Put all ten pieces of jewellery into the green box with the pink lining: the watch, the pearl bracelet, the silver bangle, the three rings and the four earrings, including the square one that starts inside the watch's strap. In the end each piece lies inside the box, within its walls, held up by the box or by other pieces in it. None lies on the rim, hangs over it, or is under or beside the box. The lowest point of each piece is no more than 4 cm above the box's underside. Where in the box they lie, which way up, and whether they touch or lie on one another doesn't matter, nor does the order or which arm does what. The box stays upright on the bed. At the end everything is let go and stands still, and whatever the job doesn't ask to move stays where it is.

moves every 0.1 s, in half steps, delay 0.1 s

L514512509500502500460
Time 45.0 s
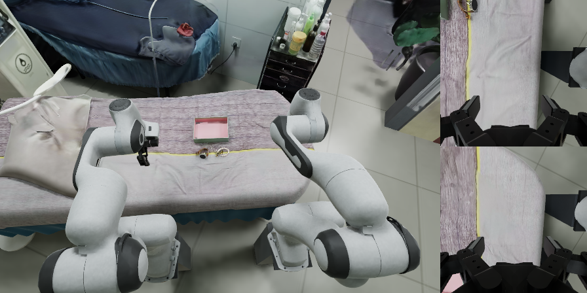C561 R570739385499600499510499400085e580653268 L419739373502600498510497401085e430652258

L527522517500502500460
L554548535500506500460
L583572548500510500467
L608598562498514499483
L622614569496516498493
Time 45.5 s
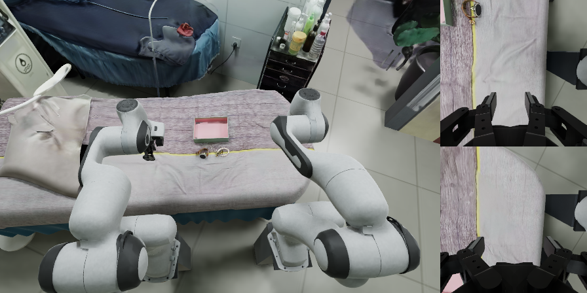C561 R570739385499600499510499400085e580653268 L425742378500600501506501400037e430650262

L627622573495520497500
L627622573495520497500
L625620577495520497500
L628614580495520497500
L623606581495518497500
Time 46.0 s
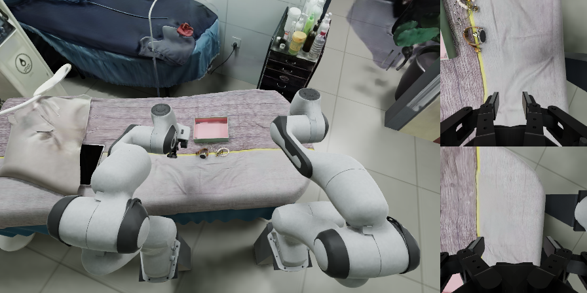C561 R570739385499600499510499400085e580653268 L446761390499600502491502400034e430645284

L618602578495518497500
L602594570496514500500
L589586564497512501500
L574574555496508503500
L562564547496506503500
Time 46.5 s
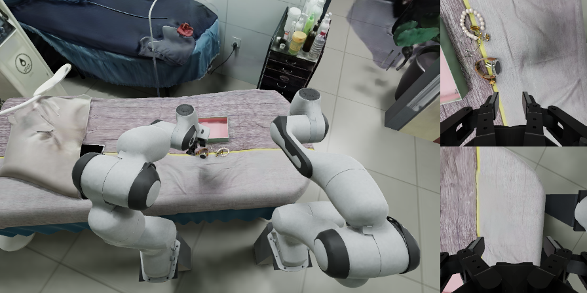C561 R570739385499600499510499400085e580653268 L465777401501600501480502402034e433647309

L548550538
L536540531
L524528520
L516520514
L509514509
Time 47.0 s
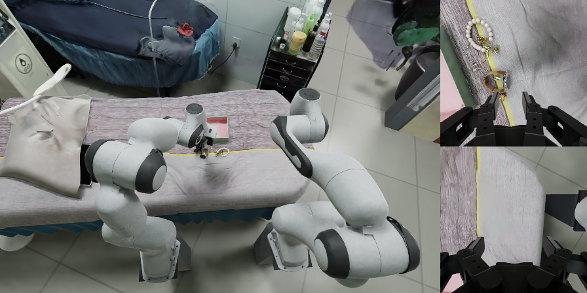C561 R570739385499600499510499400085e580653268 L472783406501600500477500403034e435650320

L508512506
L506512505
L506512505
L507512503
L507510503
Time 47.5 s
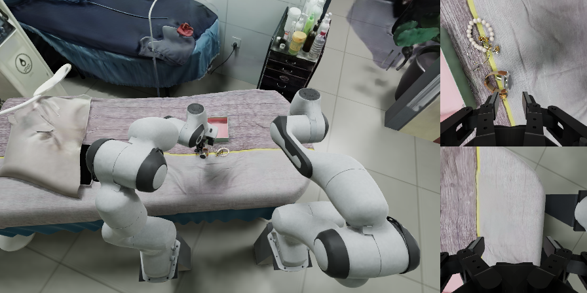C561 R570739385499600499510499400085e580653268 L473784407500600500478500403034e435650321

L504508502
L501504503
hold
L497496501
L497496501
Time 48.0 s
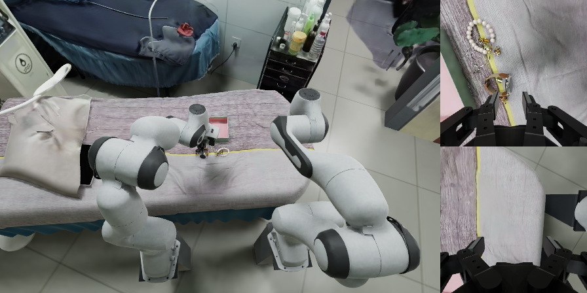C561 R570739385499600499510499400085e580653268 L474785407500600500478500403034e436651323

L496496498
L496498498
L496498498
L496498498
L496498498
L496498498
L496498498
L496498498
L496498498
L496498498
L496498498
L496498498
L495514502500502500500
L493532506
L495554506
L497576505
L502586505
L505588503
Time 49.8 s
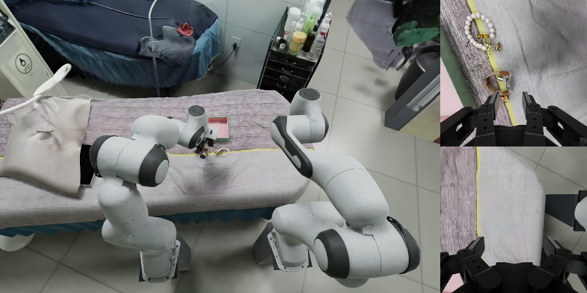C561 R570739385499600499510499400085e580653268 L472790408499600501477500403034e436652326

L507578503
L509566504
L511550505
L512538508
L512524508
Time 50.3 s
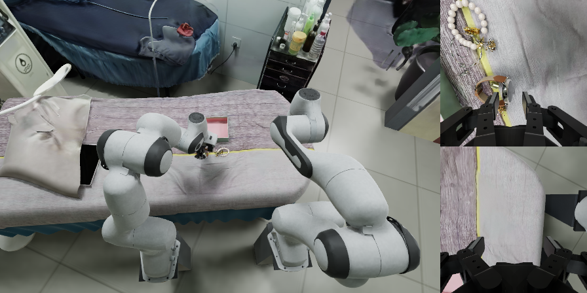C561 R570739385499600499510499400085e580653268 L471801408500600500477500403034e437657334

L511518510
L511512510
L511512510
L511512510
L511512510
L511512510
L508512506
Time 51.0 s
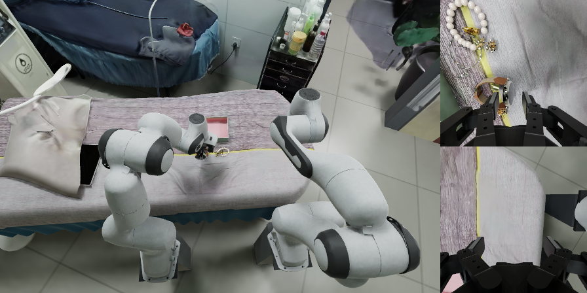C561 R570739385499600499510499400085e580653268 L472802408500600500477500403034e437658335

L505508504501500498466
L501504503500500500466
L499500502502500501469
L498496499502500501484
L498496499500500500493
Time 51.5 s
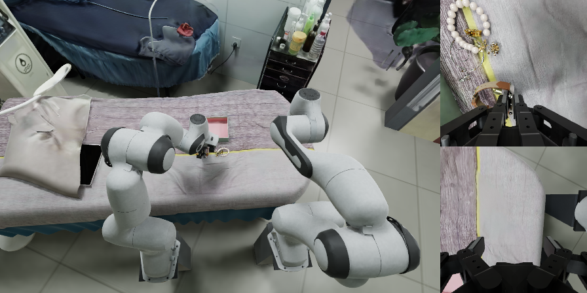C561 R570739385499600499510499400085e580653268 L473804409500600500477500403006e438659337

L499496497500500500494
L499496497500500500494
L499496497500500500494
L499496497
L499496497
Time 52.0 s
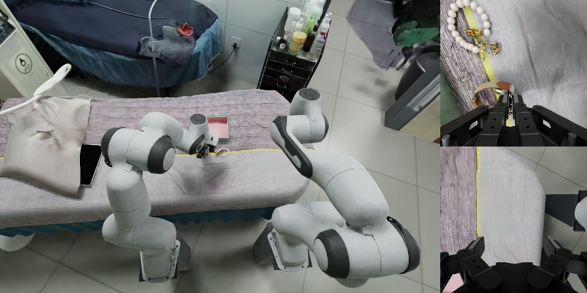C561 R570739385499600499510499400085e580653268 L473804409500600500477500403005e438659337

L499496497
L499496497
L499496497
L499496497
L499496497
L499496497
L499496497
L499496497
L499496497
L499496497
L499496497
L499498497
L500498496
L500500496
L498500495
L500500496
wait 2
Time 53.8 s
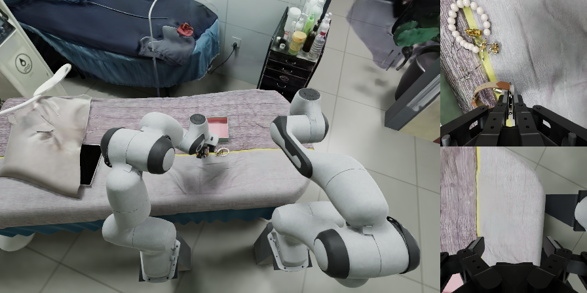C561 R570739385499600499510499400085e580653268 L473804409500600501477501403005e438658336

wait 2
L500480500
L500460500
L502420505
L502388510
L498388555501494498494
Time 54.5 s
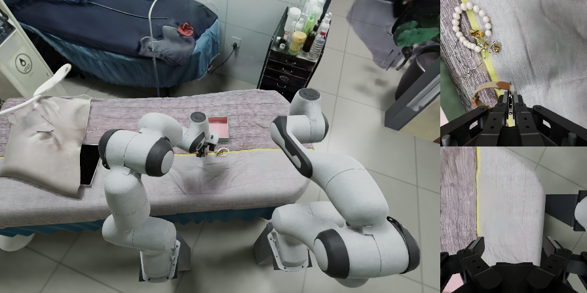C561 R570739385499600499510499400085e580653268 L473798409499600500477500403005e437656334

L495402599502490496494
L494442643500482496494
L495482670498474495494
L498518678496468494494
L503546681495466496494
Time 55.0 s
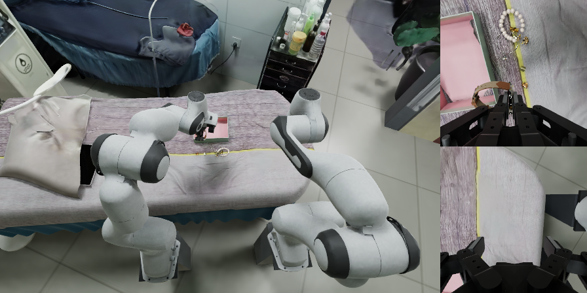C561 R570739385499600499510499400085e580653268 L471779425498600503487503401005e436654330

L507580658494470495494
L508602637495474496494
L508616599495482497494
L509618570496488498494
L507606550498494499494
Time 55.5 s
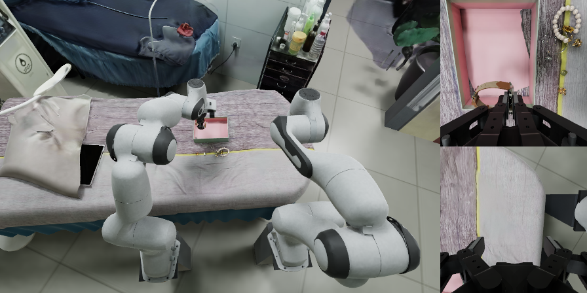C561 R570739385499600499510499400085e580653268 L470788446500600501502501400005e437667347

L507592541
L505572536
L503558535
L500542533
L501532531
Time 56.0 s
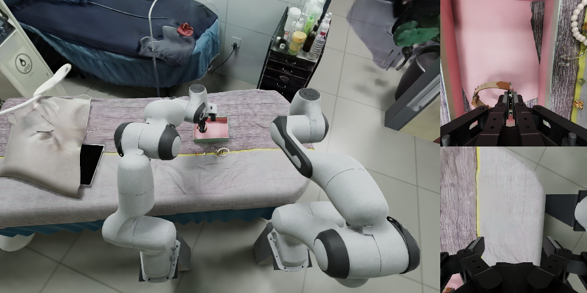C561 R570739385499600499510499400085e580653268 L471800448501600499504499400005e438674354

L499528530
L500528529
L498528528504498502517
L499528526504498502517
L500528524504498502517
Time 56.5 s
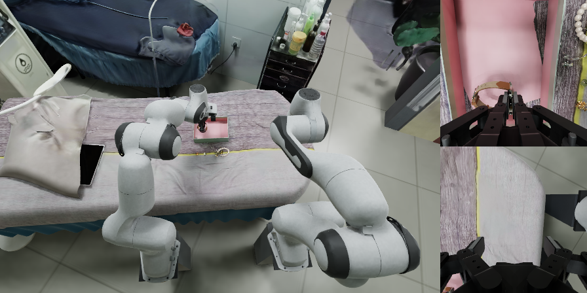C561 R570739385499600499510499400085e580653268 L471800449501600499504499400011e439675355

L500522518502498501506
L500514509
L498504504
L497496501
L496492498
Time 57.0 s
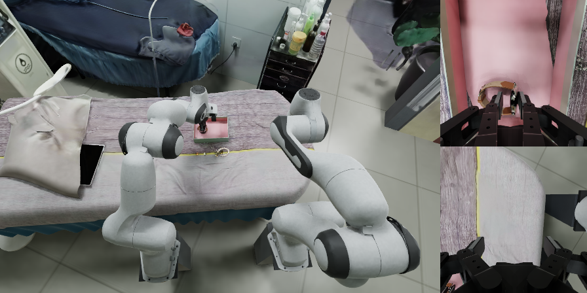C561 R570739385499600499510499400085e580653268 L472804452501600500505500400023e440678357

L496492498
L497494496
L498496495
L498496495
L498496495
L498496495
L498496495
L498496495
L498496495
L498496495
L498496495
L496496494
L497498492
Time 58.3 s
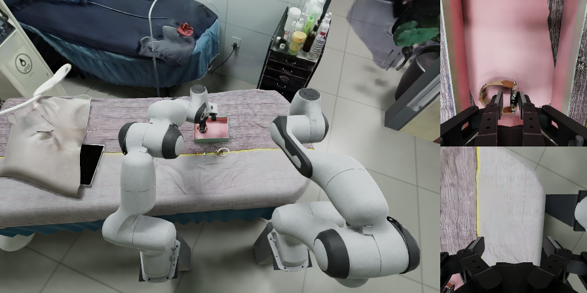C561 R570739385499600499510499400085e580653268 L472804452500600501505501400023e440678357

L497500492
L498500495
hold
hold
hold
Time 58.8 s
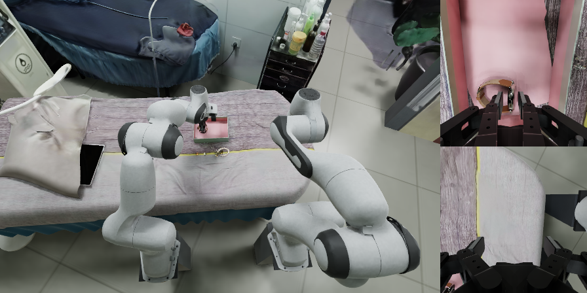C561 R570739385499600499510499400085e580653268 L471803451500600501505501400023e439677356

hold
L499482497
L501462494
L504432469500494500500
L506406445500486500500
L511418397498470499500
L518438358498456499500
L524468337499448497500
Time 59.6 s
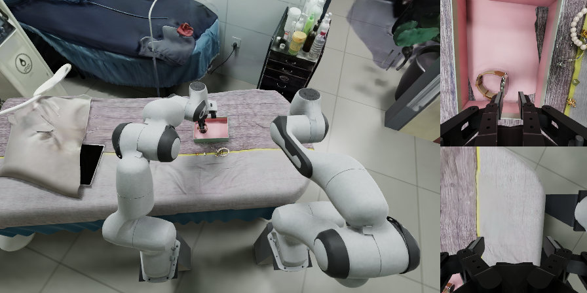C561 R570739385499600499510499400085e580653268 L471792445499600501514501401023e439669349

L526490333500444496500
L524516356501452494500
L516534382501458494500
L512548424503470495500
L511558454503478495500
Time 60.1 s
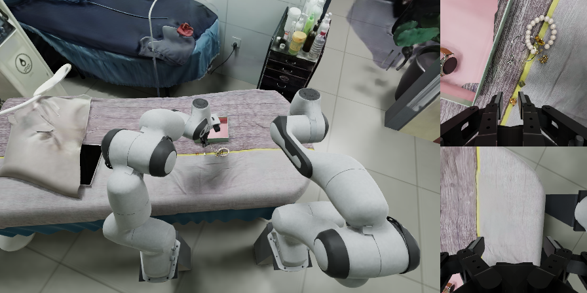C561 R570739385499600499510499400085e580653268 L474792418497600500543501410023e439657334

L511550481503488495500
L512544497503492495500
L515532510503496495500
L517524515501496494500
L519520516501498494500
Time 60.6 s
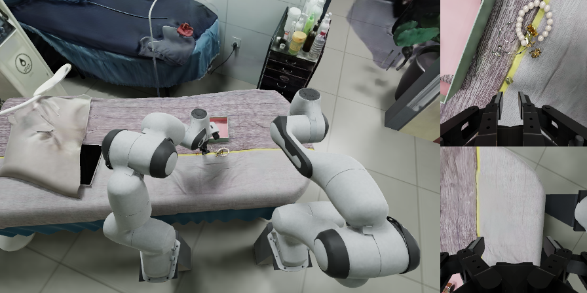C561 R570739385499600499510499400085e580653268 L473798412498600500548501413023e440657334

L519518516
L519516516
L519516516
L517516515
L514512513
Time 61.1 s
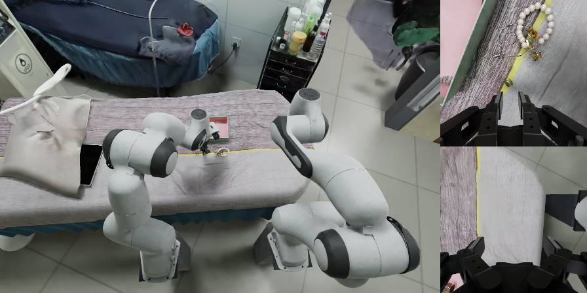C561 R570739385499600499510499400085e580653268 L474799412499600501550501413023e440658334

L509508513
L504502511
L501498507
L498496504
L498496499
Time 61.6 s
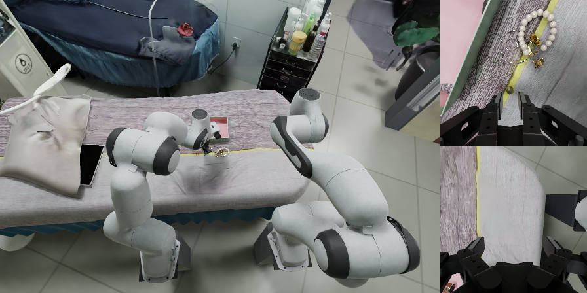C561 R570739385499600499510499400085e580653268 L475801414500600501550500413023e441659337

L497496496
L498498495
L498498495
L498498495
L498498495
L498498495
L498498495
L498498495
L500496496
L499496497
L499496497
L499496497
L496508498
L494520499
L494532499
L493540501
L496542505
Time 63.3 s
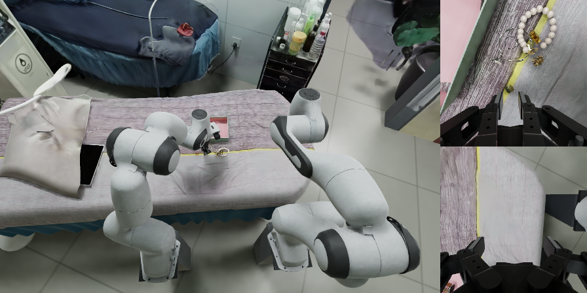C561 R570739385499600499510499400085e580653268 L475802413500600500549500413023e442659337

L498542508
L500534509
L501524512
L501518512
L500514513
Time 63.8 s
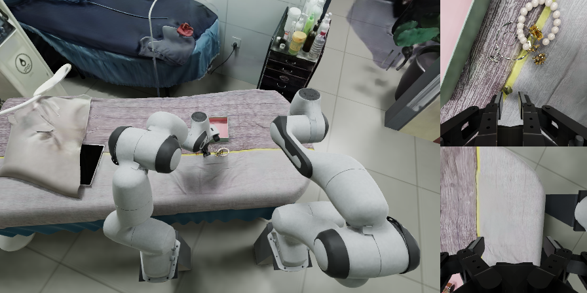C561 R570739385499600499510499400085e580653268 L474806412500600499550499413023e442661339

L500514513
L500514513
L501514512
L501512507
L501508507501500503477
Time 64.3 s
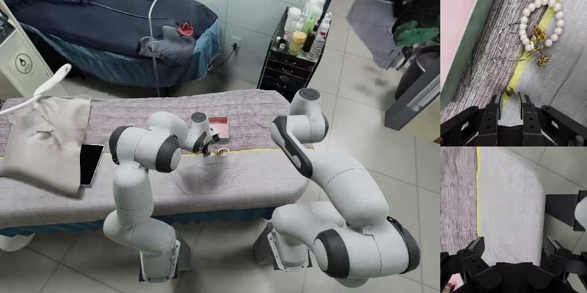C561 R570739385499600499510499400085e580653268 L474807413501600500550500413023e442661340

L501502507501500503477
L501498507501500503479
L502496505501500503495
hold
hold
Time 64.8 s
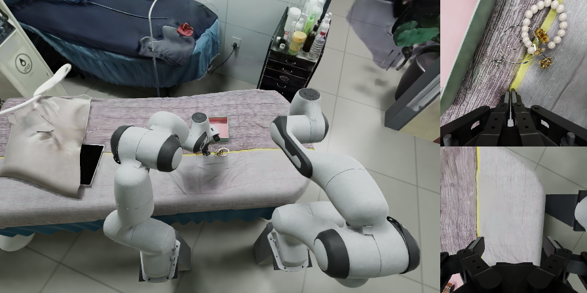C561 R570739385499600499510499400085e580653268 L474808414500600501549501413002e443662341

hold
hold
hold
hold
hold
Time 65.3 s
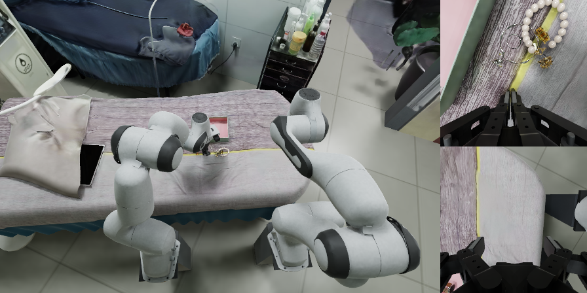C561 R570739385499600499510499400085e580653268 L474808414500600501549501413002e443662341

hold
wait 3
L500480500
L500460500
L501418503
L500378504
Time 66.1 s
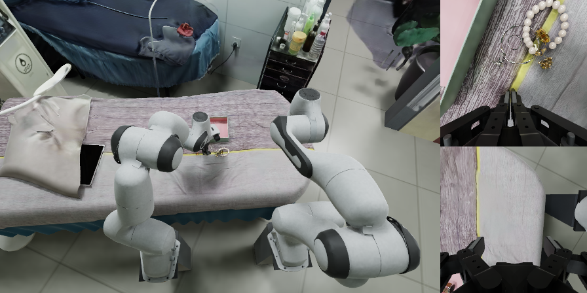C561 R570739385499600499510499400085e580653268 L474807415499600500550501413002e443662340

L511372543501472498498
L521380576502444496498
L531420608502418496498
L538464624501406494498
L540520616499410493498
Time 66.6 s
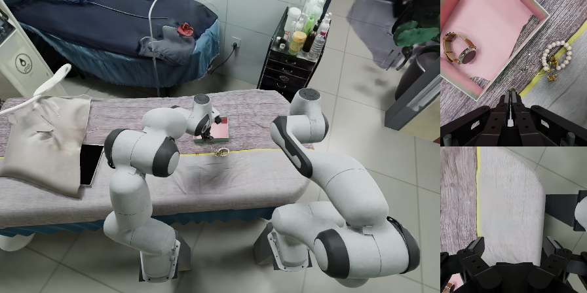C561 R570739385499600499510499400085e580653268 L476787427497600502572504431002e442659336

L541566606497418492498
L534596574494442493498
L528606549494460493498
L522592528496478494498
L517572519499486493498
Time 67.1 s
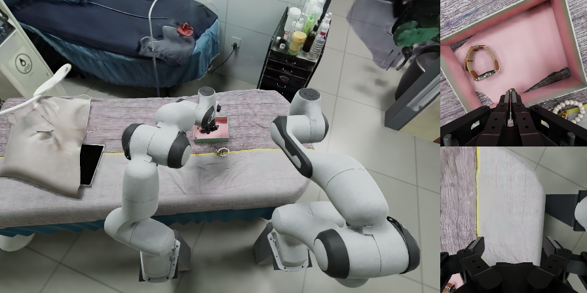C561 R570739385499600499510499400085e580653268 L479797441496600500594504466002e448670347

L515548516502492492498
L514530513502494490498
L513512510502496490498
L512504508502496492498
L512498508502496492498
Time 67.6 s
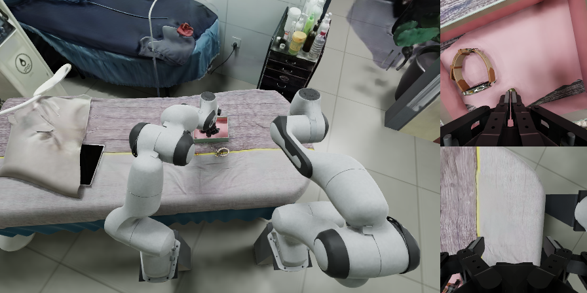C561 R570739385499600499510499400085e580653268 L480806443496600499595504469002e450676352

L512498508502496492498
L511498505502496492514
L511500505502498492514
L509500504501498494513
L505502503
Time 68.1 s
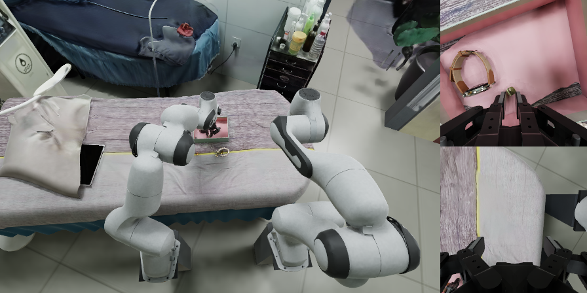C561 R570739385499600499510499400085e580653268 L481806444498600500596502471015e450676352

hold
hold
hold
hold
hold
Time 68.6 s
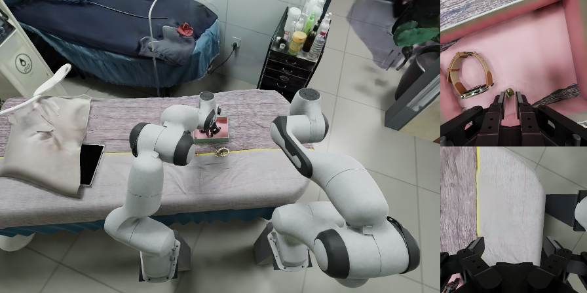C561 R570739385499600499510499400085e580653268 L482806444499600500596501471016e450676352

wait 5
L500482500
L500464500
L496428494500510500500
L493394486498518499500
L470384446497546501513
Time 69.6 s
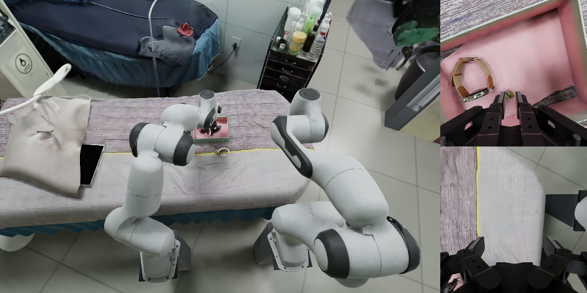C561 R570739385499600499510499400085e580653268 L482803446500600501595501468016e449675351

L447388411497570501513
L425420378497590501512
L410452353496598503500
L406482347498598504500
L409500351502596505500
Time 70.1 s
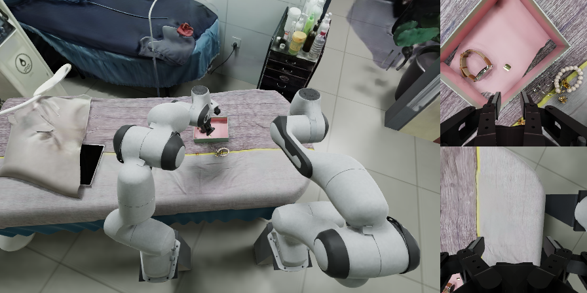C561 R570739385499600499510499400085e580653268 L475790435502600500569499428029e443663342

L427522373503582504500
L444540394503570504500
L461548424503548504500
L474550448504532506500
L483540465502518505500
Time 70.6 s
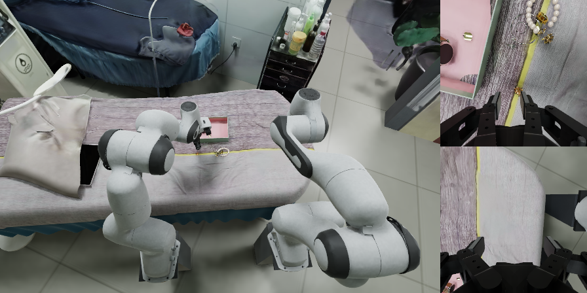C561 R570739385499600499510499400085e580653268 L464797418502600499531499405029e438657335

L491534478503512504500
L492522483501508503500
L493514486501506503500
L493506486501506503500
L493502488501506503500
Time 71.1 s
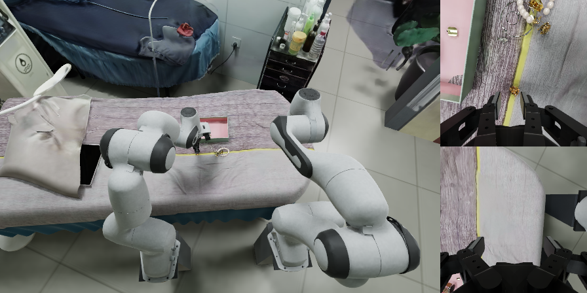C561 R570739385499600499510499400085e580653268 L464801416501600500527499404029e438659337

L493502488501506503500
L493502488
L494500488
L495500491
L497498492
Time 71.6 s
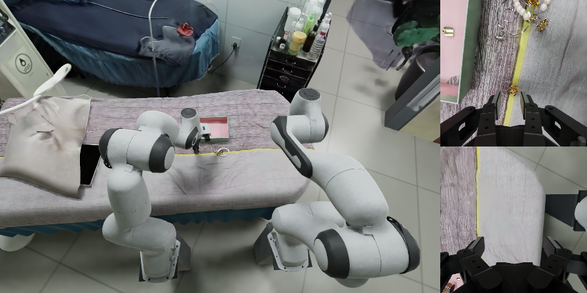C561 R570739385499600499510499400085e580653268 L463802415501600500524500403029e437659337

L498496495
L499494497
L501492498
L501492498
L501492498
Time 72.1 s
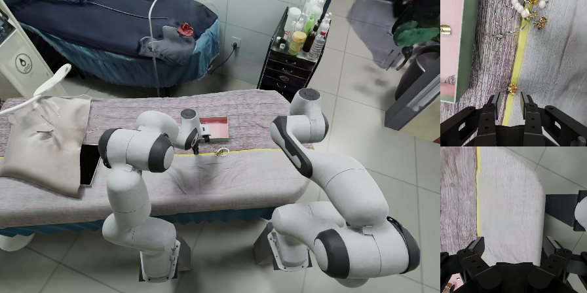C561 R570739385499600499510499400085e580653268 L463803415501600500524500403029e437658337

L501494498
L499494497
L499496497
hold
hold
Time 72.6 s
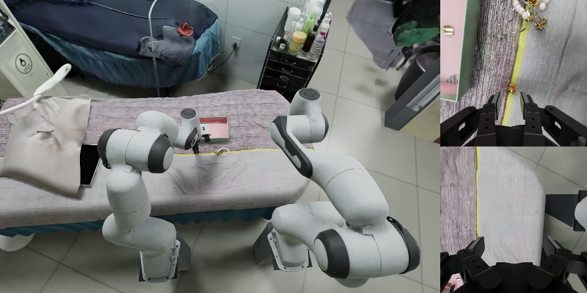C561 R570739385499600499510499400085e580653268 L463802415501600501525500403029e437658336

hold
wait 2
L504512500499494502500
L508522497499490502500
L510532498499490502500
L509540500500492500500
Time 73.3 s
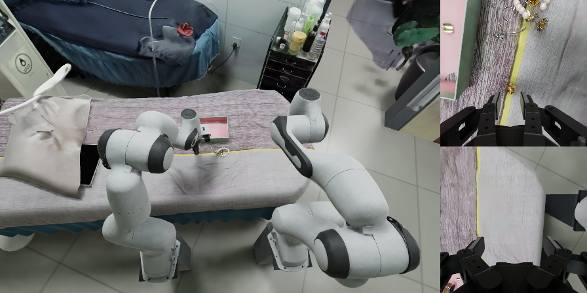C561 R570739385499600499510499400085e580653268 L463802414500600500528500404029e437658336

L506544505
L504546511
L502542514
L502538514
L501532516
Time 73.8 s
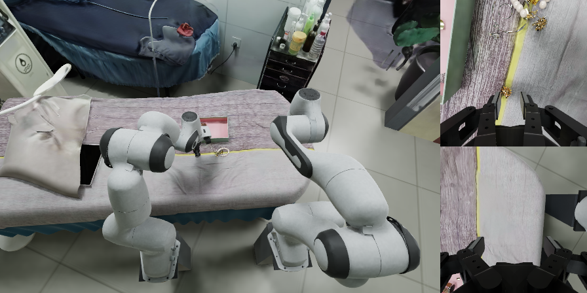C561 R570739385499600499510499400085e580653268 L464805412500600500530500405029e437659338

L503526517
L503524517
L504524515
L504524515
L502524514
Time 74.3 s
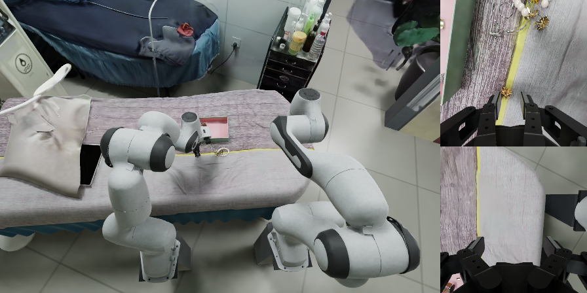C561 R570739385499600499510499400085e580653268 L463806413500600500531500405029e438660338

L504522511
L504520506
L505508509500500500471
L503496508502500501471
L500492504502500501474
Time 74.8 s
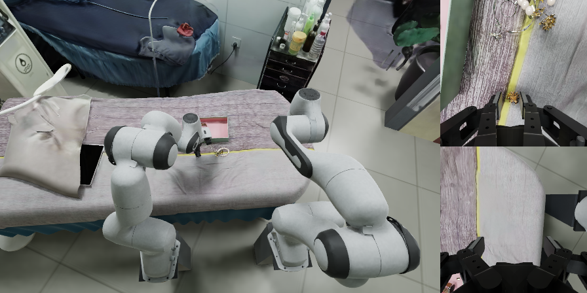C561 R570739385499600499510499400085e580653268 L464809414500600500530500405022e439662341

L497492501500500500482
L496492500500500500482
L496492498500500500482
L496492498
L496492498
L496492498
L496492498
L498492499
L498492499
L498492499
L499492497
L499492497
L499492497
L497492496
L497494496
L498496495
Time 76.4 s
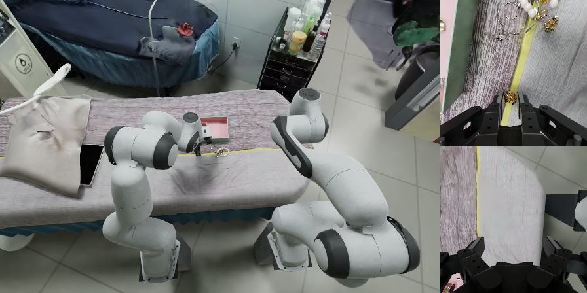C561 R570739385499600499510499400085e580653268 L464808414500600501531501405018e439662341

L498498495
L498500495
L498502495
L500502496
L500502496
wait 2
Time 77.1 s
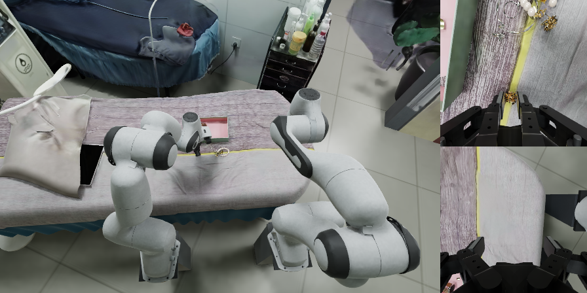C561 R570739385499600499510499400085e580653268 L464808414500600500531500405018e439661340

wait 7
L499480502
L499460502
L503420504
L504386502
L533382529498478499490
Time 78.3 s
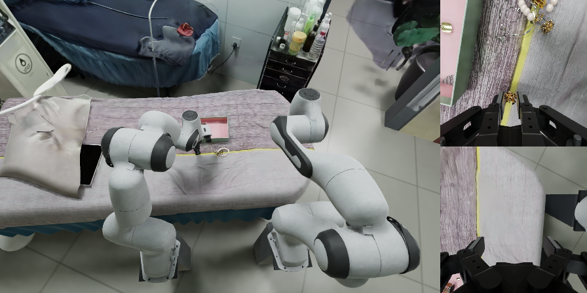C561 R570739385499600499510499400085e580653268 L464803415500600501530501405018e438659337

L562392560498456499490
L591432587499424497490
L613474607497402496490
L621510613495392496490
L621536619493388497490
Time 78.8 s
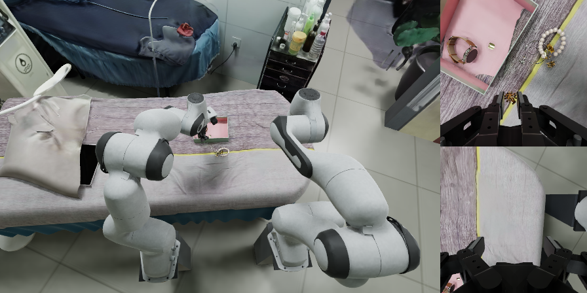C561 R570739385499600499510499400085e580653268 L473783425499600504561503421018e439656332

L604568613493400497490
L590590605494414499490
L566606580494440499490
L548612558494460499490
L535602539496476500490
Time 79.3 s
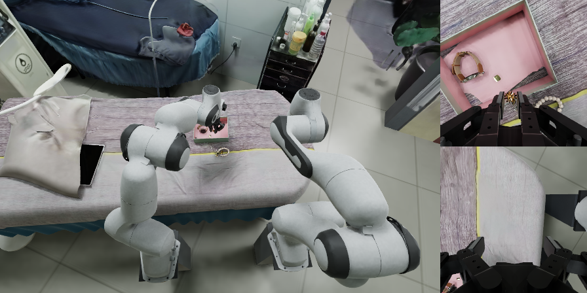C561 R570739385499600499510499400085e580653268 L488791440500600502593501462018e448667345

L526590530497484501490
L523568526500490500490
L525554523500492500490
L524538520501492498490
L522528519500492500490
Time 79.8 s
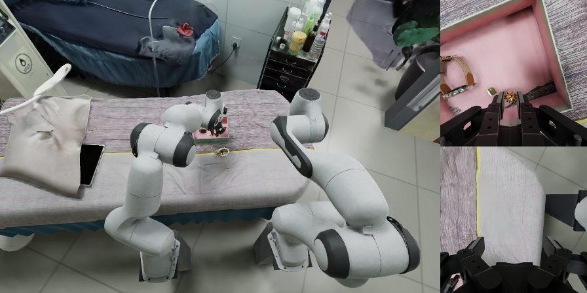C561 R570739385499600499510499400085e580653268 L489803442499600500594501467018e451675351

L521522517500492500490
L521520517500492500490
L519522516500492500514
L520522514500492500509
L518522513500494500509
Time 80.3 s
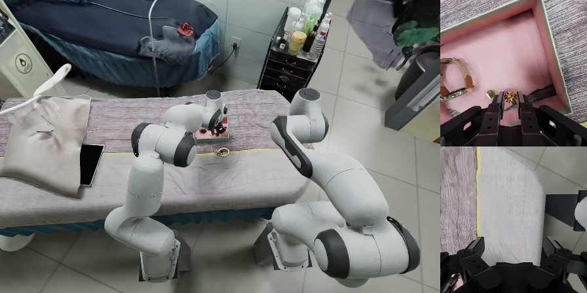C561 R570739385499600499510499400085e580653268 L490803443500600500595500469022e452676352

L514518509
L507510508
L500502504
L495494502
L494492499
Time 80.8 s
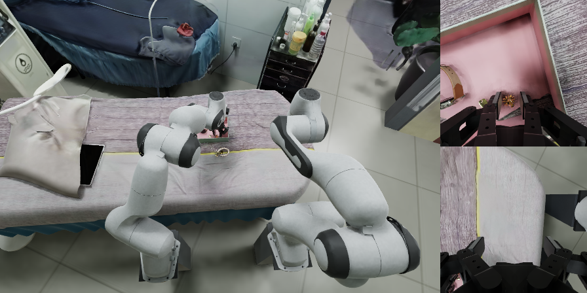C561 R570739385499600499510499400085e580653268 L493807445500600500596501471027e455680353

L495492496
L499494493
L499494493
L499494493
L499494493
L499494493
L499494493
L499494493
L499496493
L499498493
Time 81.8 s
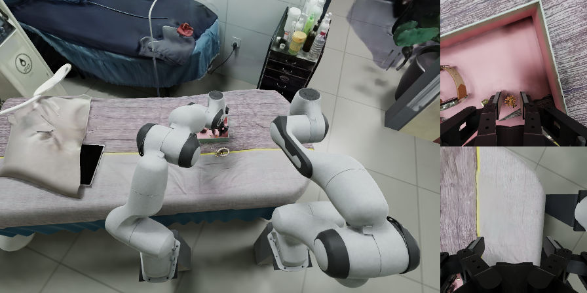C561 R570739385499600499510499400085e580653268 L492806445499600501596501471027e454679353

L499500493
L498502495
hold
hold
hold
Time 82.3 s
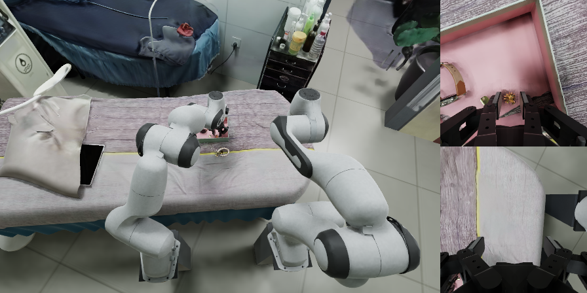C561 R570739385499600499510499400085e580653268 L492806444500600500596500471027e454679353

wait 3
L501482503
L501464503
L502426496502502501494
L502398487499502502494
L508398442499502502494
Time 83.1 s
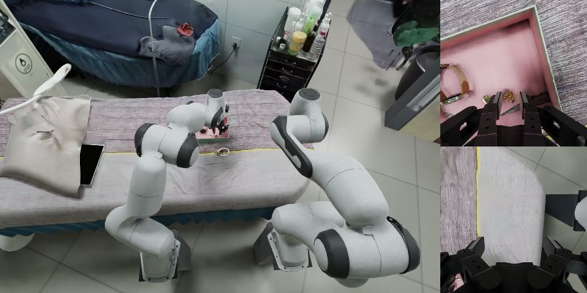C561 R570739385499600499510499400085e580653268 L493801445500600501596500471024e453676351

L516410401
L520448370498504504500
L523480354
L520516370
L515540394
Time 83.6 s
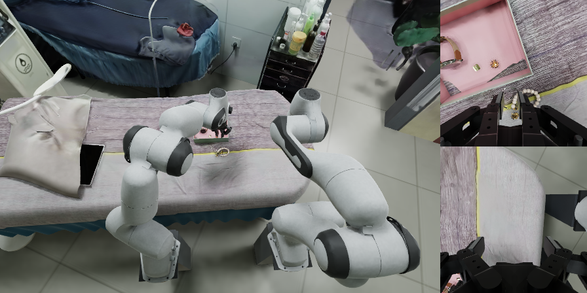C561 R570739385499600499510499400085e580653268 L497788428501600499595499468021e451664339

L507554430
L502560459
L499550484505498504500
L501542498505498504500
L505530509
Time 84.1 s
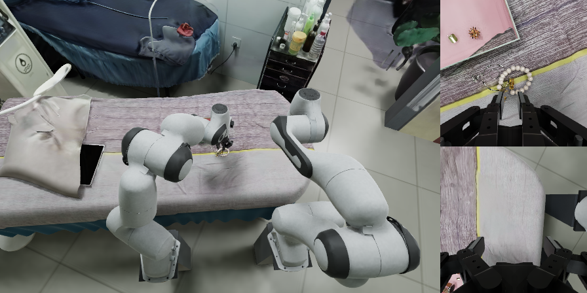C561 R570739385499600499510499400085e580653268 L498795415501600499594499467021e451661335

L507524514
L508520515
L508518515
L508518515
L507516514
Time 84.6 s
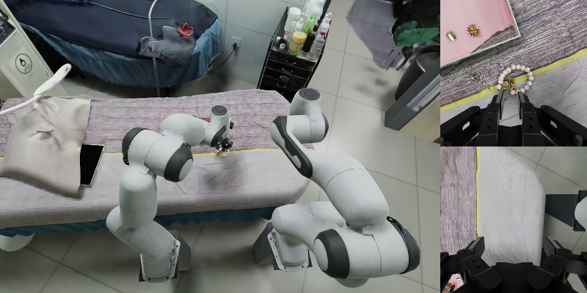C561 R570739385499600499510499400085e580653268 L498797414501600499595499468021e452661335

L504512515
L501506516
L500500513
L498498508
L499496502
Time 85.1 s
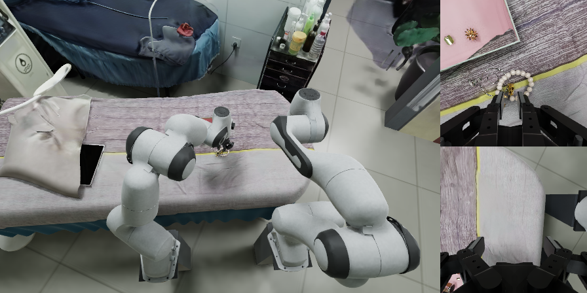C561 R570739385499600499510499400085e580653268 L499799416499600501595501468021e453663337

L499496497
L498498495
L498498495
L498498495
L498498495
L498498495
L497498496
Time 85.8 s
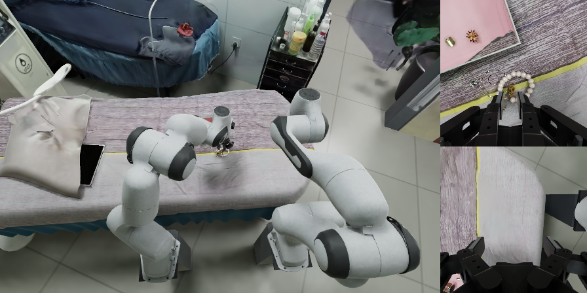C561 R570739385499600499510499400085e580653268 L499799416499600501595501468021e454663337

L499496497
L499496497
L499496497
L499496497
L499496497
L499496497
hold
L499508497
L499518497499502497500
L501526498
L502534496
L503538499
L504538502
L505534503
L506526505
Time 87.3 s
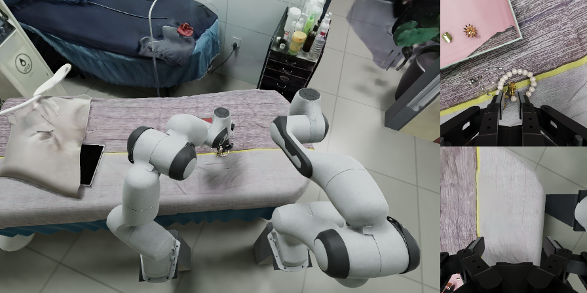C561 R570739385499600499510499400085e580653268 L498802415498600500595502468021e454664338

L506522505
L506518505
L506518505
L506518505
L505514503
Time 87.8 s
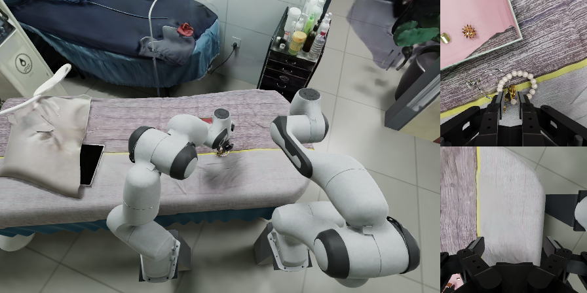C561 R570739385499600499510499400085e580653268 L498803416499600500595501468021e454665339

L504508502
L502500501499502497479
L501496503499502497479
L501494503498500499482
L501494503
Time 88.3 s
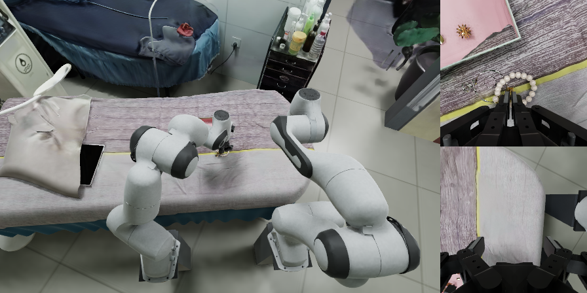C561 R570739385499600499510499400085e580653268 L499805416499600501594501467003e455666340

L502496501
L503496499
L501496498
hold
hold
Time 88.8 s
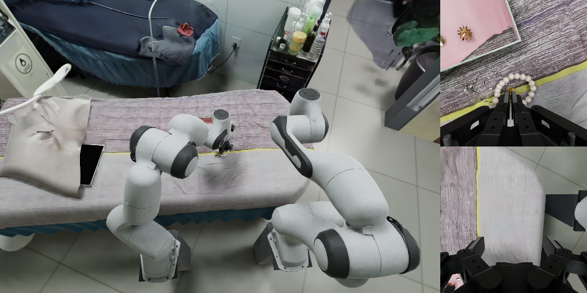C561 R570739385499600499510499400085e580653268 L499805416500600500594500467003e455666340

hold
hold
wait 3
L500482500
L500464500
L499428502
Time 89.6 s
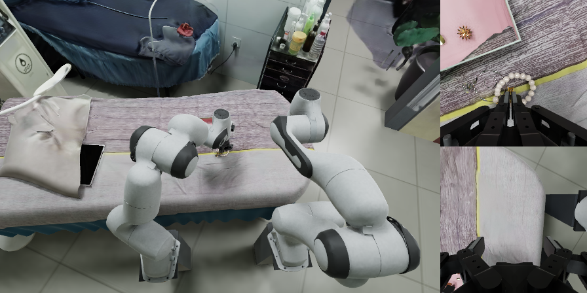C561 R570739385499600499510499400085e580653268 L499804416499600500594500467003e454665339

L496396503
L483388536
L467392569503496499497
L451428608503490499497
L439466633502486501497
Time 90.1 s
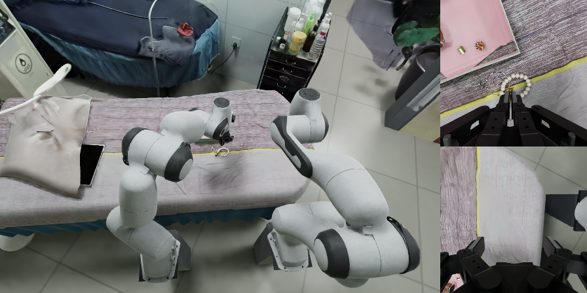C561 R570739385499600499510499400085e580653268 L498788422500600500595500468003e451662336

L439496644502482501497
L446516651499480502497
L458534646499482502497
L466542641499484502497
L476564617501488503497
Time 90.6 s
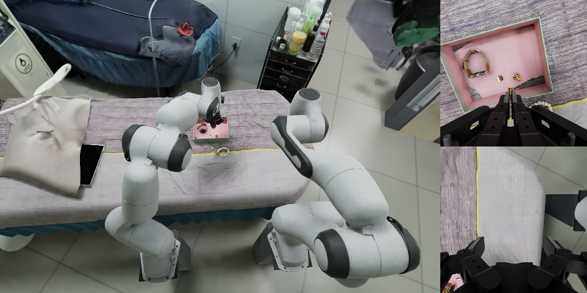C561 R570739385499600499510499400085e580653268 L487783445500600500598500479003e449668345

L481578595501490503497
L489588566501494503497
L493588543
L496578531
L495564529
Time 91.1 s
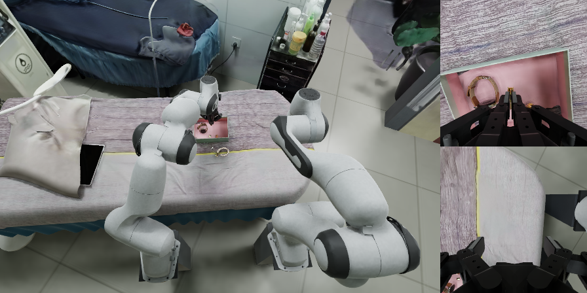C561 R570739385499600499510499400085e580653268 L484796457500600499599500483003e451681356

L496548527
L494536526
L493522523
L494514522
L493510519
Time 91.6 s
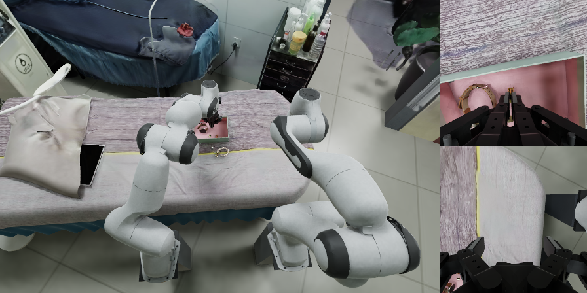C561 R570739385499600499510499400085e580653268 L484803458499600498599500483003e452686359

L493508519
L494508517504500500514
L494508517504500500512
L493510514504498500512
L495508511
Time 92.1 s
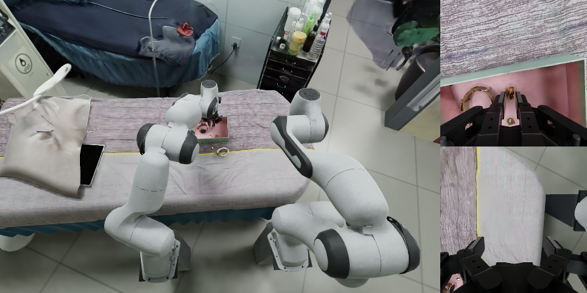C561 R570739385499600499510499400085e580653268 L484804460500600500599500483015e452686359

L497506505
hold
hold
L503496499
L503496499
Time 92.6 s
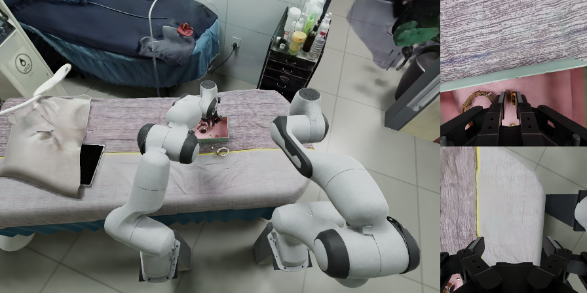C561 R570739385499600499510499400085e580653268 L483805461500600501599500484015e452687359

hold
L502498496
L502500496
L502500496
L500500496
L500500496
L500500496
L500500496
L500500496
L500500496
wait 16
L503478495
L504460491
L513426473
L521400455497498501500
L540410415497492501509
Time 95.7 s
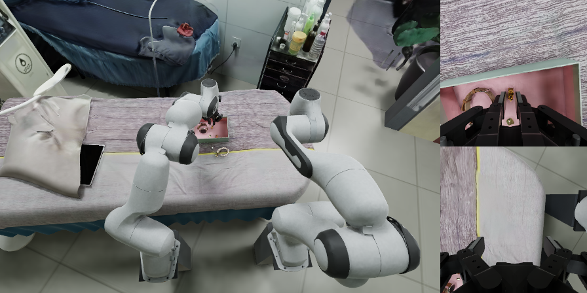C561 R570739385499600499510499400085e580653268 L485800460500600501599500485015e453684357

L557428383497486501509
L568460357499482502507
L572486344499480502500
L566500352502480501500
L558504364502482501500
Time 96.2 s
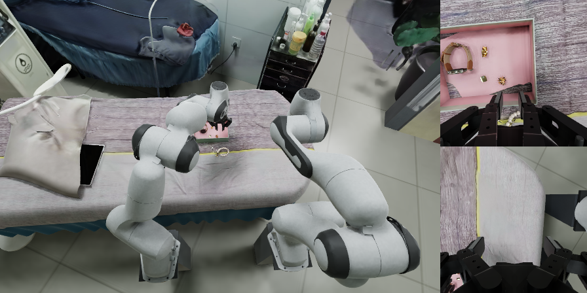C561 R570739385499600499510499400085e580653268 L498789439500600499600500495023e455670345

L546516389504486502500
L538526410504488500500
L524540440504494500500
L516548461
L509544482
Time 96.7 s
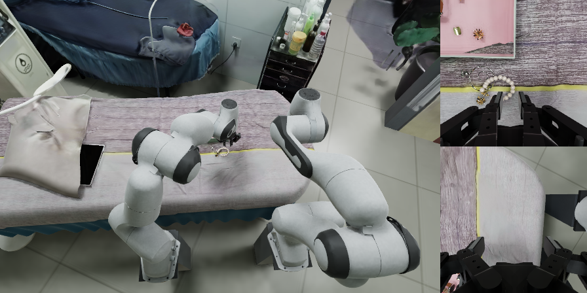C561 R570739385499600499510499400085e580653268 L507793419499600499600501504023e458664336

L508538497
L510528507
L512520512
L514518513
L514516513
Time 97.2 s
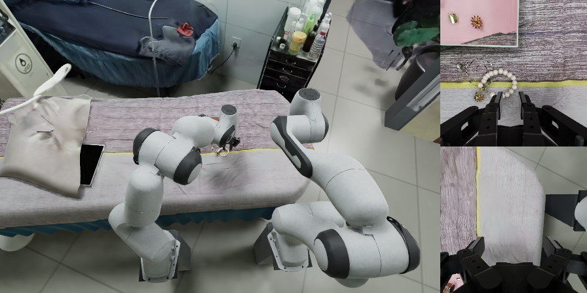C561 R570739385499600499510499400085e580653268 L507797415499600499600501505023e458664335

L514516513
L514516513
L513514510
L511512510
L511506510
L508500511
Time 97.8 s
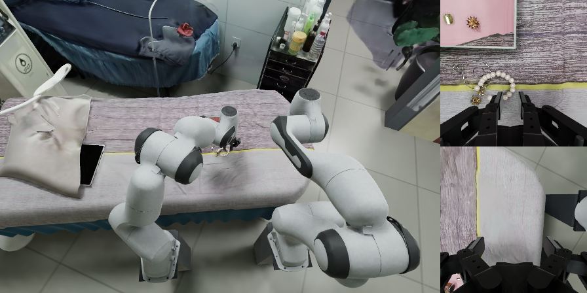C561 R570739385499600499510499400085e580653268 L508799416500600500600500504023e459665336

L505496509
L500496504
L496496500
L495498497
L495498497
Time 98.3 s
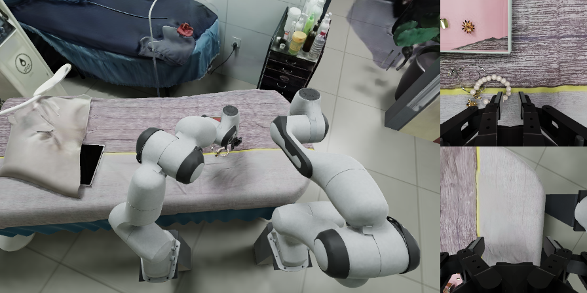C561 R570739385499600499510499400085e580653268 L509799417500600501600500504023e460666337

L493498497
L495498497
L494498499
L496498500
hold
hold
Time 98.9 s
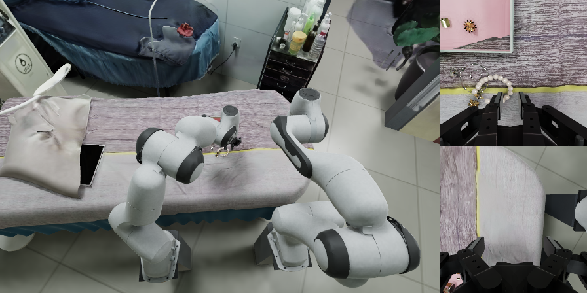C561 R570739385499600499510499400085e580653268 L508799417499600500600501504023e460666337

hold
L502498496
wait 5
L497510501500492500500
L497522501500486500500
L499532502500488500500
L498542504500492500500
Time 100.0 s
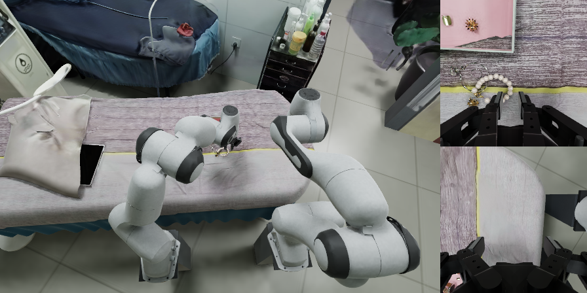C561 R570739385499600499510499400085e580653268 L508800417499600500600501508023e460666337

L500544504
L501542507
L504532511
L506524512
L506516512
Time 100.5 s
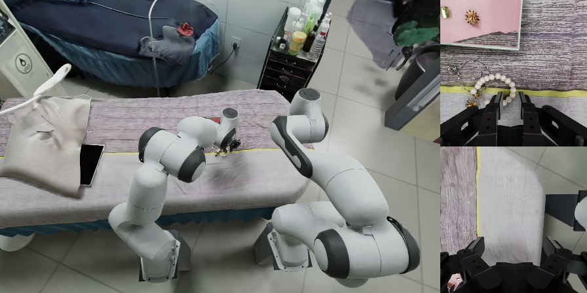C561 R570739385499600499510499400085e580653268 L507804416498600499600502510023e461668339

L507514512
L507512512
L506512510
L506512507
L505508504
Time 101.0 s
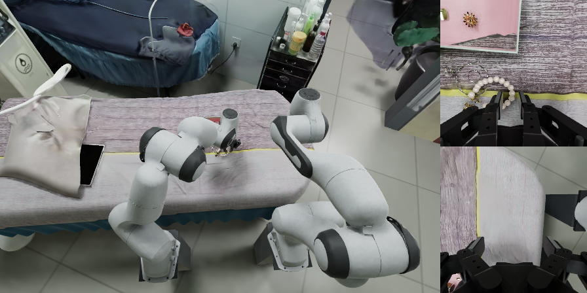C561 R570739385499600499510499400085e580653268 L508805417499600500600501510023e461669339

L504504502498500499481
L502500501498500499481
L500496500500500500484
L499496497
L497498496
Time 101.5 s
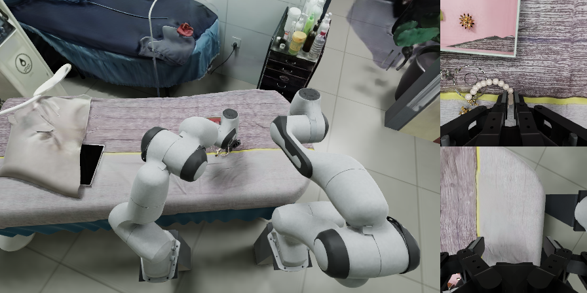C561 R570739385499600499510499400085e580653268 L509806418499600500599500511008e462670340

L498498495
L498498495
L500498496
L500498496
L498498495
L498498495
L497498496
L497498496
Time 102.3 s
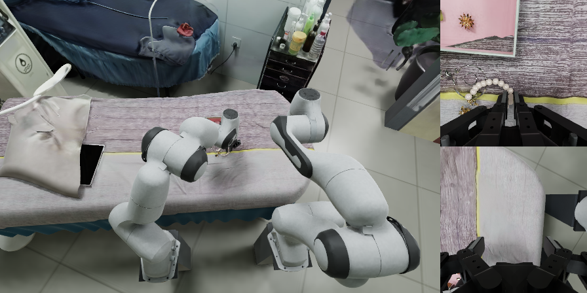C561 R570739385499600499510499400085e580653268 L509806418499600500599501510008e462670340

L497498496
L497498496
L497498496
L499498497
L499498497
L499498497
L499496497
L498496499
L498496499
L498496499
L498496499
L498496499
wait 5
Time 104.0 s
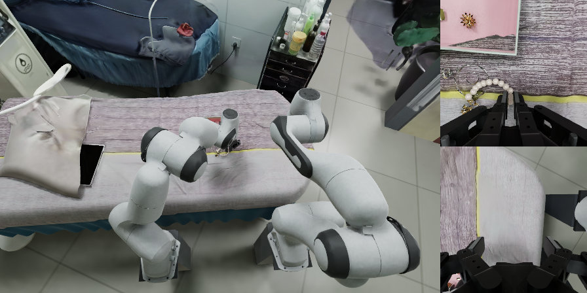C561 R570739385499600499510499400085e580653268 L508806418499600500599501510008e462669339

hold
L500484500
L502466501
L500430504
L498400508
L485398541500526500500
L474408574500550500500
L465444596502574501500
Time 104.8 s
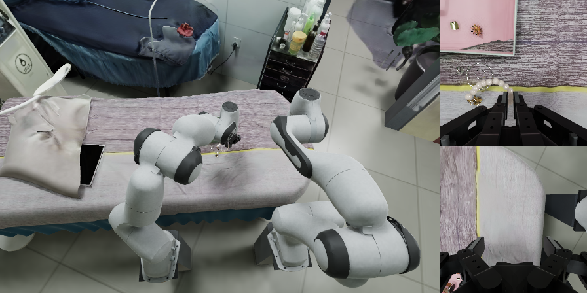C561 R570739385499600499510499400085e580653268 L508793419500600499600500504008e458665336

L463478611502588501500
L468504611501598503500
L475520608502602505500
L481534610502604505500
L485542612502604505500
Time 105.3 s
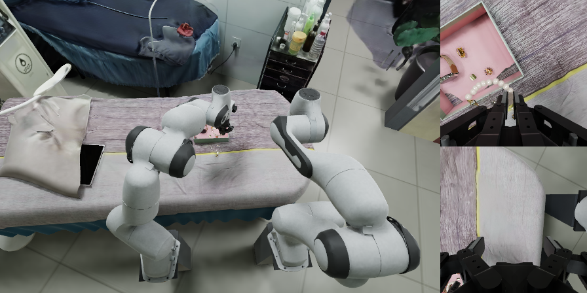C561 R570739385499600499510499400085e580653268 L499784434502600500585498447008e452665340

L487564607502596505500
L489582599503588504500
L495594577503562504500
L499600559503538504500
L505590546503520504500
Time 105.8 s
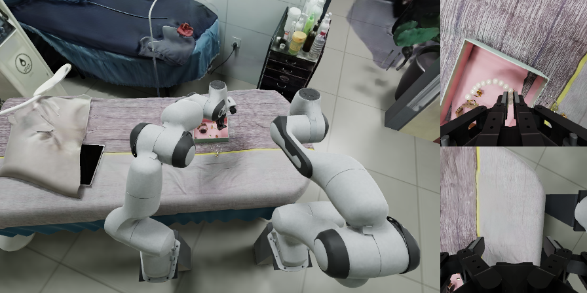C561 R570739385499600499510499400085e580653268 L495793446501600499545498410008e451675351

L507578541504510502500
L509560537505506503500
L505548536505502503500
L503534535505502503500
L502524532
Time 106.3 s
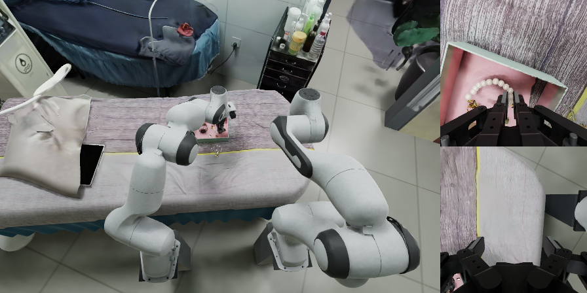C561 R570739385499600499510499400085e580653268 L496803448501600498539498408008e452682356

L502520532506502501500
L503518530506502501500
L502520529505502503515
L502520529505502503515
L503520526504500502514
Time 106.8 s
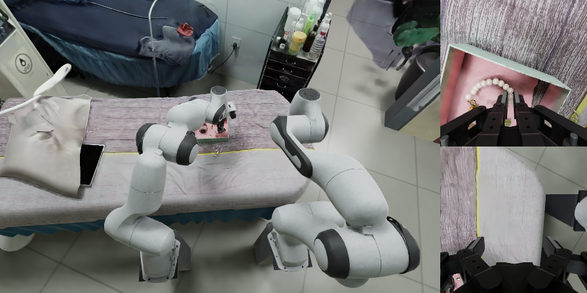C561 R570739385499600499510499400085e580653268 L496804449500600499538499408015e452683356

L504516520
L503510512
L502504505
hold
L500498496
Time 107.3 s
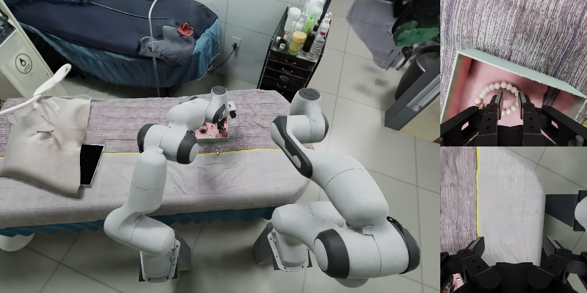C561 R570739385499600499510499400085e580653268 L496806453500600500538500407023e452686359

L501498494
L501498494
L501498494
L501498494
L501498494
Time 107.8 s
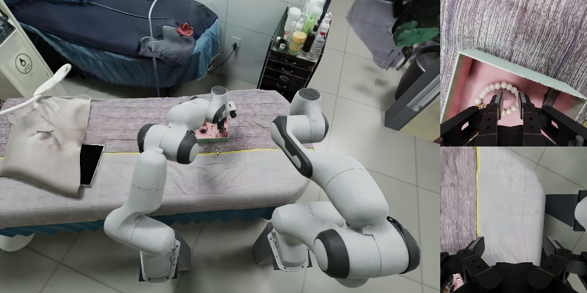C561 R570739385499600499510499400085e580653268 L496806452500600500539500408023e452686359

L498498495
L498498495
L498498495
L498498495
L498498495
L497498496
L497498496
L497498496
L497498496
L497498496
L497498496
L497498496
L497498496
L497498496
L496498498
L496498498
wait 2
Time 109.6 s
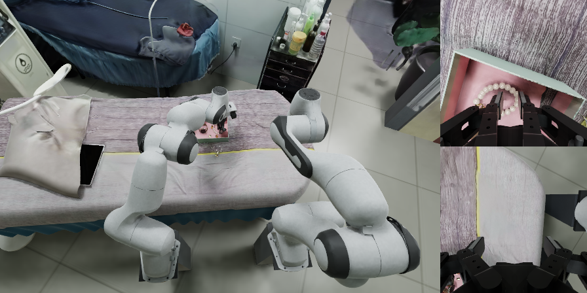C561 R570739385499600499510499400085e580653268 L496807452500600500538500408023e452686358

L498498504
L500496504
L503498504
L503498504
L504498502
hold
L503480499
L503464495
L500428480501490498500
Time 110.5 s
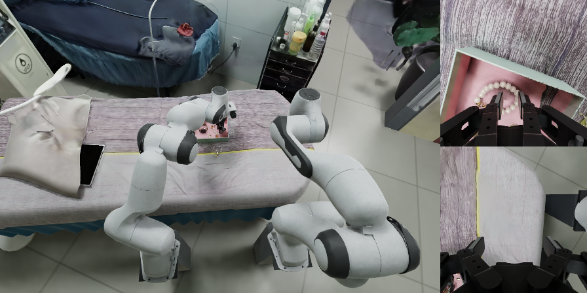C561 R570739385499600499510499400085e580653268 L496806452499600501539501408023e452684357

L497400465498480499500
L492404423498450499506
L488416386496424498506
L485450358497404496505
L484478346497398496500
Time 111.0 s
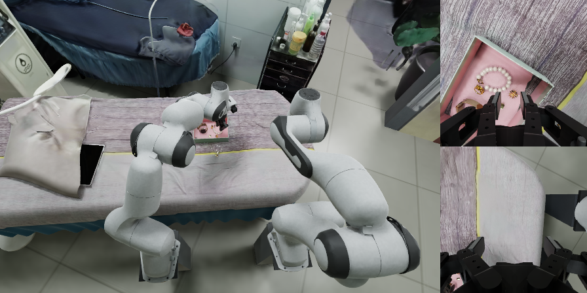C561 R570739385499600499510499400085e580653268 L496791445498600501561502421029e451673349

L483496348500396496500
L483506353500398496500
L485520373501412494500
L490532391501426494500
L492544423501450494500
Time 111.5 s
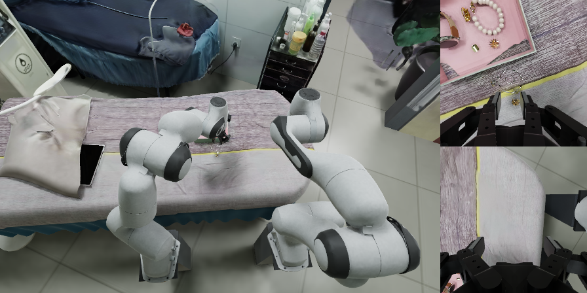C561 R570739385499600499510499400085e580653268 L493791419497600500596503473029e450660334

L496552447500468496500
L501546474500482496500
L505538489500490496500
L510528502500494496500
L512522508
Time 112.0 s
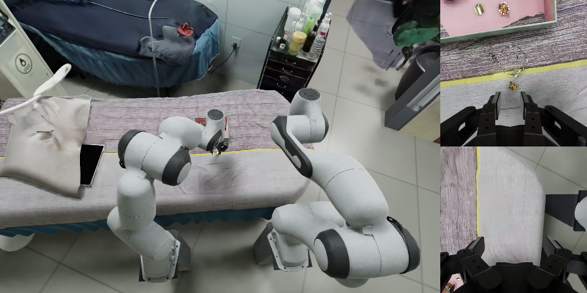C561 R570739385499600499510499400085e580653268 L491797409498600500599502490029e451658331

L513518510
L513518510
L513518510
L515518510
L514516509
L511512510
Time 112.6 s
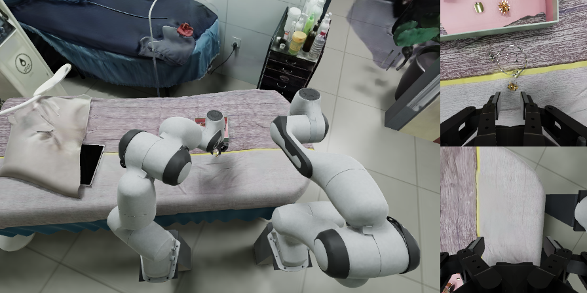C561 R570739385499600499510499400085e580653268 L491798409499600500600501491029e451659332

L508506511
L505500509
L503498508
L501496503
hold
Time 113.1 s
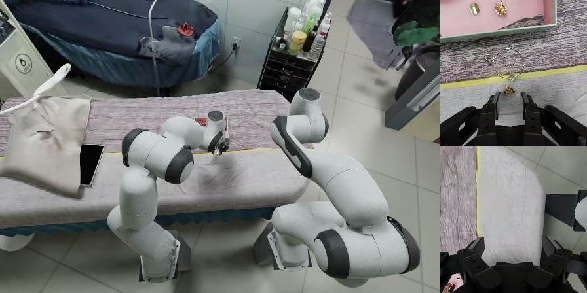C561 R570739385499600499510499400085e580653268 L493800411499600500600501492029e452660333

L497498496
L497498496
L497498496
L497498496
L498498495
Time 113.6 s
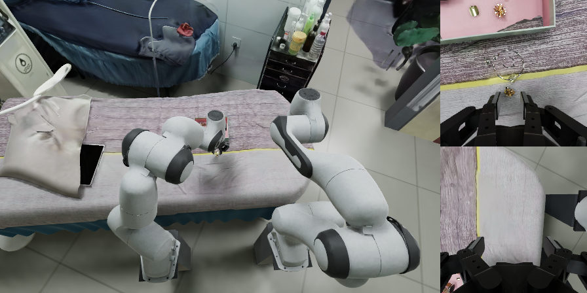C561 R570739385499600499510499400085e580653268 L492800411500600500600500491029e452660333

L497498496
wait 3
L499508497503498499500
L499520497503494499500
L499530497503494499500
L499540497503494499500
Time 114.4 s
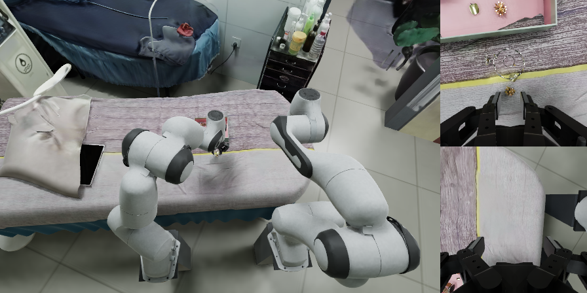C561 R570739385499600499510499400085e580653268 L492800410500600499600500492029e452660334

L499540497
L500538500
L502530501
L502522501
L504516502
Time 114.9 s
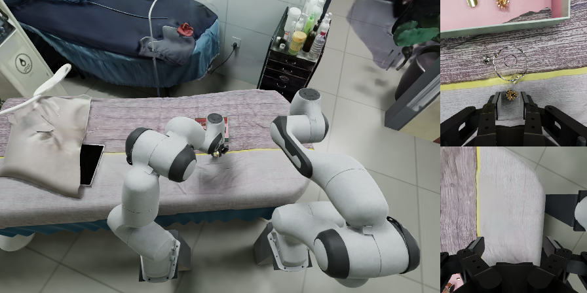C561 R570739385499600499510499400085e580653268 L492805410499600499600501493029e454662336

L504510502
L505508503
L505508503
L505508503
L504508500
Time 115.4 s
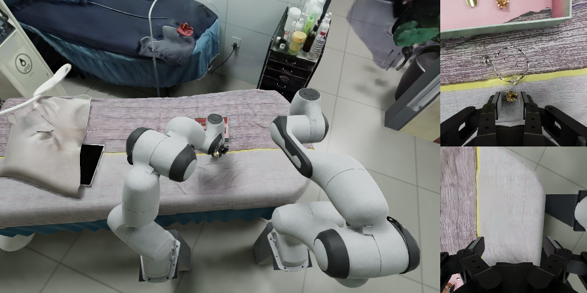C561 R570739385499600499510499400085e580653268 L492806410500600500600500493029e454663336

L501508498
L502506496
L502502496500496500471
L501500498500498500471
L501498498500500500474
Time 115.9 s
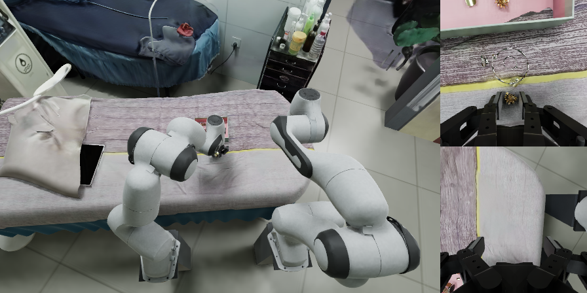C561 R570739385499600499510499400085e580653268 L492807410500600501600500494022e455663337

L501498498500500500482
L501498498500500500482
L501498498500500500482
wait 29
L496480503
L497460501
L496420503
L496386503
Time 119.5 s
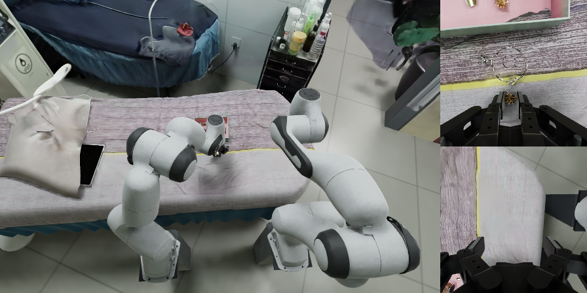C561 R570739385499600499510499400085e580653268 L492805410500600501600500494018e453662335

L478378538
L458382571500498500490
L435422609499496502490
L426462638499496502490
L428504647
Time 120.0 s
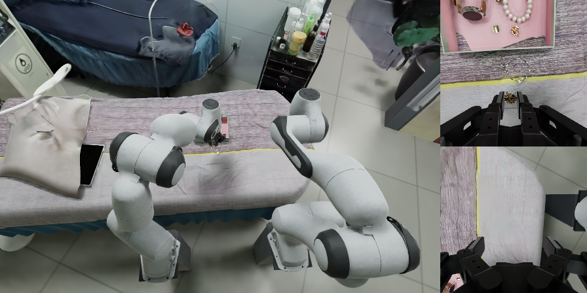C561 R570739385499600499510499400085e580653268 L486785418500600501600500498018e447656329

L439532648497500501490
L462574623
L483602601
L502616570
L515616552
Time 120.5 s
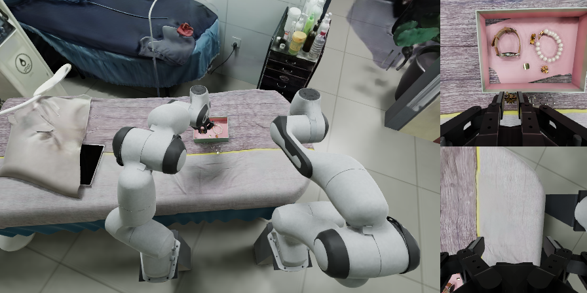C561 R570739385499600499510499400085e580653268 L472788437498600501600502501018e446662339

L521600541500504496490
L521584534501504494490
L520562532501504494490
L521548530501504494490
L521532530502504492490
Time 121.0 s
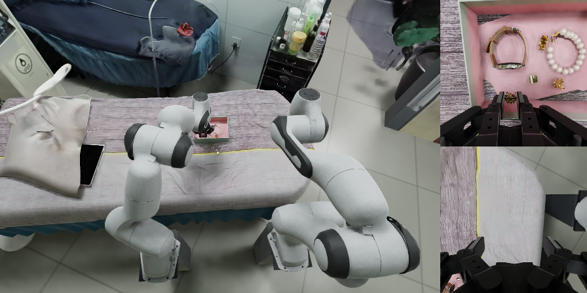C561 R570739385499600499510499400085e580653268 L472803439496600500600504501018e449671348

L520524527502504492490
L520520527502504492490
L519520525499504493490
L519520525499504493514
L518520524499504493509
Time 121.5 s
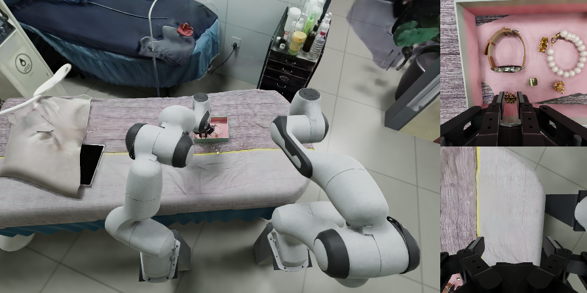C561 R570739385499600499510499400085e580653268 L473804440497600500600503501018e450672349

L515520520501504494509
L510516516
L505508509
L502500505
L500494500
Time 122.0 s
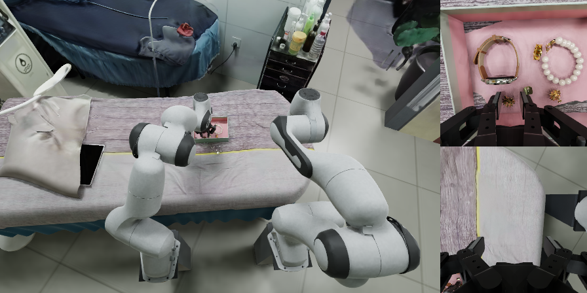C561 R570739385499600499510499400085e580653268 L475807443499600500600501500027e451675351

L499492497
L497494496
L498494495
L498494495
L498494495
L499494493
L499494493
L499494493
L499494493
L497496492
L497498492
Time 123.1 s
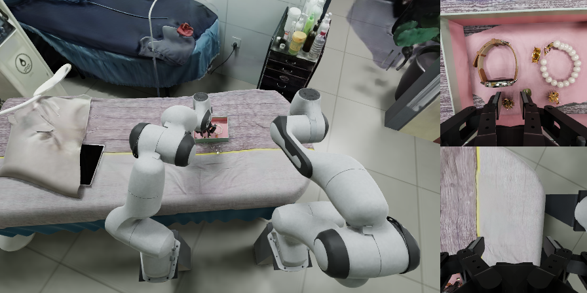C561 R570739385499600499510499400085e580653268 L475807444500600501600500500027e451675351

L498500495
hold
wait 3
L500484500
L500468500
L501434498499498502492
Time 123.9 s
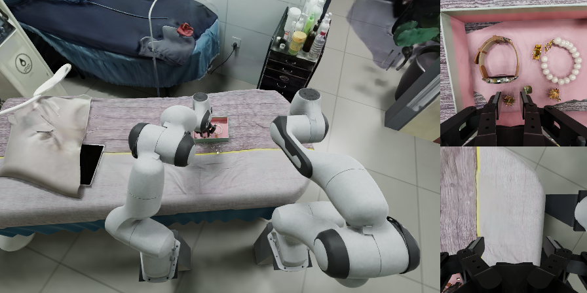C561 R570739385499600499510499400085e580653268 L475806443500600501600500500027e450674350

L501406494497496501492
L513396464496490503493
L525398434498484504500
L537438407498480504500
L543478390497480505500
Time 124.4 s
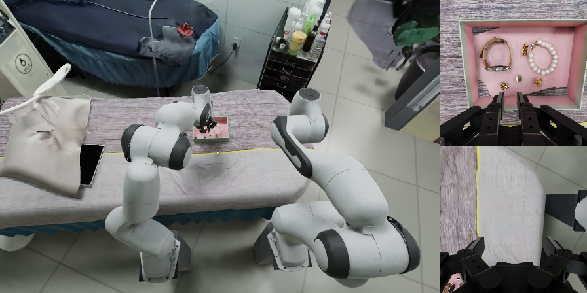C561 R570739385499600499510499400085e580653268 L478791440502600501600498503019e449667344

L533524403497482507500
L521554428499484506500
L505566461501488507500
L499566484502490505500
L497554501502492505500
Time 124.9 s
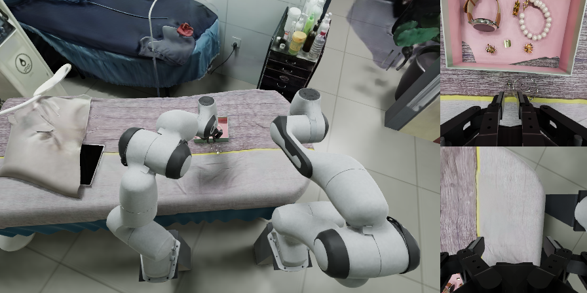C561 R570739385499600499510499400085e580653268 L484794424502600499600499510019e450661336

L502548510502492505500
L505536513503492504500
L507526514503494504500
L507520514501494503500
L507516512501494503500
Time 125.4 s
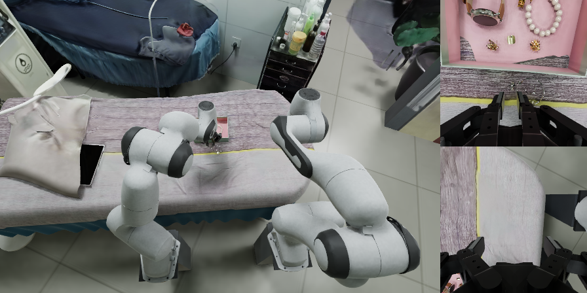C561 R570739385499600499510499400085e580653268 L483799423501600499599499511019e451663338

L507516512501494503500
L507516512501494503500
L507514512
L507512512
L506508512
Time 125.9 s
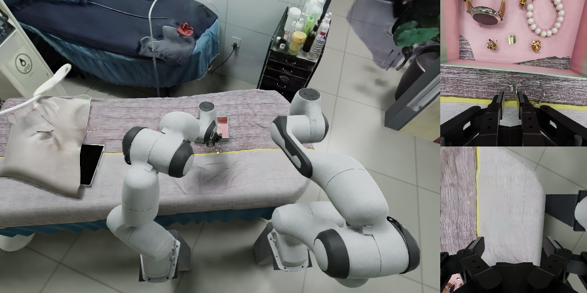C561 R570739385499600499510499400085e580653268 L484800423501600500599500513019e452663338

L501502512
L498500508
L496496505
L496496500
L497496496
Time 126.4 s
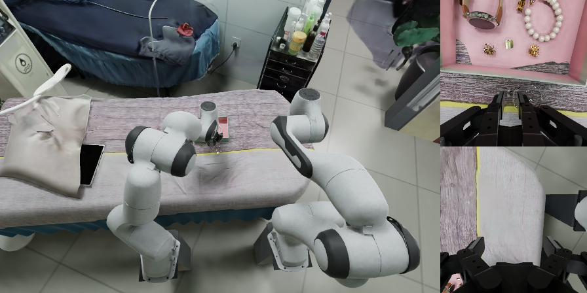C561 R570739385499600499510499400085e580653268 L484801425500600500599500514019e453665340

L498498495
L498498495
L498498495
L498498495
L498498495
L497498496
L497496496
L497496496
L497496496
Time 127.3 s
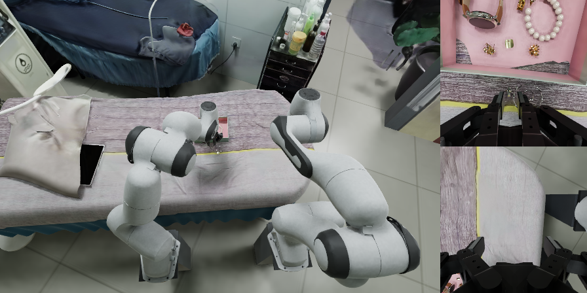C561 R570739385499600499510499400085e580653268 L484801425500600500599500513019e453665340

L499496497
L499496497
L496508498500504500500
L496518498500506500500
L496528498500506500500
L496536498500506500500
L497538501500506500500
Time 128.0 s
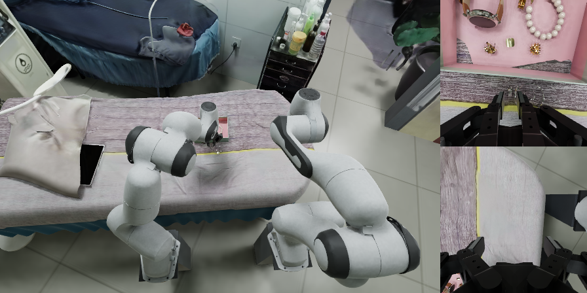C561 R570739385499600499510499400085e580653268 L484802424499600499599501513019e453665340

L499536506501506498500
L502530510503506499500
L504524511504506497500
L504518511504506497500
L504516511504506497500
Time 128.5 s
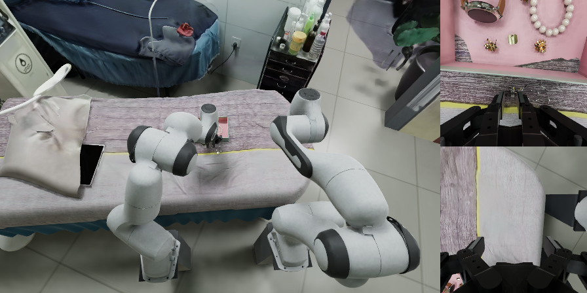C561 R570739385499600499510499400085e580653268 L483805423498600499599502512019e454666341

L504516511504506497500
L505516509502506496500
L504516506
L505512504
L504506506499500497481
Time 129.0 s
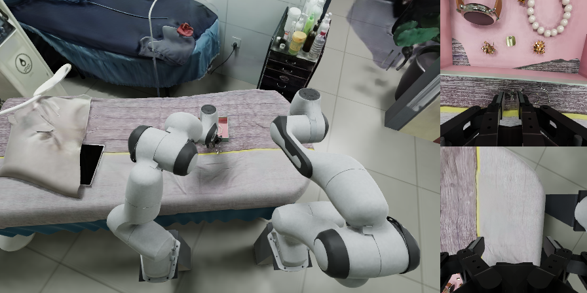C561 R570739385499600499510499400085e580653268 L483806424498600500600502510019e454667342

L504500506499498497481
L504496506501498498483
L503496504
hold
hold
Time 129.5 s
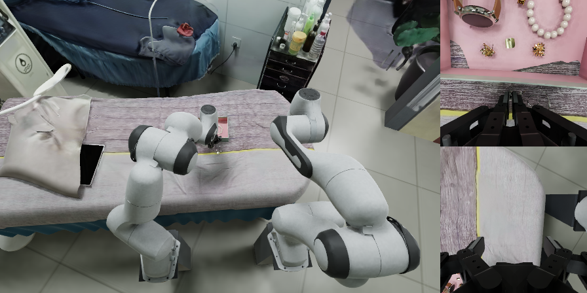C561 R570739385499600499510499400085e580653268 L483807425499600500600501510004e454668342

hold
hold
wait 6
L501480498
L502460496
L500418496
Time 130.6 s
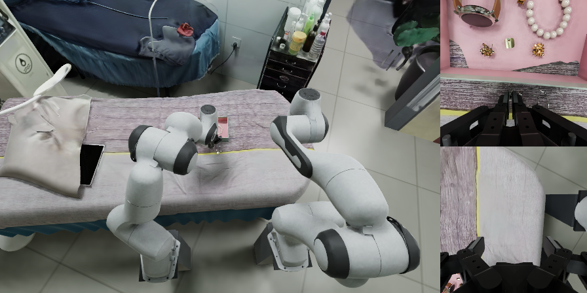C561 R570739385499600499510499400085e580653268 L484807425499600500599501510004e453667342

L500378491
L496368527497504501496
L491372566498506504496
L486416604498508504496
L483462629497510505496
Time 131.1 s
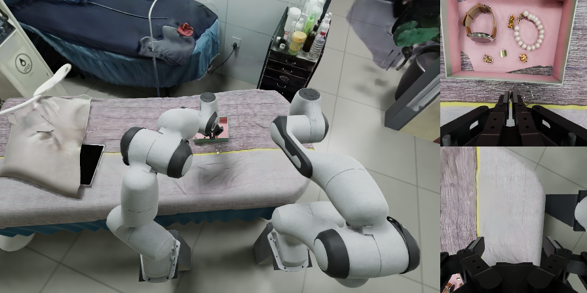C561 R570739385499600499510499400085e580653268 L486789431502600501600498509004e451663338

L482524622497510505496
L485572610497508507496
L491604575497506507496
L497612547496504505496
L502594528
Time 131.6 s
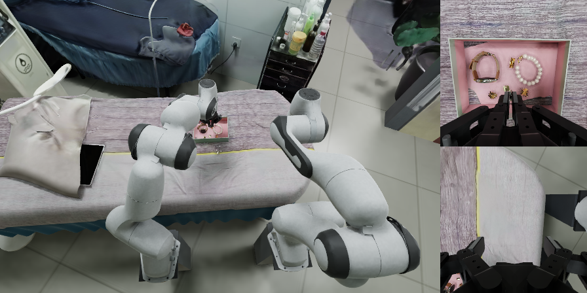C561 R570739385499600499510499400085e580653268 L484792449500600501600500504004e452672348

L502572519
L499546515
L498528514
L497512512
L498504510
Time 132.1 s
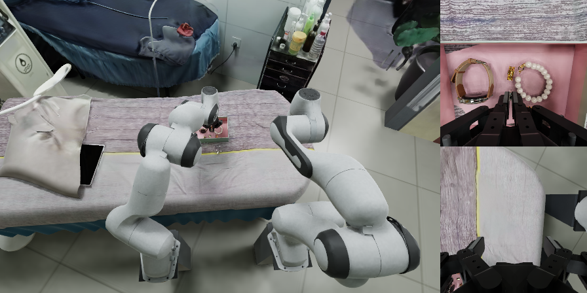C561 R570739385499600499510499400085e580653268 L484805451499600500600501503004e455681354

L498500510
L497500507
L497500507500500500514
L496500505500500500508
L496502503500500500508
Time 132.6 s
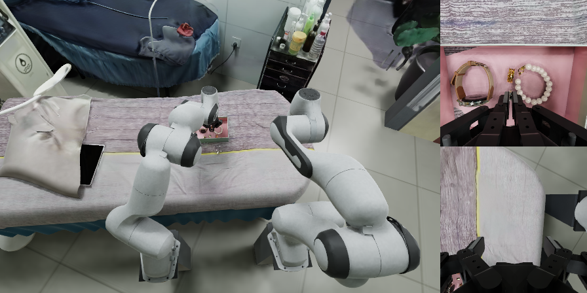C561 R570739385499600499510499400085e580653268 L484805452500600500600500503010e455681354

hold
hold
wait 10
L499482497
L500466496
L501432485502498501500
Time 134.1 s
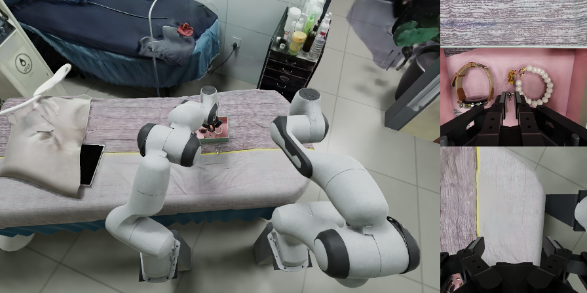C561 R570739385499600499510499400085e580653268 L484805452500600500600500503012e454681354

L498402471502496501500
L500396425505486503505
L500402378507476503505
L497434337512466503505
L496464317515462505500
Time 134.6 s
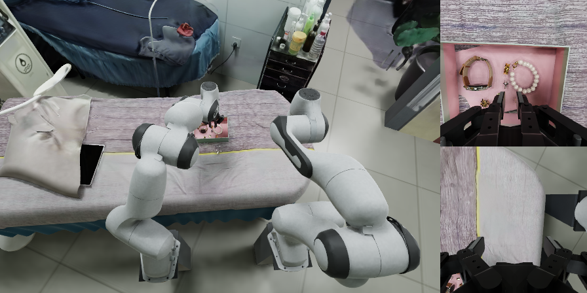C561 R570739385499600499510499400085e580653268 L487793449501600504600498509017e454673348

L491506328516464503500
L484536346514468502500
L479556390511474501500
L477566427508478502500
L478560457505484503500
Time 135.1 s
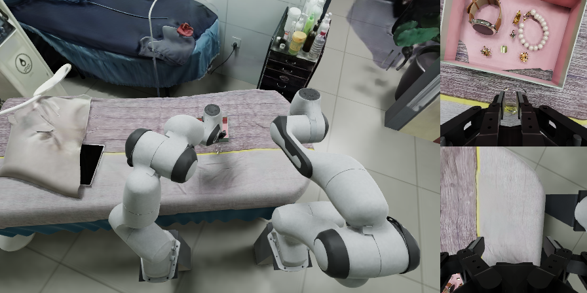C561 R570739385499600499510499400085e580653268 L489797425500599513596497526018e455662335

L482554476505488503500
L488544488503490504500
L492536489503492504500
L495522491503494504500
L497512492502494501500
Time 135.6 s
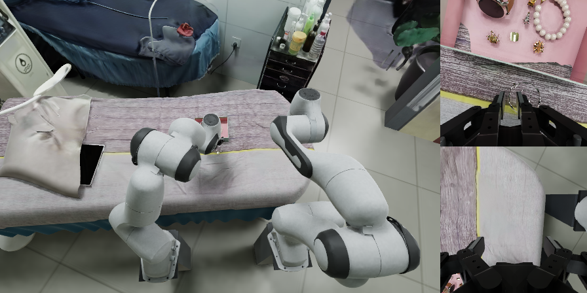C561 R570739385499600499510499400085e580653268 L487806421498599514595497530018e457664336

L499504493502494501500
L496502494502494501500
L496502494502494501500
L496502494502494501500
L497502492
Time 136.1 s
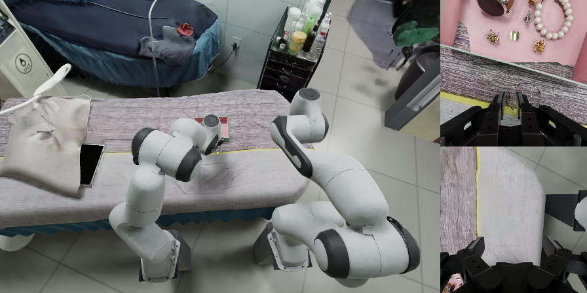C561 R570739385499600499510499400085e580653268 L487806421498599514595497530018e458665337

L497502492
L497502492
L495502496
L496500498
hold
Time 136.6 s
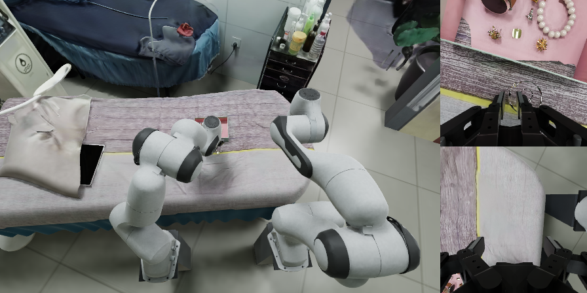C561 R570739385499600499510499400085e580653268 L487807420498599515595497532018e458665336

hold
hold
hold
hold
L498502499
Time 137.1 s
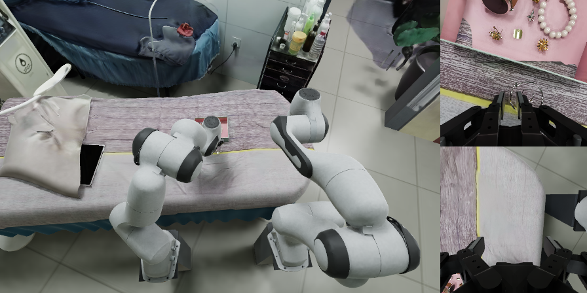C561 R570739385499600499510499400085e580653268 L486807421498599515595498532018e458665336

L500504500
L500508500
L500510500
L499514502
L499516502
L499518502
L501518503
L500518504
L502516505
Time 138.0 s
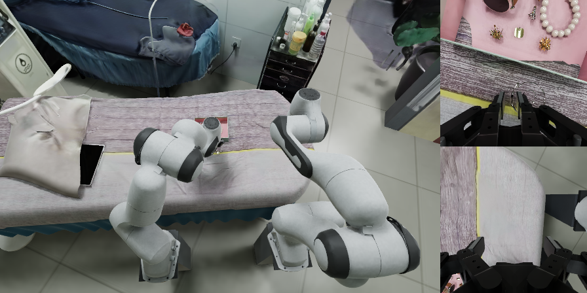C561 R570739385499600499510499400085e580653268 L486809420497599515595498532018e459666337

L503510504
L503512504
L503512504
L502512505
L502512505
L502514505
L502512505
L502512505500500500482
L503512504500500500482
L503512504500500500484
L504512502
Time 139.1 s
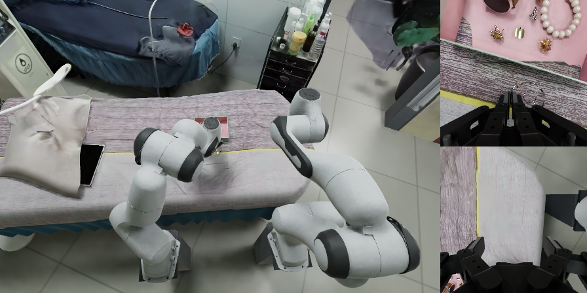C561 R570739385499600499510499400085e580653268 L486809421497599515595498532004e459666337

L504512502
L504512502
L504512502
L504512502
L504512502
L504512502
L504512502
L504510502
L504510502
L504508502
L500500500
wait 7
L501482498
L501462498
L500422496
L499384493
L504356520496506500496
L507344545494510499496
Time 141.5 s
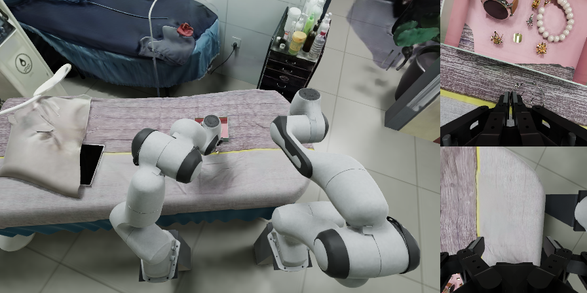C561 R570739385499600499510499400085e580653268 L486803422497599515595498532004e457664336

L512378587487520498496
L512422621483530499496
L512468638480534500496
L520504644479534497496
L527546626481528498496
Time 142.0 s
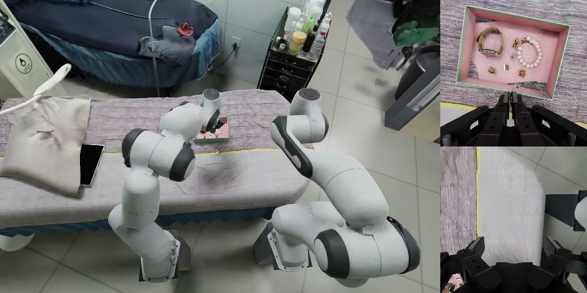C561 R570739385499600499510499400085e580653268 L486784438497600509598501520004e453663336

L534572607482526496496
L535582572487518494496
L533580547490514493496
L527562528493508492496
L523544517495506491496
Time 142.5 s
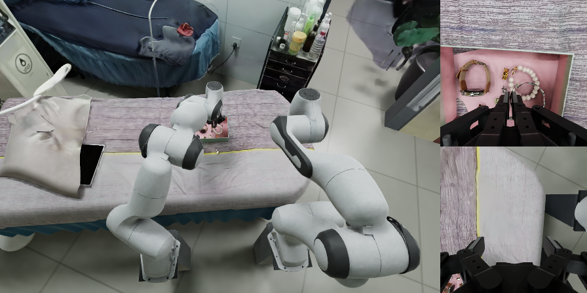C561 R570739385499600499510499400085e580653268 L488799453496600501600504509004e457680352

L519522516497506492496
L516508514500506491496
L516496512500504491496
L515494510500504491496
L516494508500504491496
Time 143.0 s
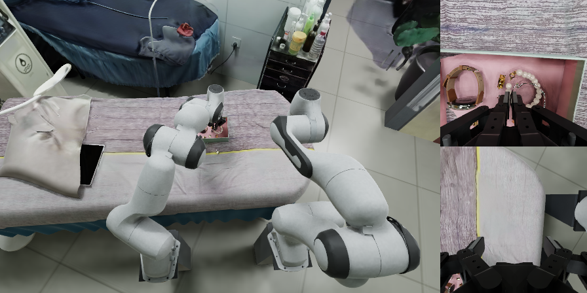C561 R570739385499600499510499400085e580653268 L488805454495600500600505508004e459685355

L516494508500504491496
L516494508500504491514
L516494508500504491512
L512494508499504493512
L508494506
L505494504
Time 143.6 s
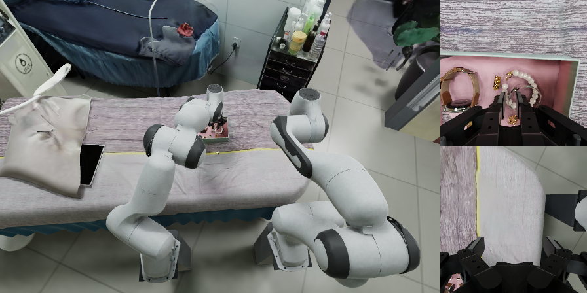C561 R570739385499600499510499400085e580653268 L490805455498600500600502507016e458685355

L502494501
L499496497
L498496495
L498498495
L498498495
L498498495
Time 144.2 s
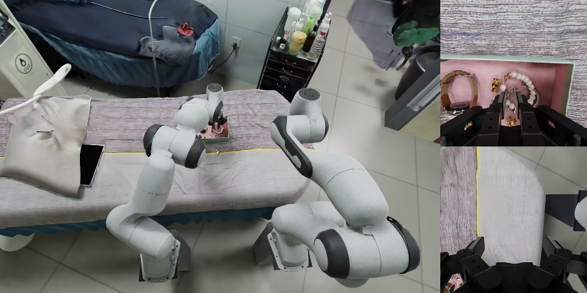C561 R570739385499600499510499400085e580653268 L491805456499600500600501506016e458686356

L499498497
hold
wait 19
L498478495
L500458491
L502426468500510500507
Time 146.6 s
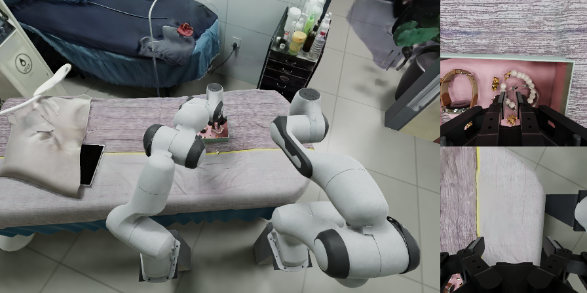C561 R570739385499600499510499400085e580653268 L491804455499600500600501506016e458684355

L502400445500522500507
L503414395500552500506
L504438351501576503500
L503470325500588504500
L502494317503592504500
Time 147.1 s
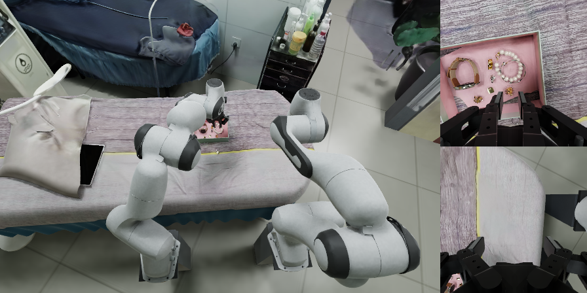C561 R570739385499600499510499400085e580653268 L493789445501600499598498481023e455673347

L498518340505582504500
L493536364507570503500
L490550404507550503500
L490560433507534503500
L491552463507520503500
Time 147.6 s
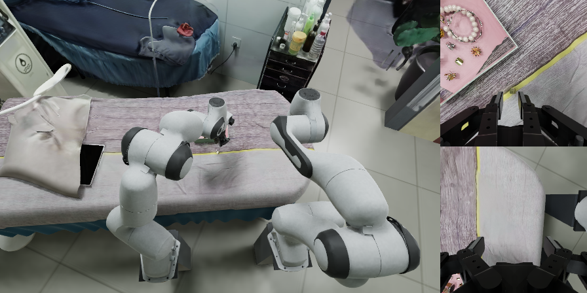C561 R570739385499600499510499400085e580653268 L495793419501600497581498441023e451662336

L493544481507514503500
L498530495505510503500
L499522502505508503500
L502518505505506503500
L502516505505506503500
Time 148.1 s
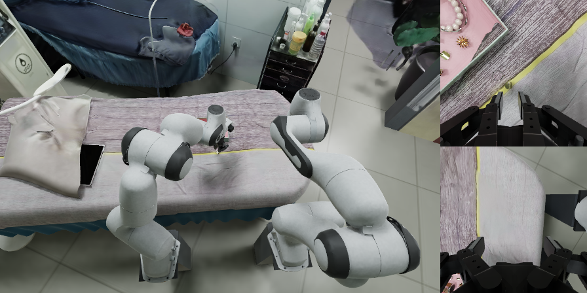C561 R570739385499600499510499400085e580653268 L494798415501600498578498437023e451661336

L502516505505504503500
L502516505505504503500
L503516504505504503500
L502514501
L502510501
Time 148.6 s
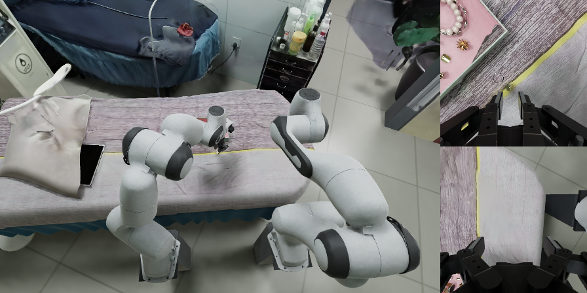C561 R570739385499600499510499400085e580653268 L494799416500600500576500435023e451662336

hold
hold
L500496500
L500494500
L500494500
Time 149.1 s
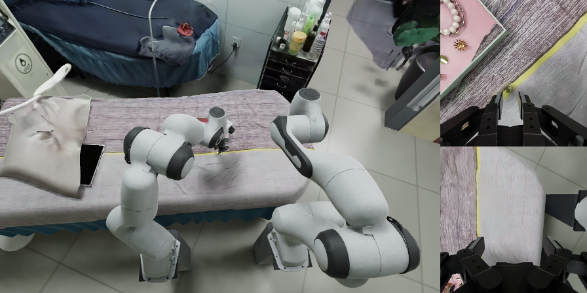C561 R570739385499600499510499400085e580653268 L494801416500600500576501435023e452663337

L499494502
L499494502
L499494502
L499494502
L499496502
L499496502
L499496502
L497496501
L498496499
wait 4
L497500496
L497514496
L495526496
L495536496
L495546496
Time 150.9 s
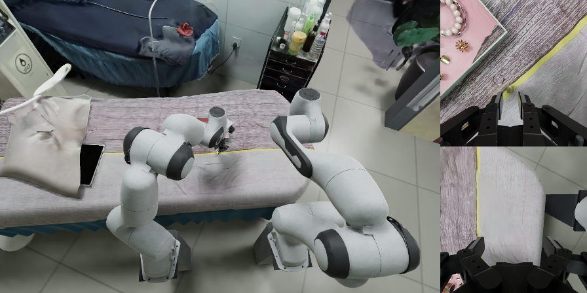C561 R570739385499600499510499400085e580653268 L494800416500600501576501435023e452663337

L497548501
L500548504
L501540507
L503532508
L503524508
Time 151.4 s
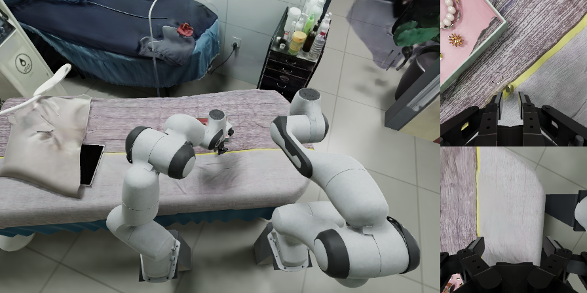C561 R570739385499600499510499400085e580653268 L493804414499600500576501435023e453664338

L505520509
L503518508
L502516505
L502510505
L502504505
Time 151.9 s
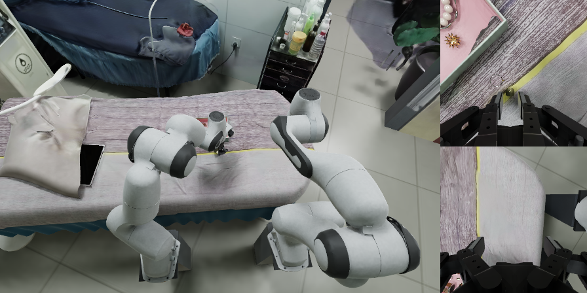C561 R570739385499600499510499400085e580653268 L493807415499600501576501435023e454665340

L504498506498500499477
L502496505498500499477
L501496503498500499480
L499498497498500499495
L497500496
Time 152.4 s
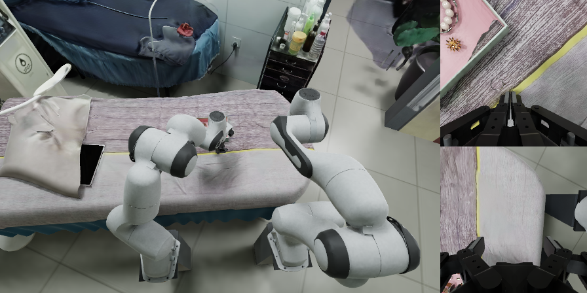C561 R570739385499600499510499400085e580653268 L494807416500600501576501435002e454666340

L497500496
L497500496
hold
hold
L504498497
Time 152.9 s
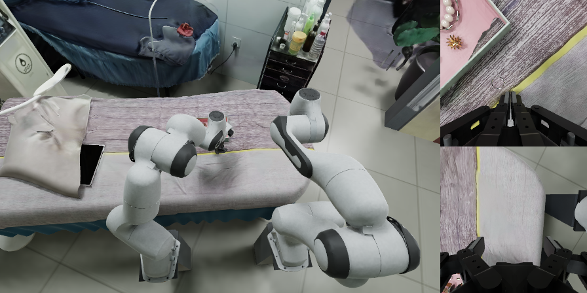C561 R570739385499600499510499400085e580653268 L493807416499600501577501436002e454666340

L504498497
L504498497
L504498497
L504498497
hold
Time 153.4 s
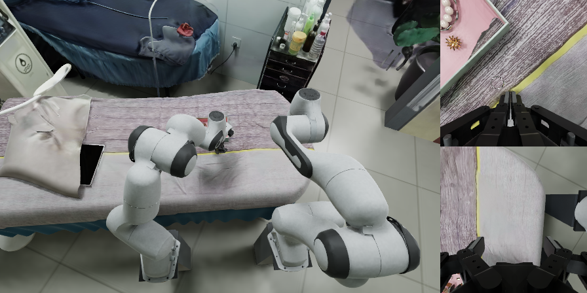C561 R570739385499600499510499400085e580653268 L493807416499600500576501435002e454666340

hold
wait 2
L500478500
L500458500
L499416502
L497378501
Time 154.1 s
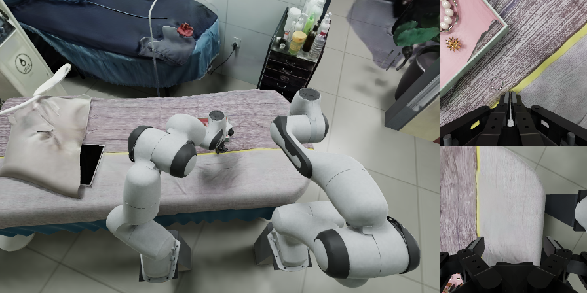C561 R570739385499600499510499400085e580653268 L494806416500600500576500435002e453665340

L484368539500476500498
L470374572502454501498
L458420608501430503498
L453468628501418503498
L460528616501422503498
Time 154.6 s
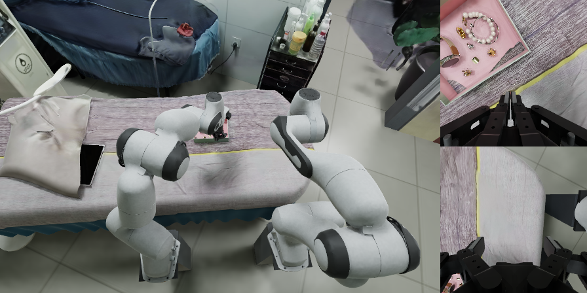C561 R570739385499600499510499400085e580653268 L491785426501600500588499453002e449661335

L474574603500428504498
L488604572497446505498
L499614548499462506498
L504600533502476505498
L503580526505484504498
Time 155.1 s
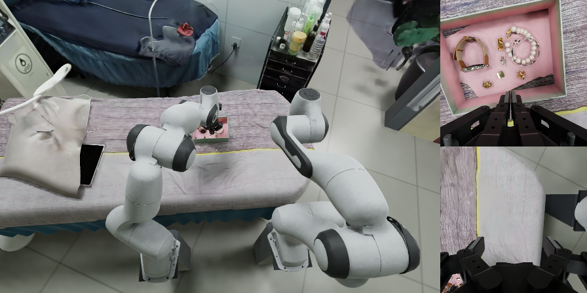C561 R570739385499600499510499400085e580653268 L485796439501600498599499485002e452669345

L503554521505490503498
L502536519505492503498
L503518517505492503498
L501508516505492503498
L502504514505492503498
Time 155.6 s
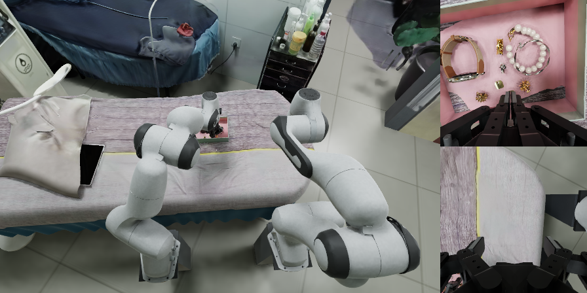C561 R570739385499600499510499400085e580653268 L486805441500600497599500488002e454675350

L502504514505492503498
L500506513505494503514
L501506512504496502512
L498506508504498502511
L499504506
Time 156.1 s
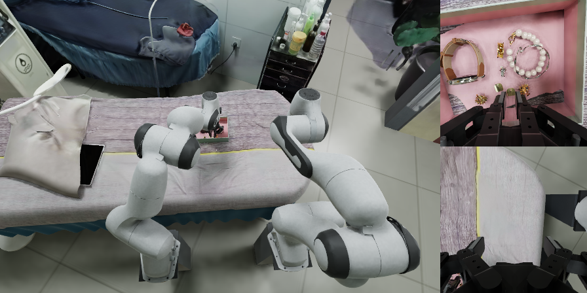C561 R570739385499600499510499400085e580653268 L486805442500600499600499490014e455676350

hold
hold
hold
hold
hold
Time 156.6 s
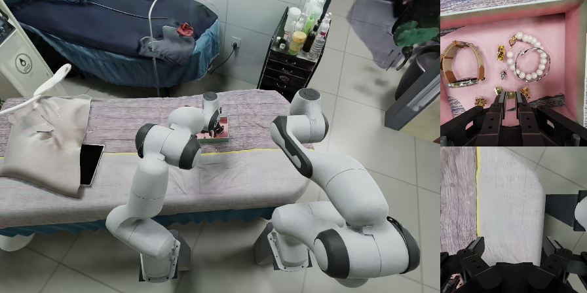C561 R570739385499600499510499400085e580653268 L486806443500600500600500491014e455676350

hold
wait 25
L499480497
L499462497
L501424489498498499515
L504392482496496498515
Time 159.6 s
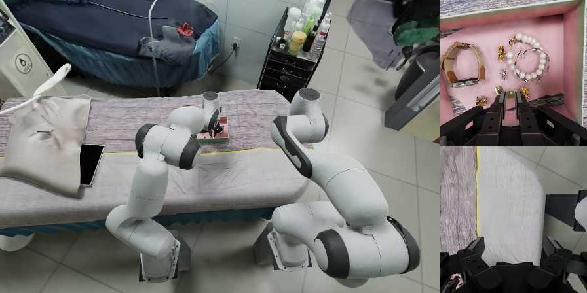C561 R570739385499600499510499400085e580653268 L486804443500600500600500490015e455675349

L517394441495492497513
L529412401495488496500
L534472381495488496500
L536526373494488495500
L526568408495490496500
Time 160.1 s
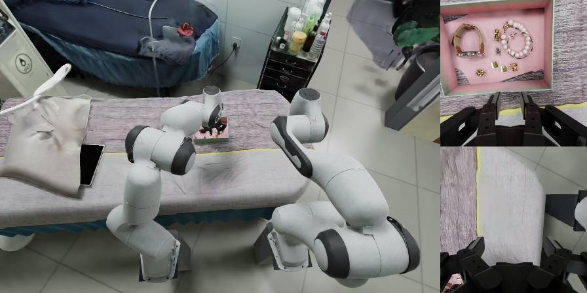C561 R570739385499600499510499400085e580653268 L490789433501600497600499496029e452666341

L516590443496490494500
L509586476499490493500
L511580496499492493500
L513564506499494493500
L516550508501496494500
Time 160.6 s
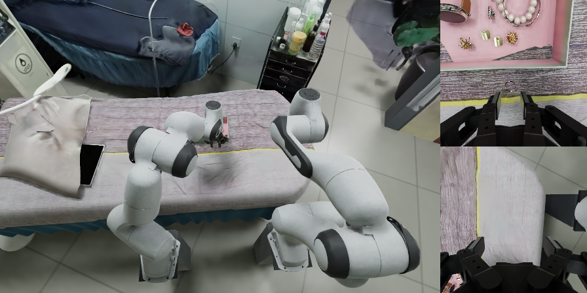C561 R570739385499600499510499400085e580653268 L490802422501600495600499500029e454666340

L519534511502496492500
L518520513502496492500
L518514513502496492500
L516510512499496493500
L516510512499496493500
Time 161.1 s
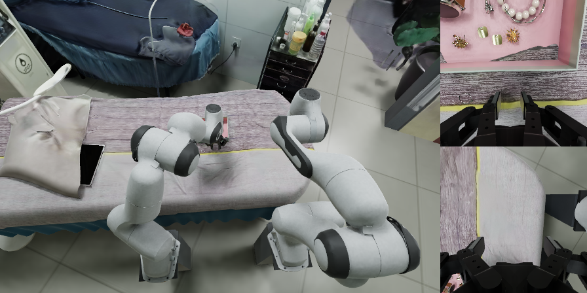C561 R570739385499600499510499400085e580653268 L491806421501600495600499500029e455668342

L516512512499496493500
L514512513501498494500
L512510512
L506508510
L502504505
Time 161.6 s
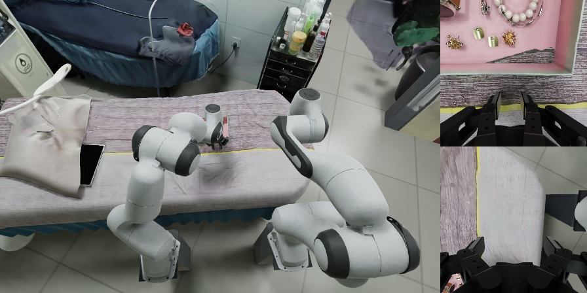C561 R570739385499600499510499400085e580653268 L493807422504600495600496503029e456669343

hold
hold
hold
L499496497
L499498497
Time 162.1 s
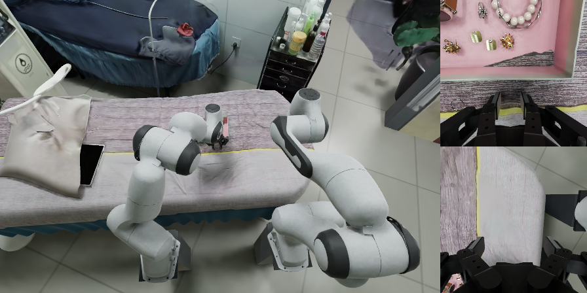C561 R570739385499600499510499400085e580653268 L493808423504600495600496502029e456669343

L499498497
L499498497
L499498497
L499498497
L499498497
L499498497
L499498497
L499498497
L499498497
L499498497
L483494494
L469492492500496500500
L441488485500492500500
L415482479499488502500
L404480474499490502500
L402478473499492502500
L419486475
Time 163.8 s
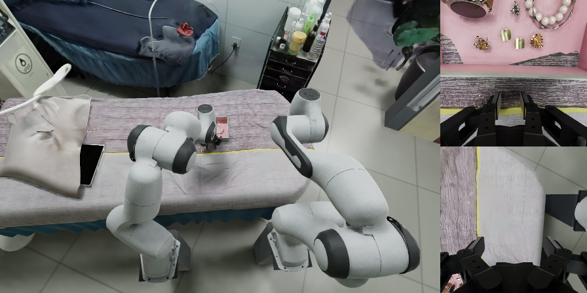C561 R570739385499600499510499400085e580653268 L482807422504600495600496507029e452667343

L436496476
L460504481
L476510484
L488506488
L494502493
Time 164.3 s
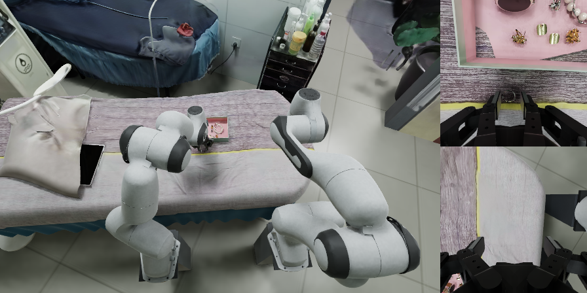C561 R570739385499600499510499400085e580653268 L473808420504600495600496508029e449665342

L495498496
L497498496
L497498496
L497498496
L495498496
L497498496
L497498496
L496496498
L498496499
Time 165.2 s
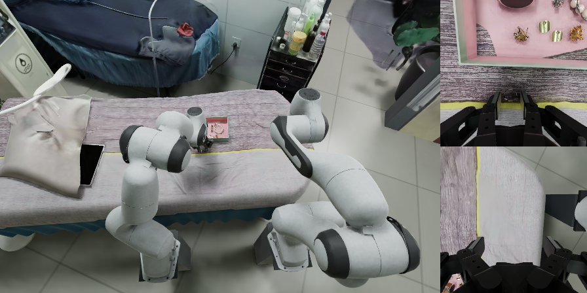C561 R570739385499600499510499400085e580653268 L472808419504600495600497508029e449665342

L498496499
hold
hold
hold
hold
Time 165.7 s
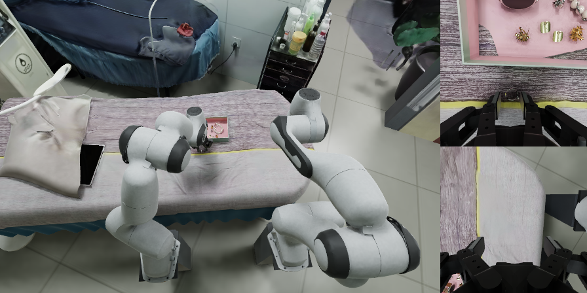C561 R570739385499600499510499400085e580653268 L472808419504600495600497508029e448664341

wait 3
L502500501
L504504502
L504506502
L502510501
L502514501
L502516501
L504518502
L503520504
L505524504
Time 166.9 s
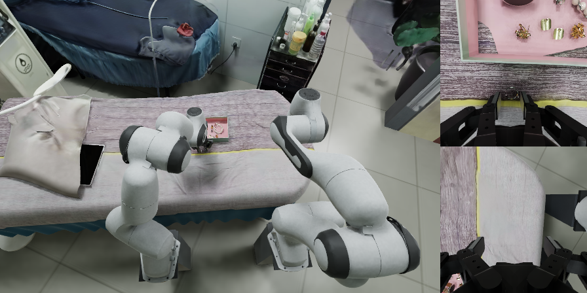C561 R570739385499600499510499400085e580653268 L472808418504600495600497508029e449664341

L504526506
L506528507
L506530507
L506532507
L507532508
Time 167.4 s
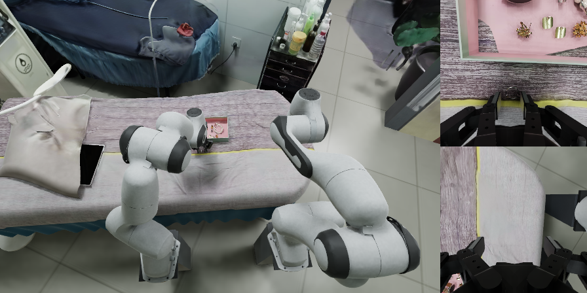C561 R570739385499600499510499400085e580653268 L472809418504600495600497509029e449665341

L507532508
L507526508
L507524508
L507524508
L507522508500500500488
L507520508500500500488
L507520508500500500490
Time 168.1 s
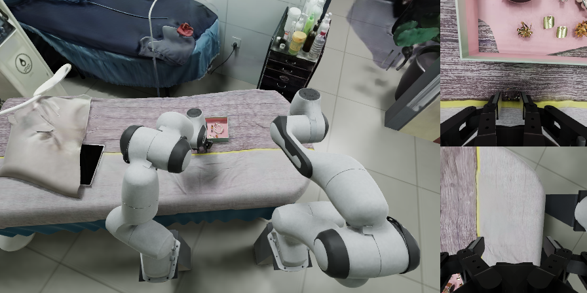C561 R570739385499600499510499400085e580653268 L471809418504600495600497509023e449665341

L506516505e506516516
L506516505
L506516507
L506516507
L506516507
L506516507
L506516507
L506516507
L506518507
L506520507
L506518507
L500500500
hold
L500498500
L498496499
L498494499
L497492496
L497492496
L495490496
L495488496
L495486496
L495486496
L495486496
L495486496
L495486496
L495486496
L495486496
L495486496
L495486496
L495486496
L495468496
L495448496
L497408496
L497370496
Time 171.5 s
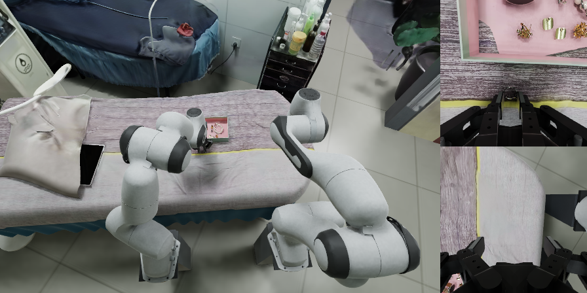C561 R570739385499600499510499400085e580653268 L472808418504600495600496509020e449664341

L515360529
L531364561502502505500
L550404595505502509500
L563446619506504512500
L566482627505504513500
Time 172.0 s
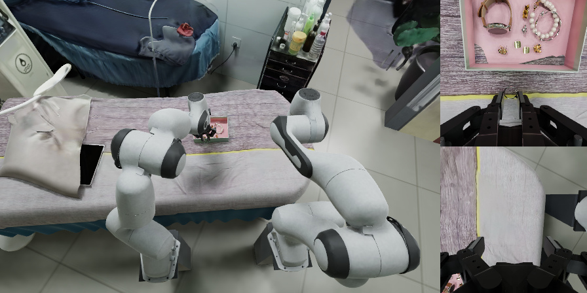C561 R570739385499600499510499400085e580653268 L479788427507600497600493506020e447660336

L565508633504502515500
L555534623501500516500
L546548613501500516500
L528562586500498513500
L513568566501498512500
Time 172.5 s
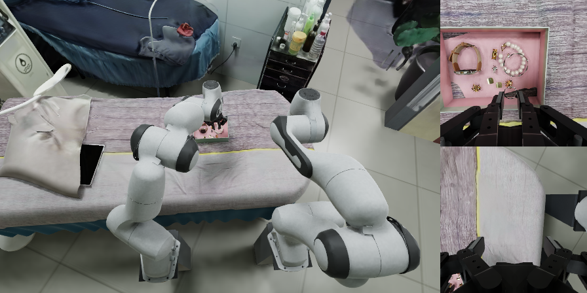C561 R570739385499600499510499400085e580653268 L492790446504600500600496502020e455672346

L501560545501496512500
L494550532500496509500
L492530527503494508500
L492516525504494506500
L492502521504494506500
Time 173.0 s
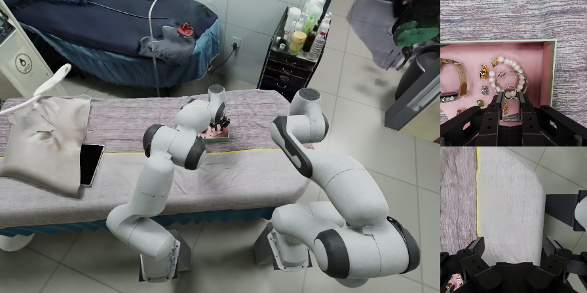C561 R570739385499600499510499400085e580653268 L495803451502600499600498500020e459683353

L491492518502494505500
L490486517502494505500
L490486517502494505500
L490486515502494505508
L489488515502494505508
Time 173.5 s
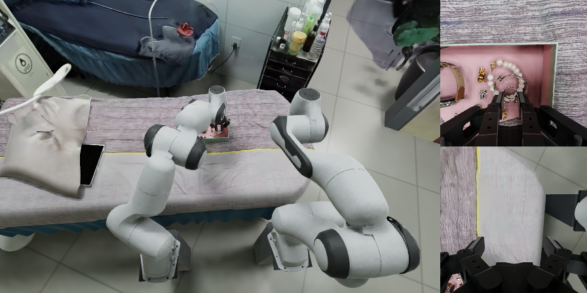C561 R570739385499600499510499400085e580653268 L495805452502600499600498501020e459684354

L488490512502496505507
L490492506
L492496503
hold
hold
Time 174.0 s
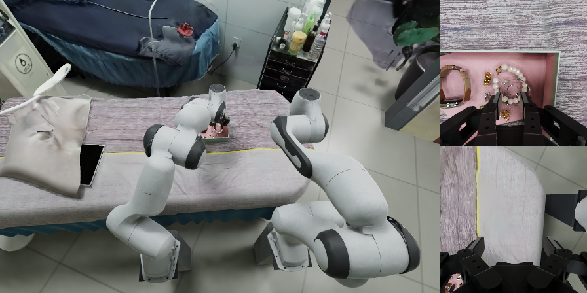C561 R570739385499600499510499400085e580653268 L494803454499600500600501503027e459684354

hold
hold
hold
hold
hold
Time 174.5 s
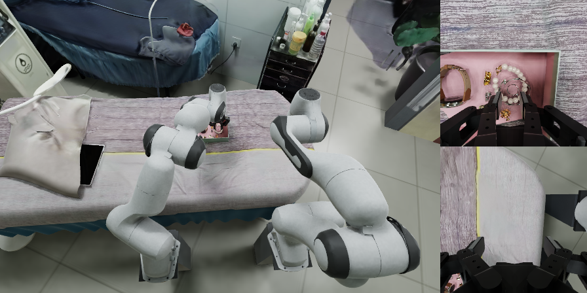C561 R570739385499600499510499400085e580653268 L494803453499600500600501503027e459684354

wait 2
L500482500
L500464500
L499426497
L498392495
L495364487
L494350480
L491360472
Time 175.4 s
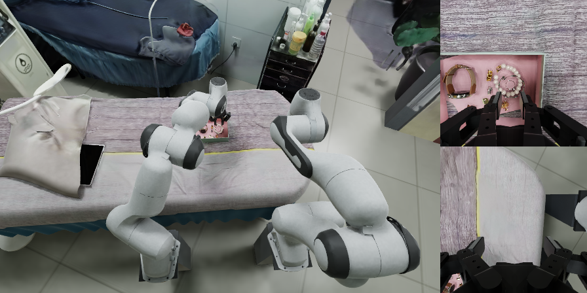C561 R570739385499600499510499400085e580653268 L495791455499600500600501502027e457680352

L490376469
L491402467
L492422465
L493446468
L493460468
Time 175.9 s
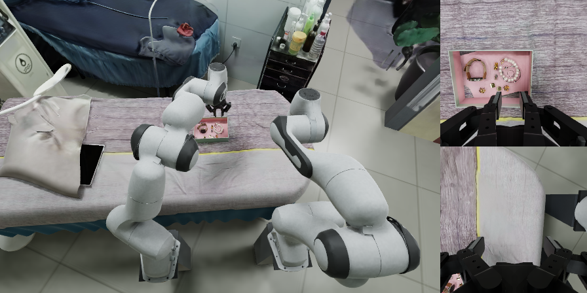C561 R570739385499600499510499400085e580653268 L495770453500600500600500503027e454671346

L494476471
L493486472
L492490474
L492492474
L493492477
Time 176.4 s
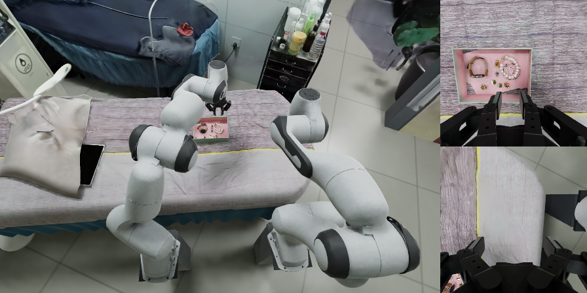C561 R570739385499600499510499400085e580653268 L494767452499600500600501503027e453669344

L495494482
L498498490
hold
L503504504
L504506506
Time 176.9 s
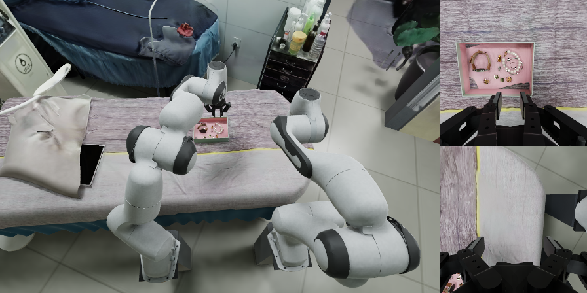C561 R570739385499600499510499400085e580653268 L493765449499600500600501503027e453667342

L506504507
L506504507
L504502506
L505504504
L505504504
L505504504
L505504504
L505504504
L505504504
L505502504
L505502504
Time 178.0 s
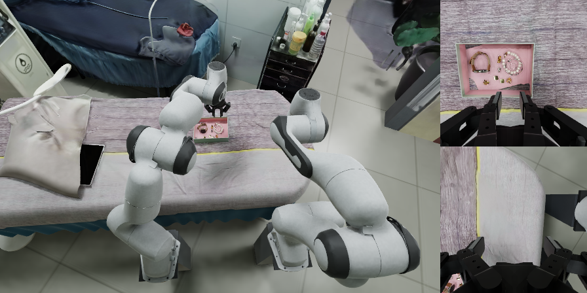C561 R570739385499600499510499400085e580653268 L493766449499600500600501503027e453667342

L505500504
L505498504
L504498502
hold
hold
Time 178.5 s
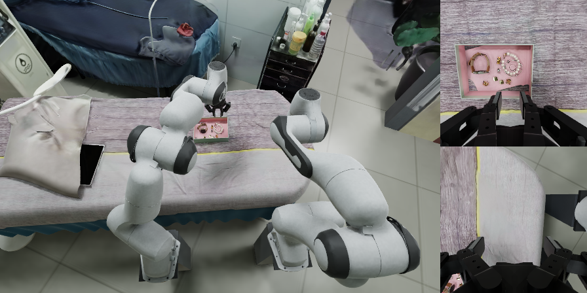C561 R570739385499600499510499400085e580653268 L494766450499600501600501503027e453667342

hold
hold
hold
hold
hold
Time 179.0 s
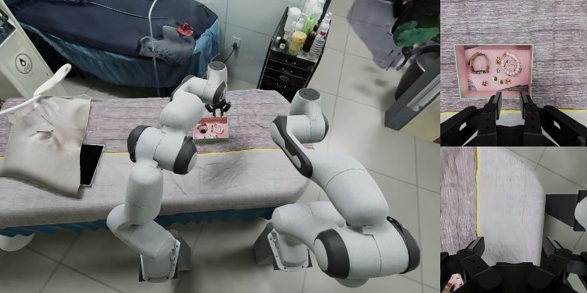C561 R570739385499600499510499400085e580653268 L494766450499600501600501503027e453667342

hold
hold
hold
hold
hold
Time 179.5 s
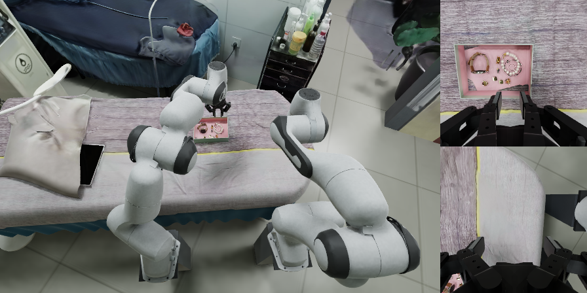C561 R570739385499600499510499400085e580653268 L494766450499600500600501503027e453667342

hold
hold
hold
hold
hold
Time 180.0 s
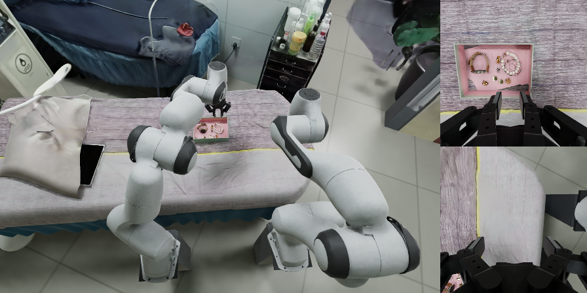C561 R570739385499600499510499400085e580653268 L494766449499600500600501503027e453667342

done
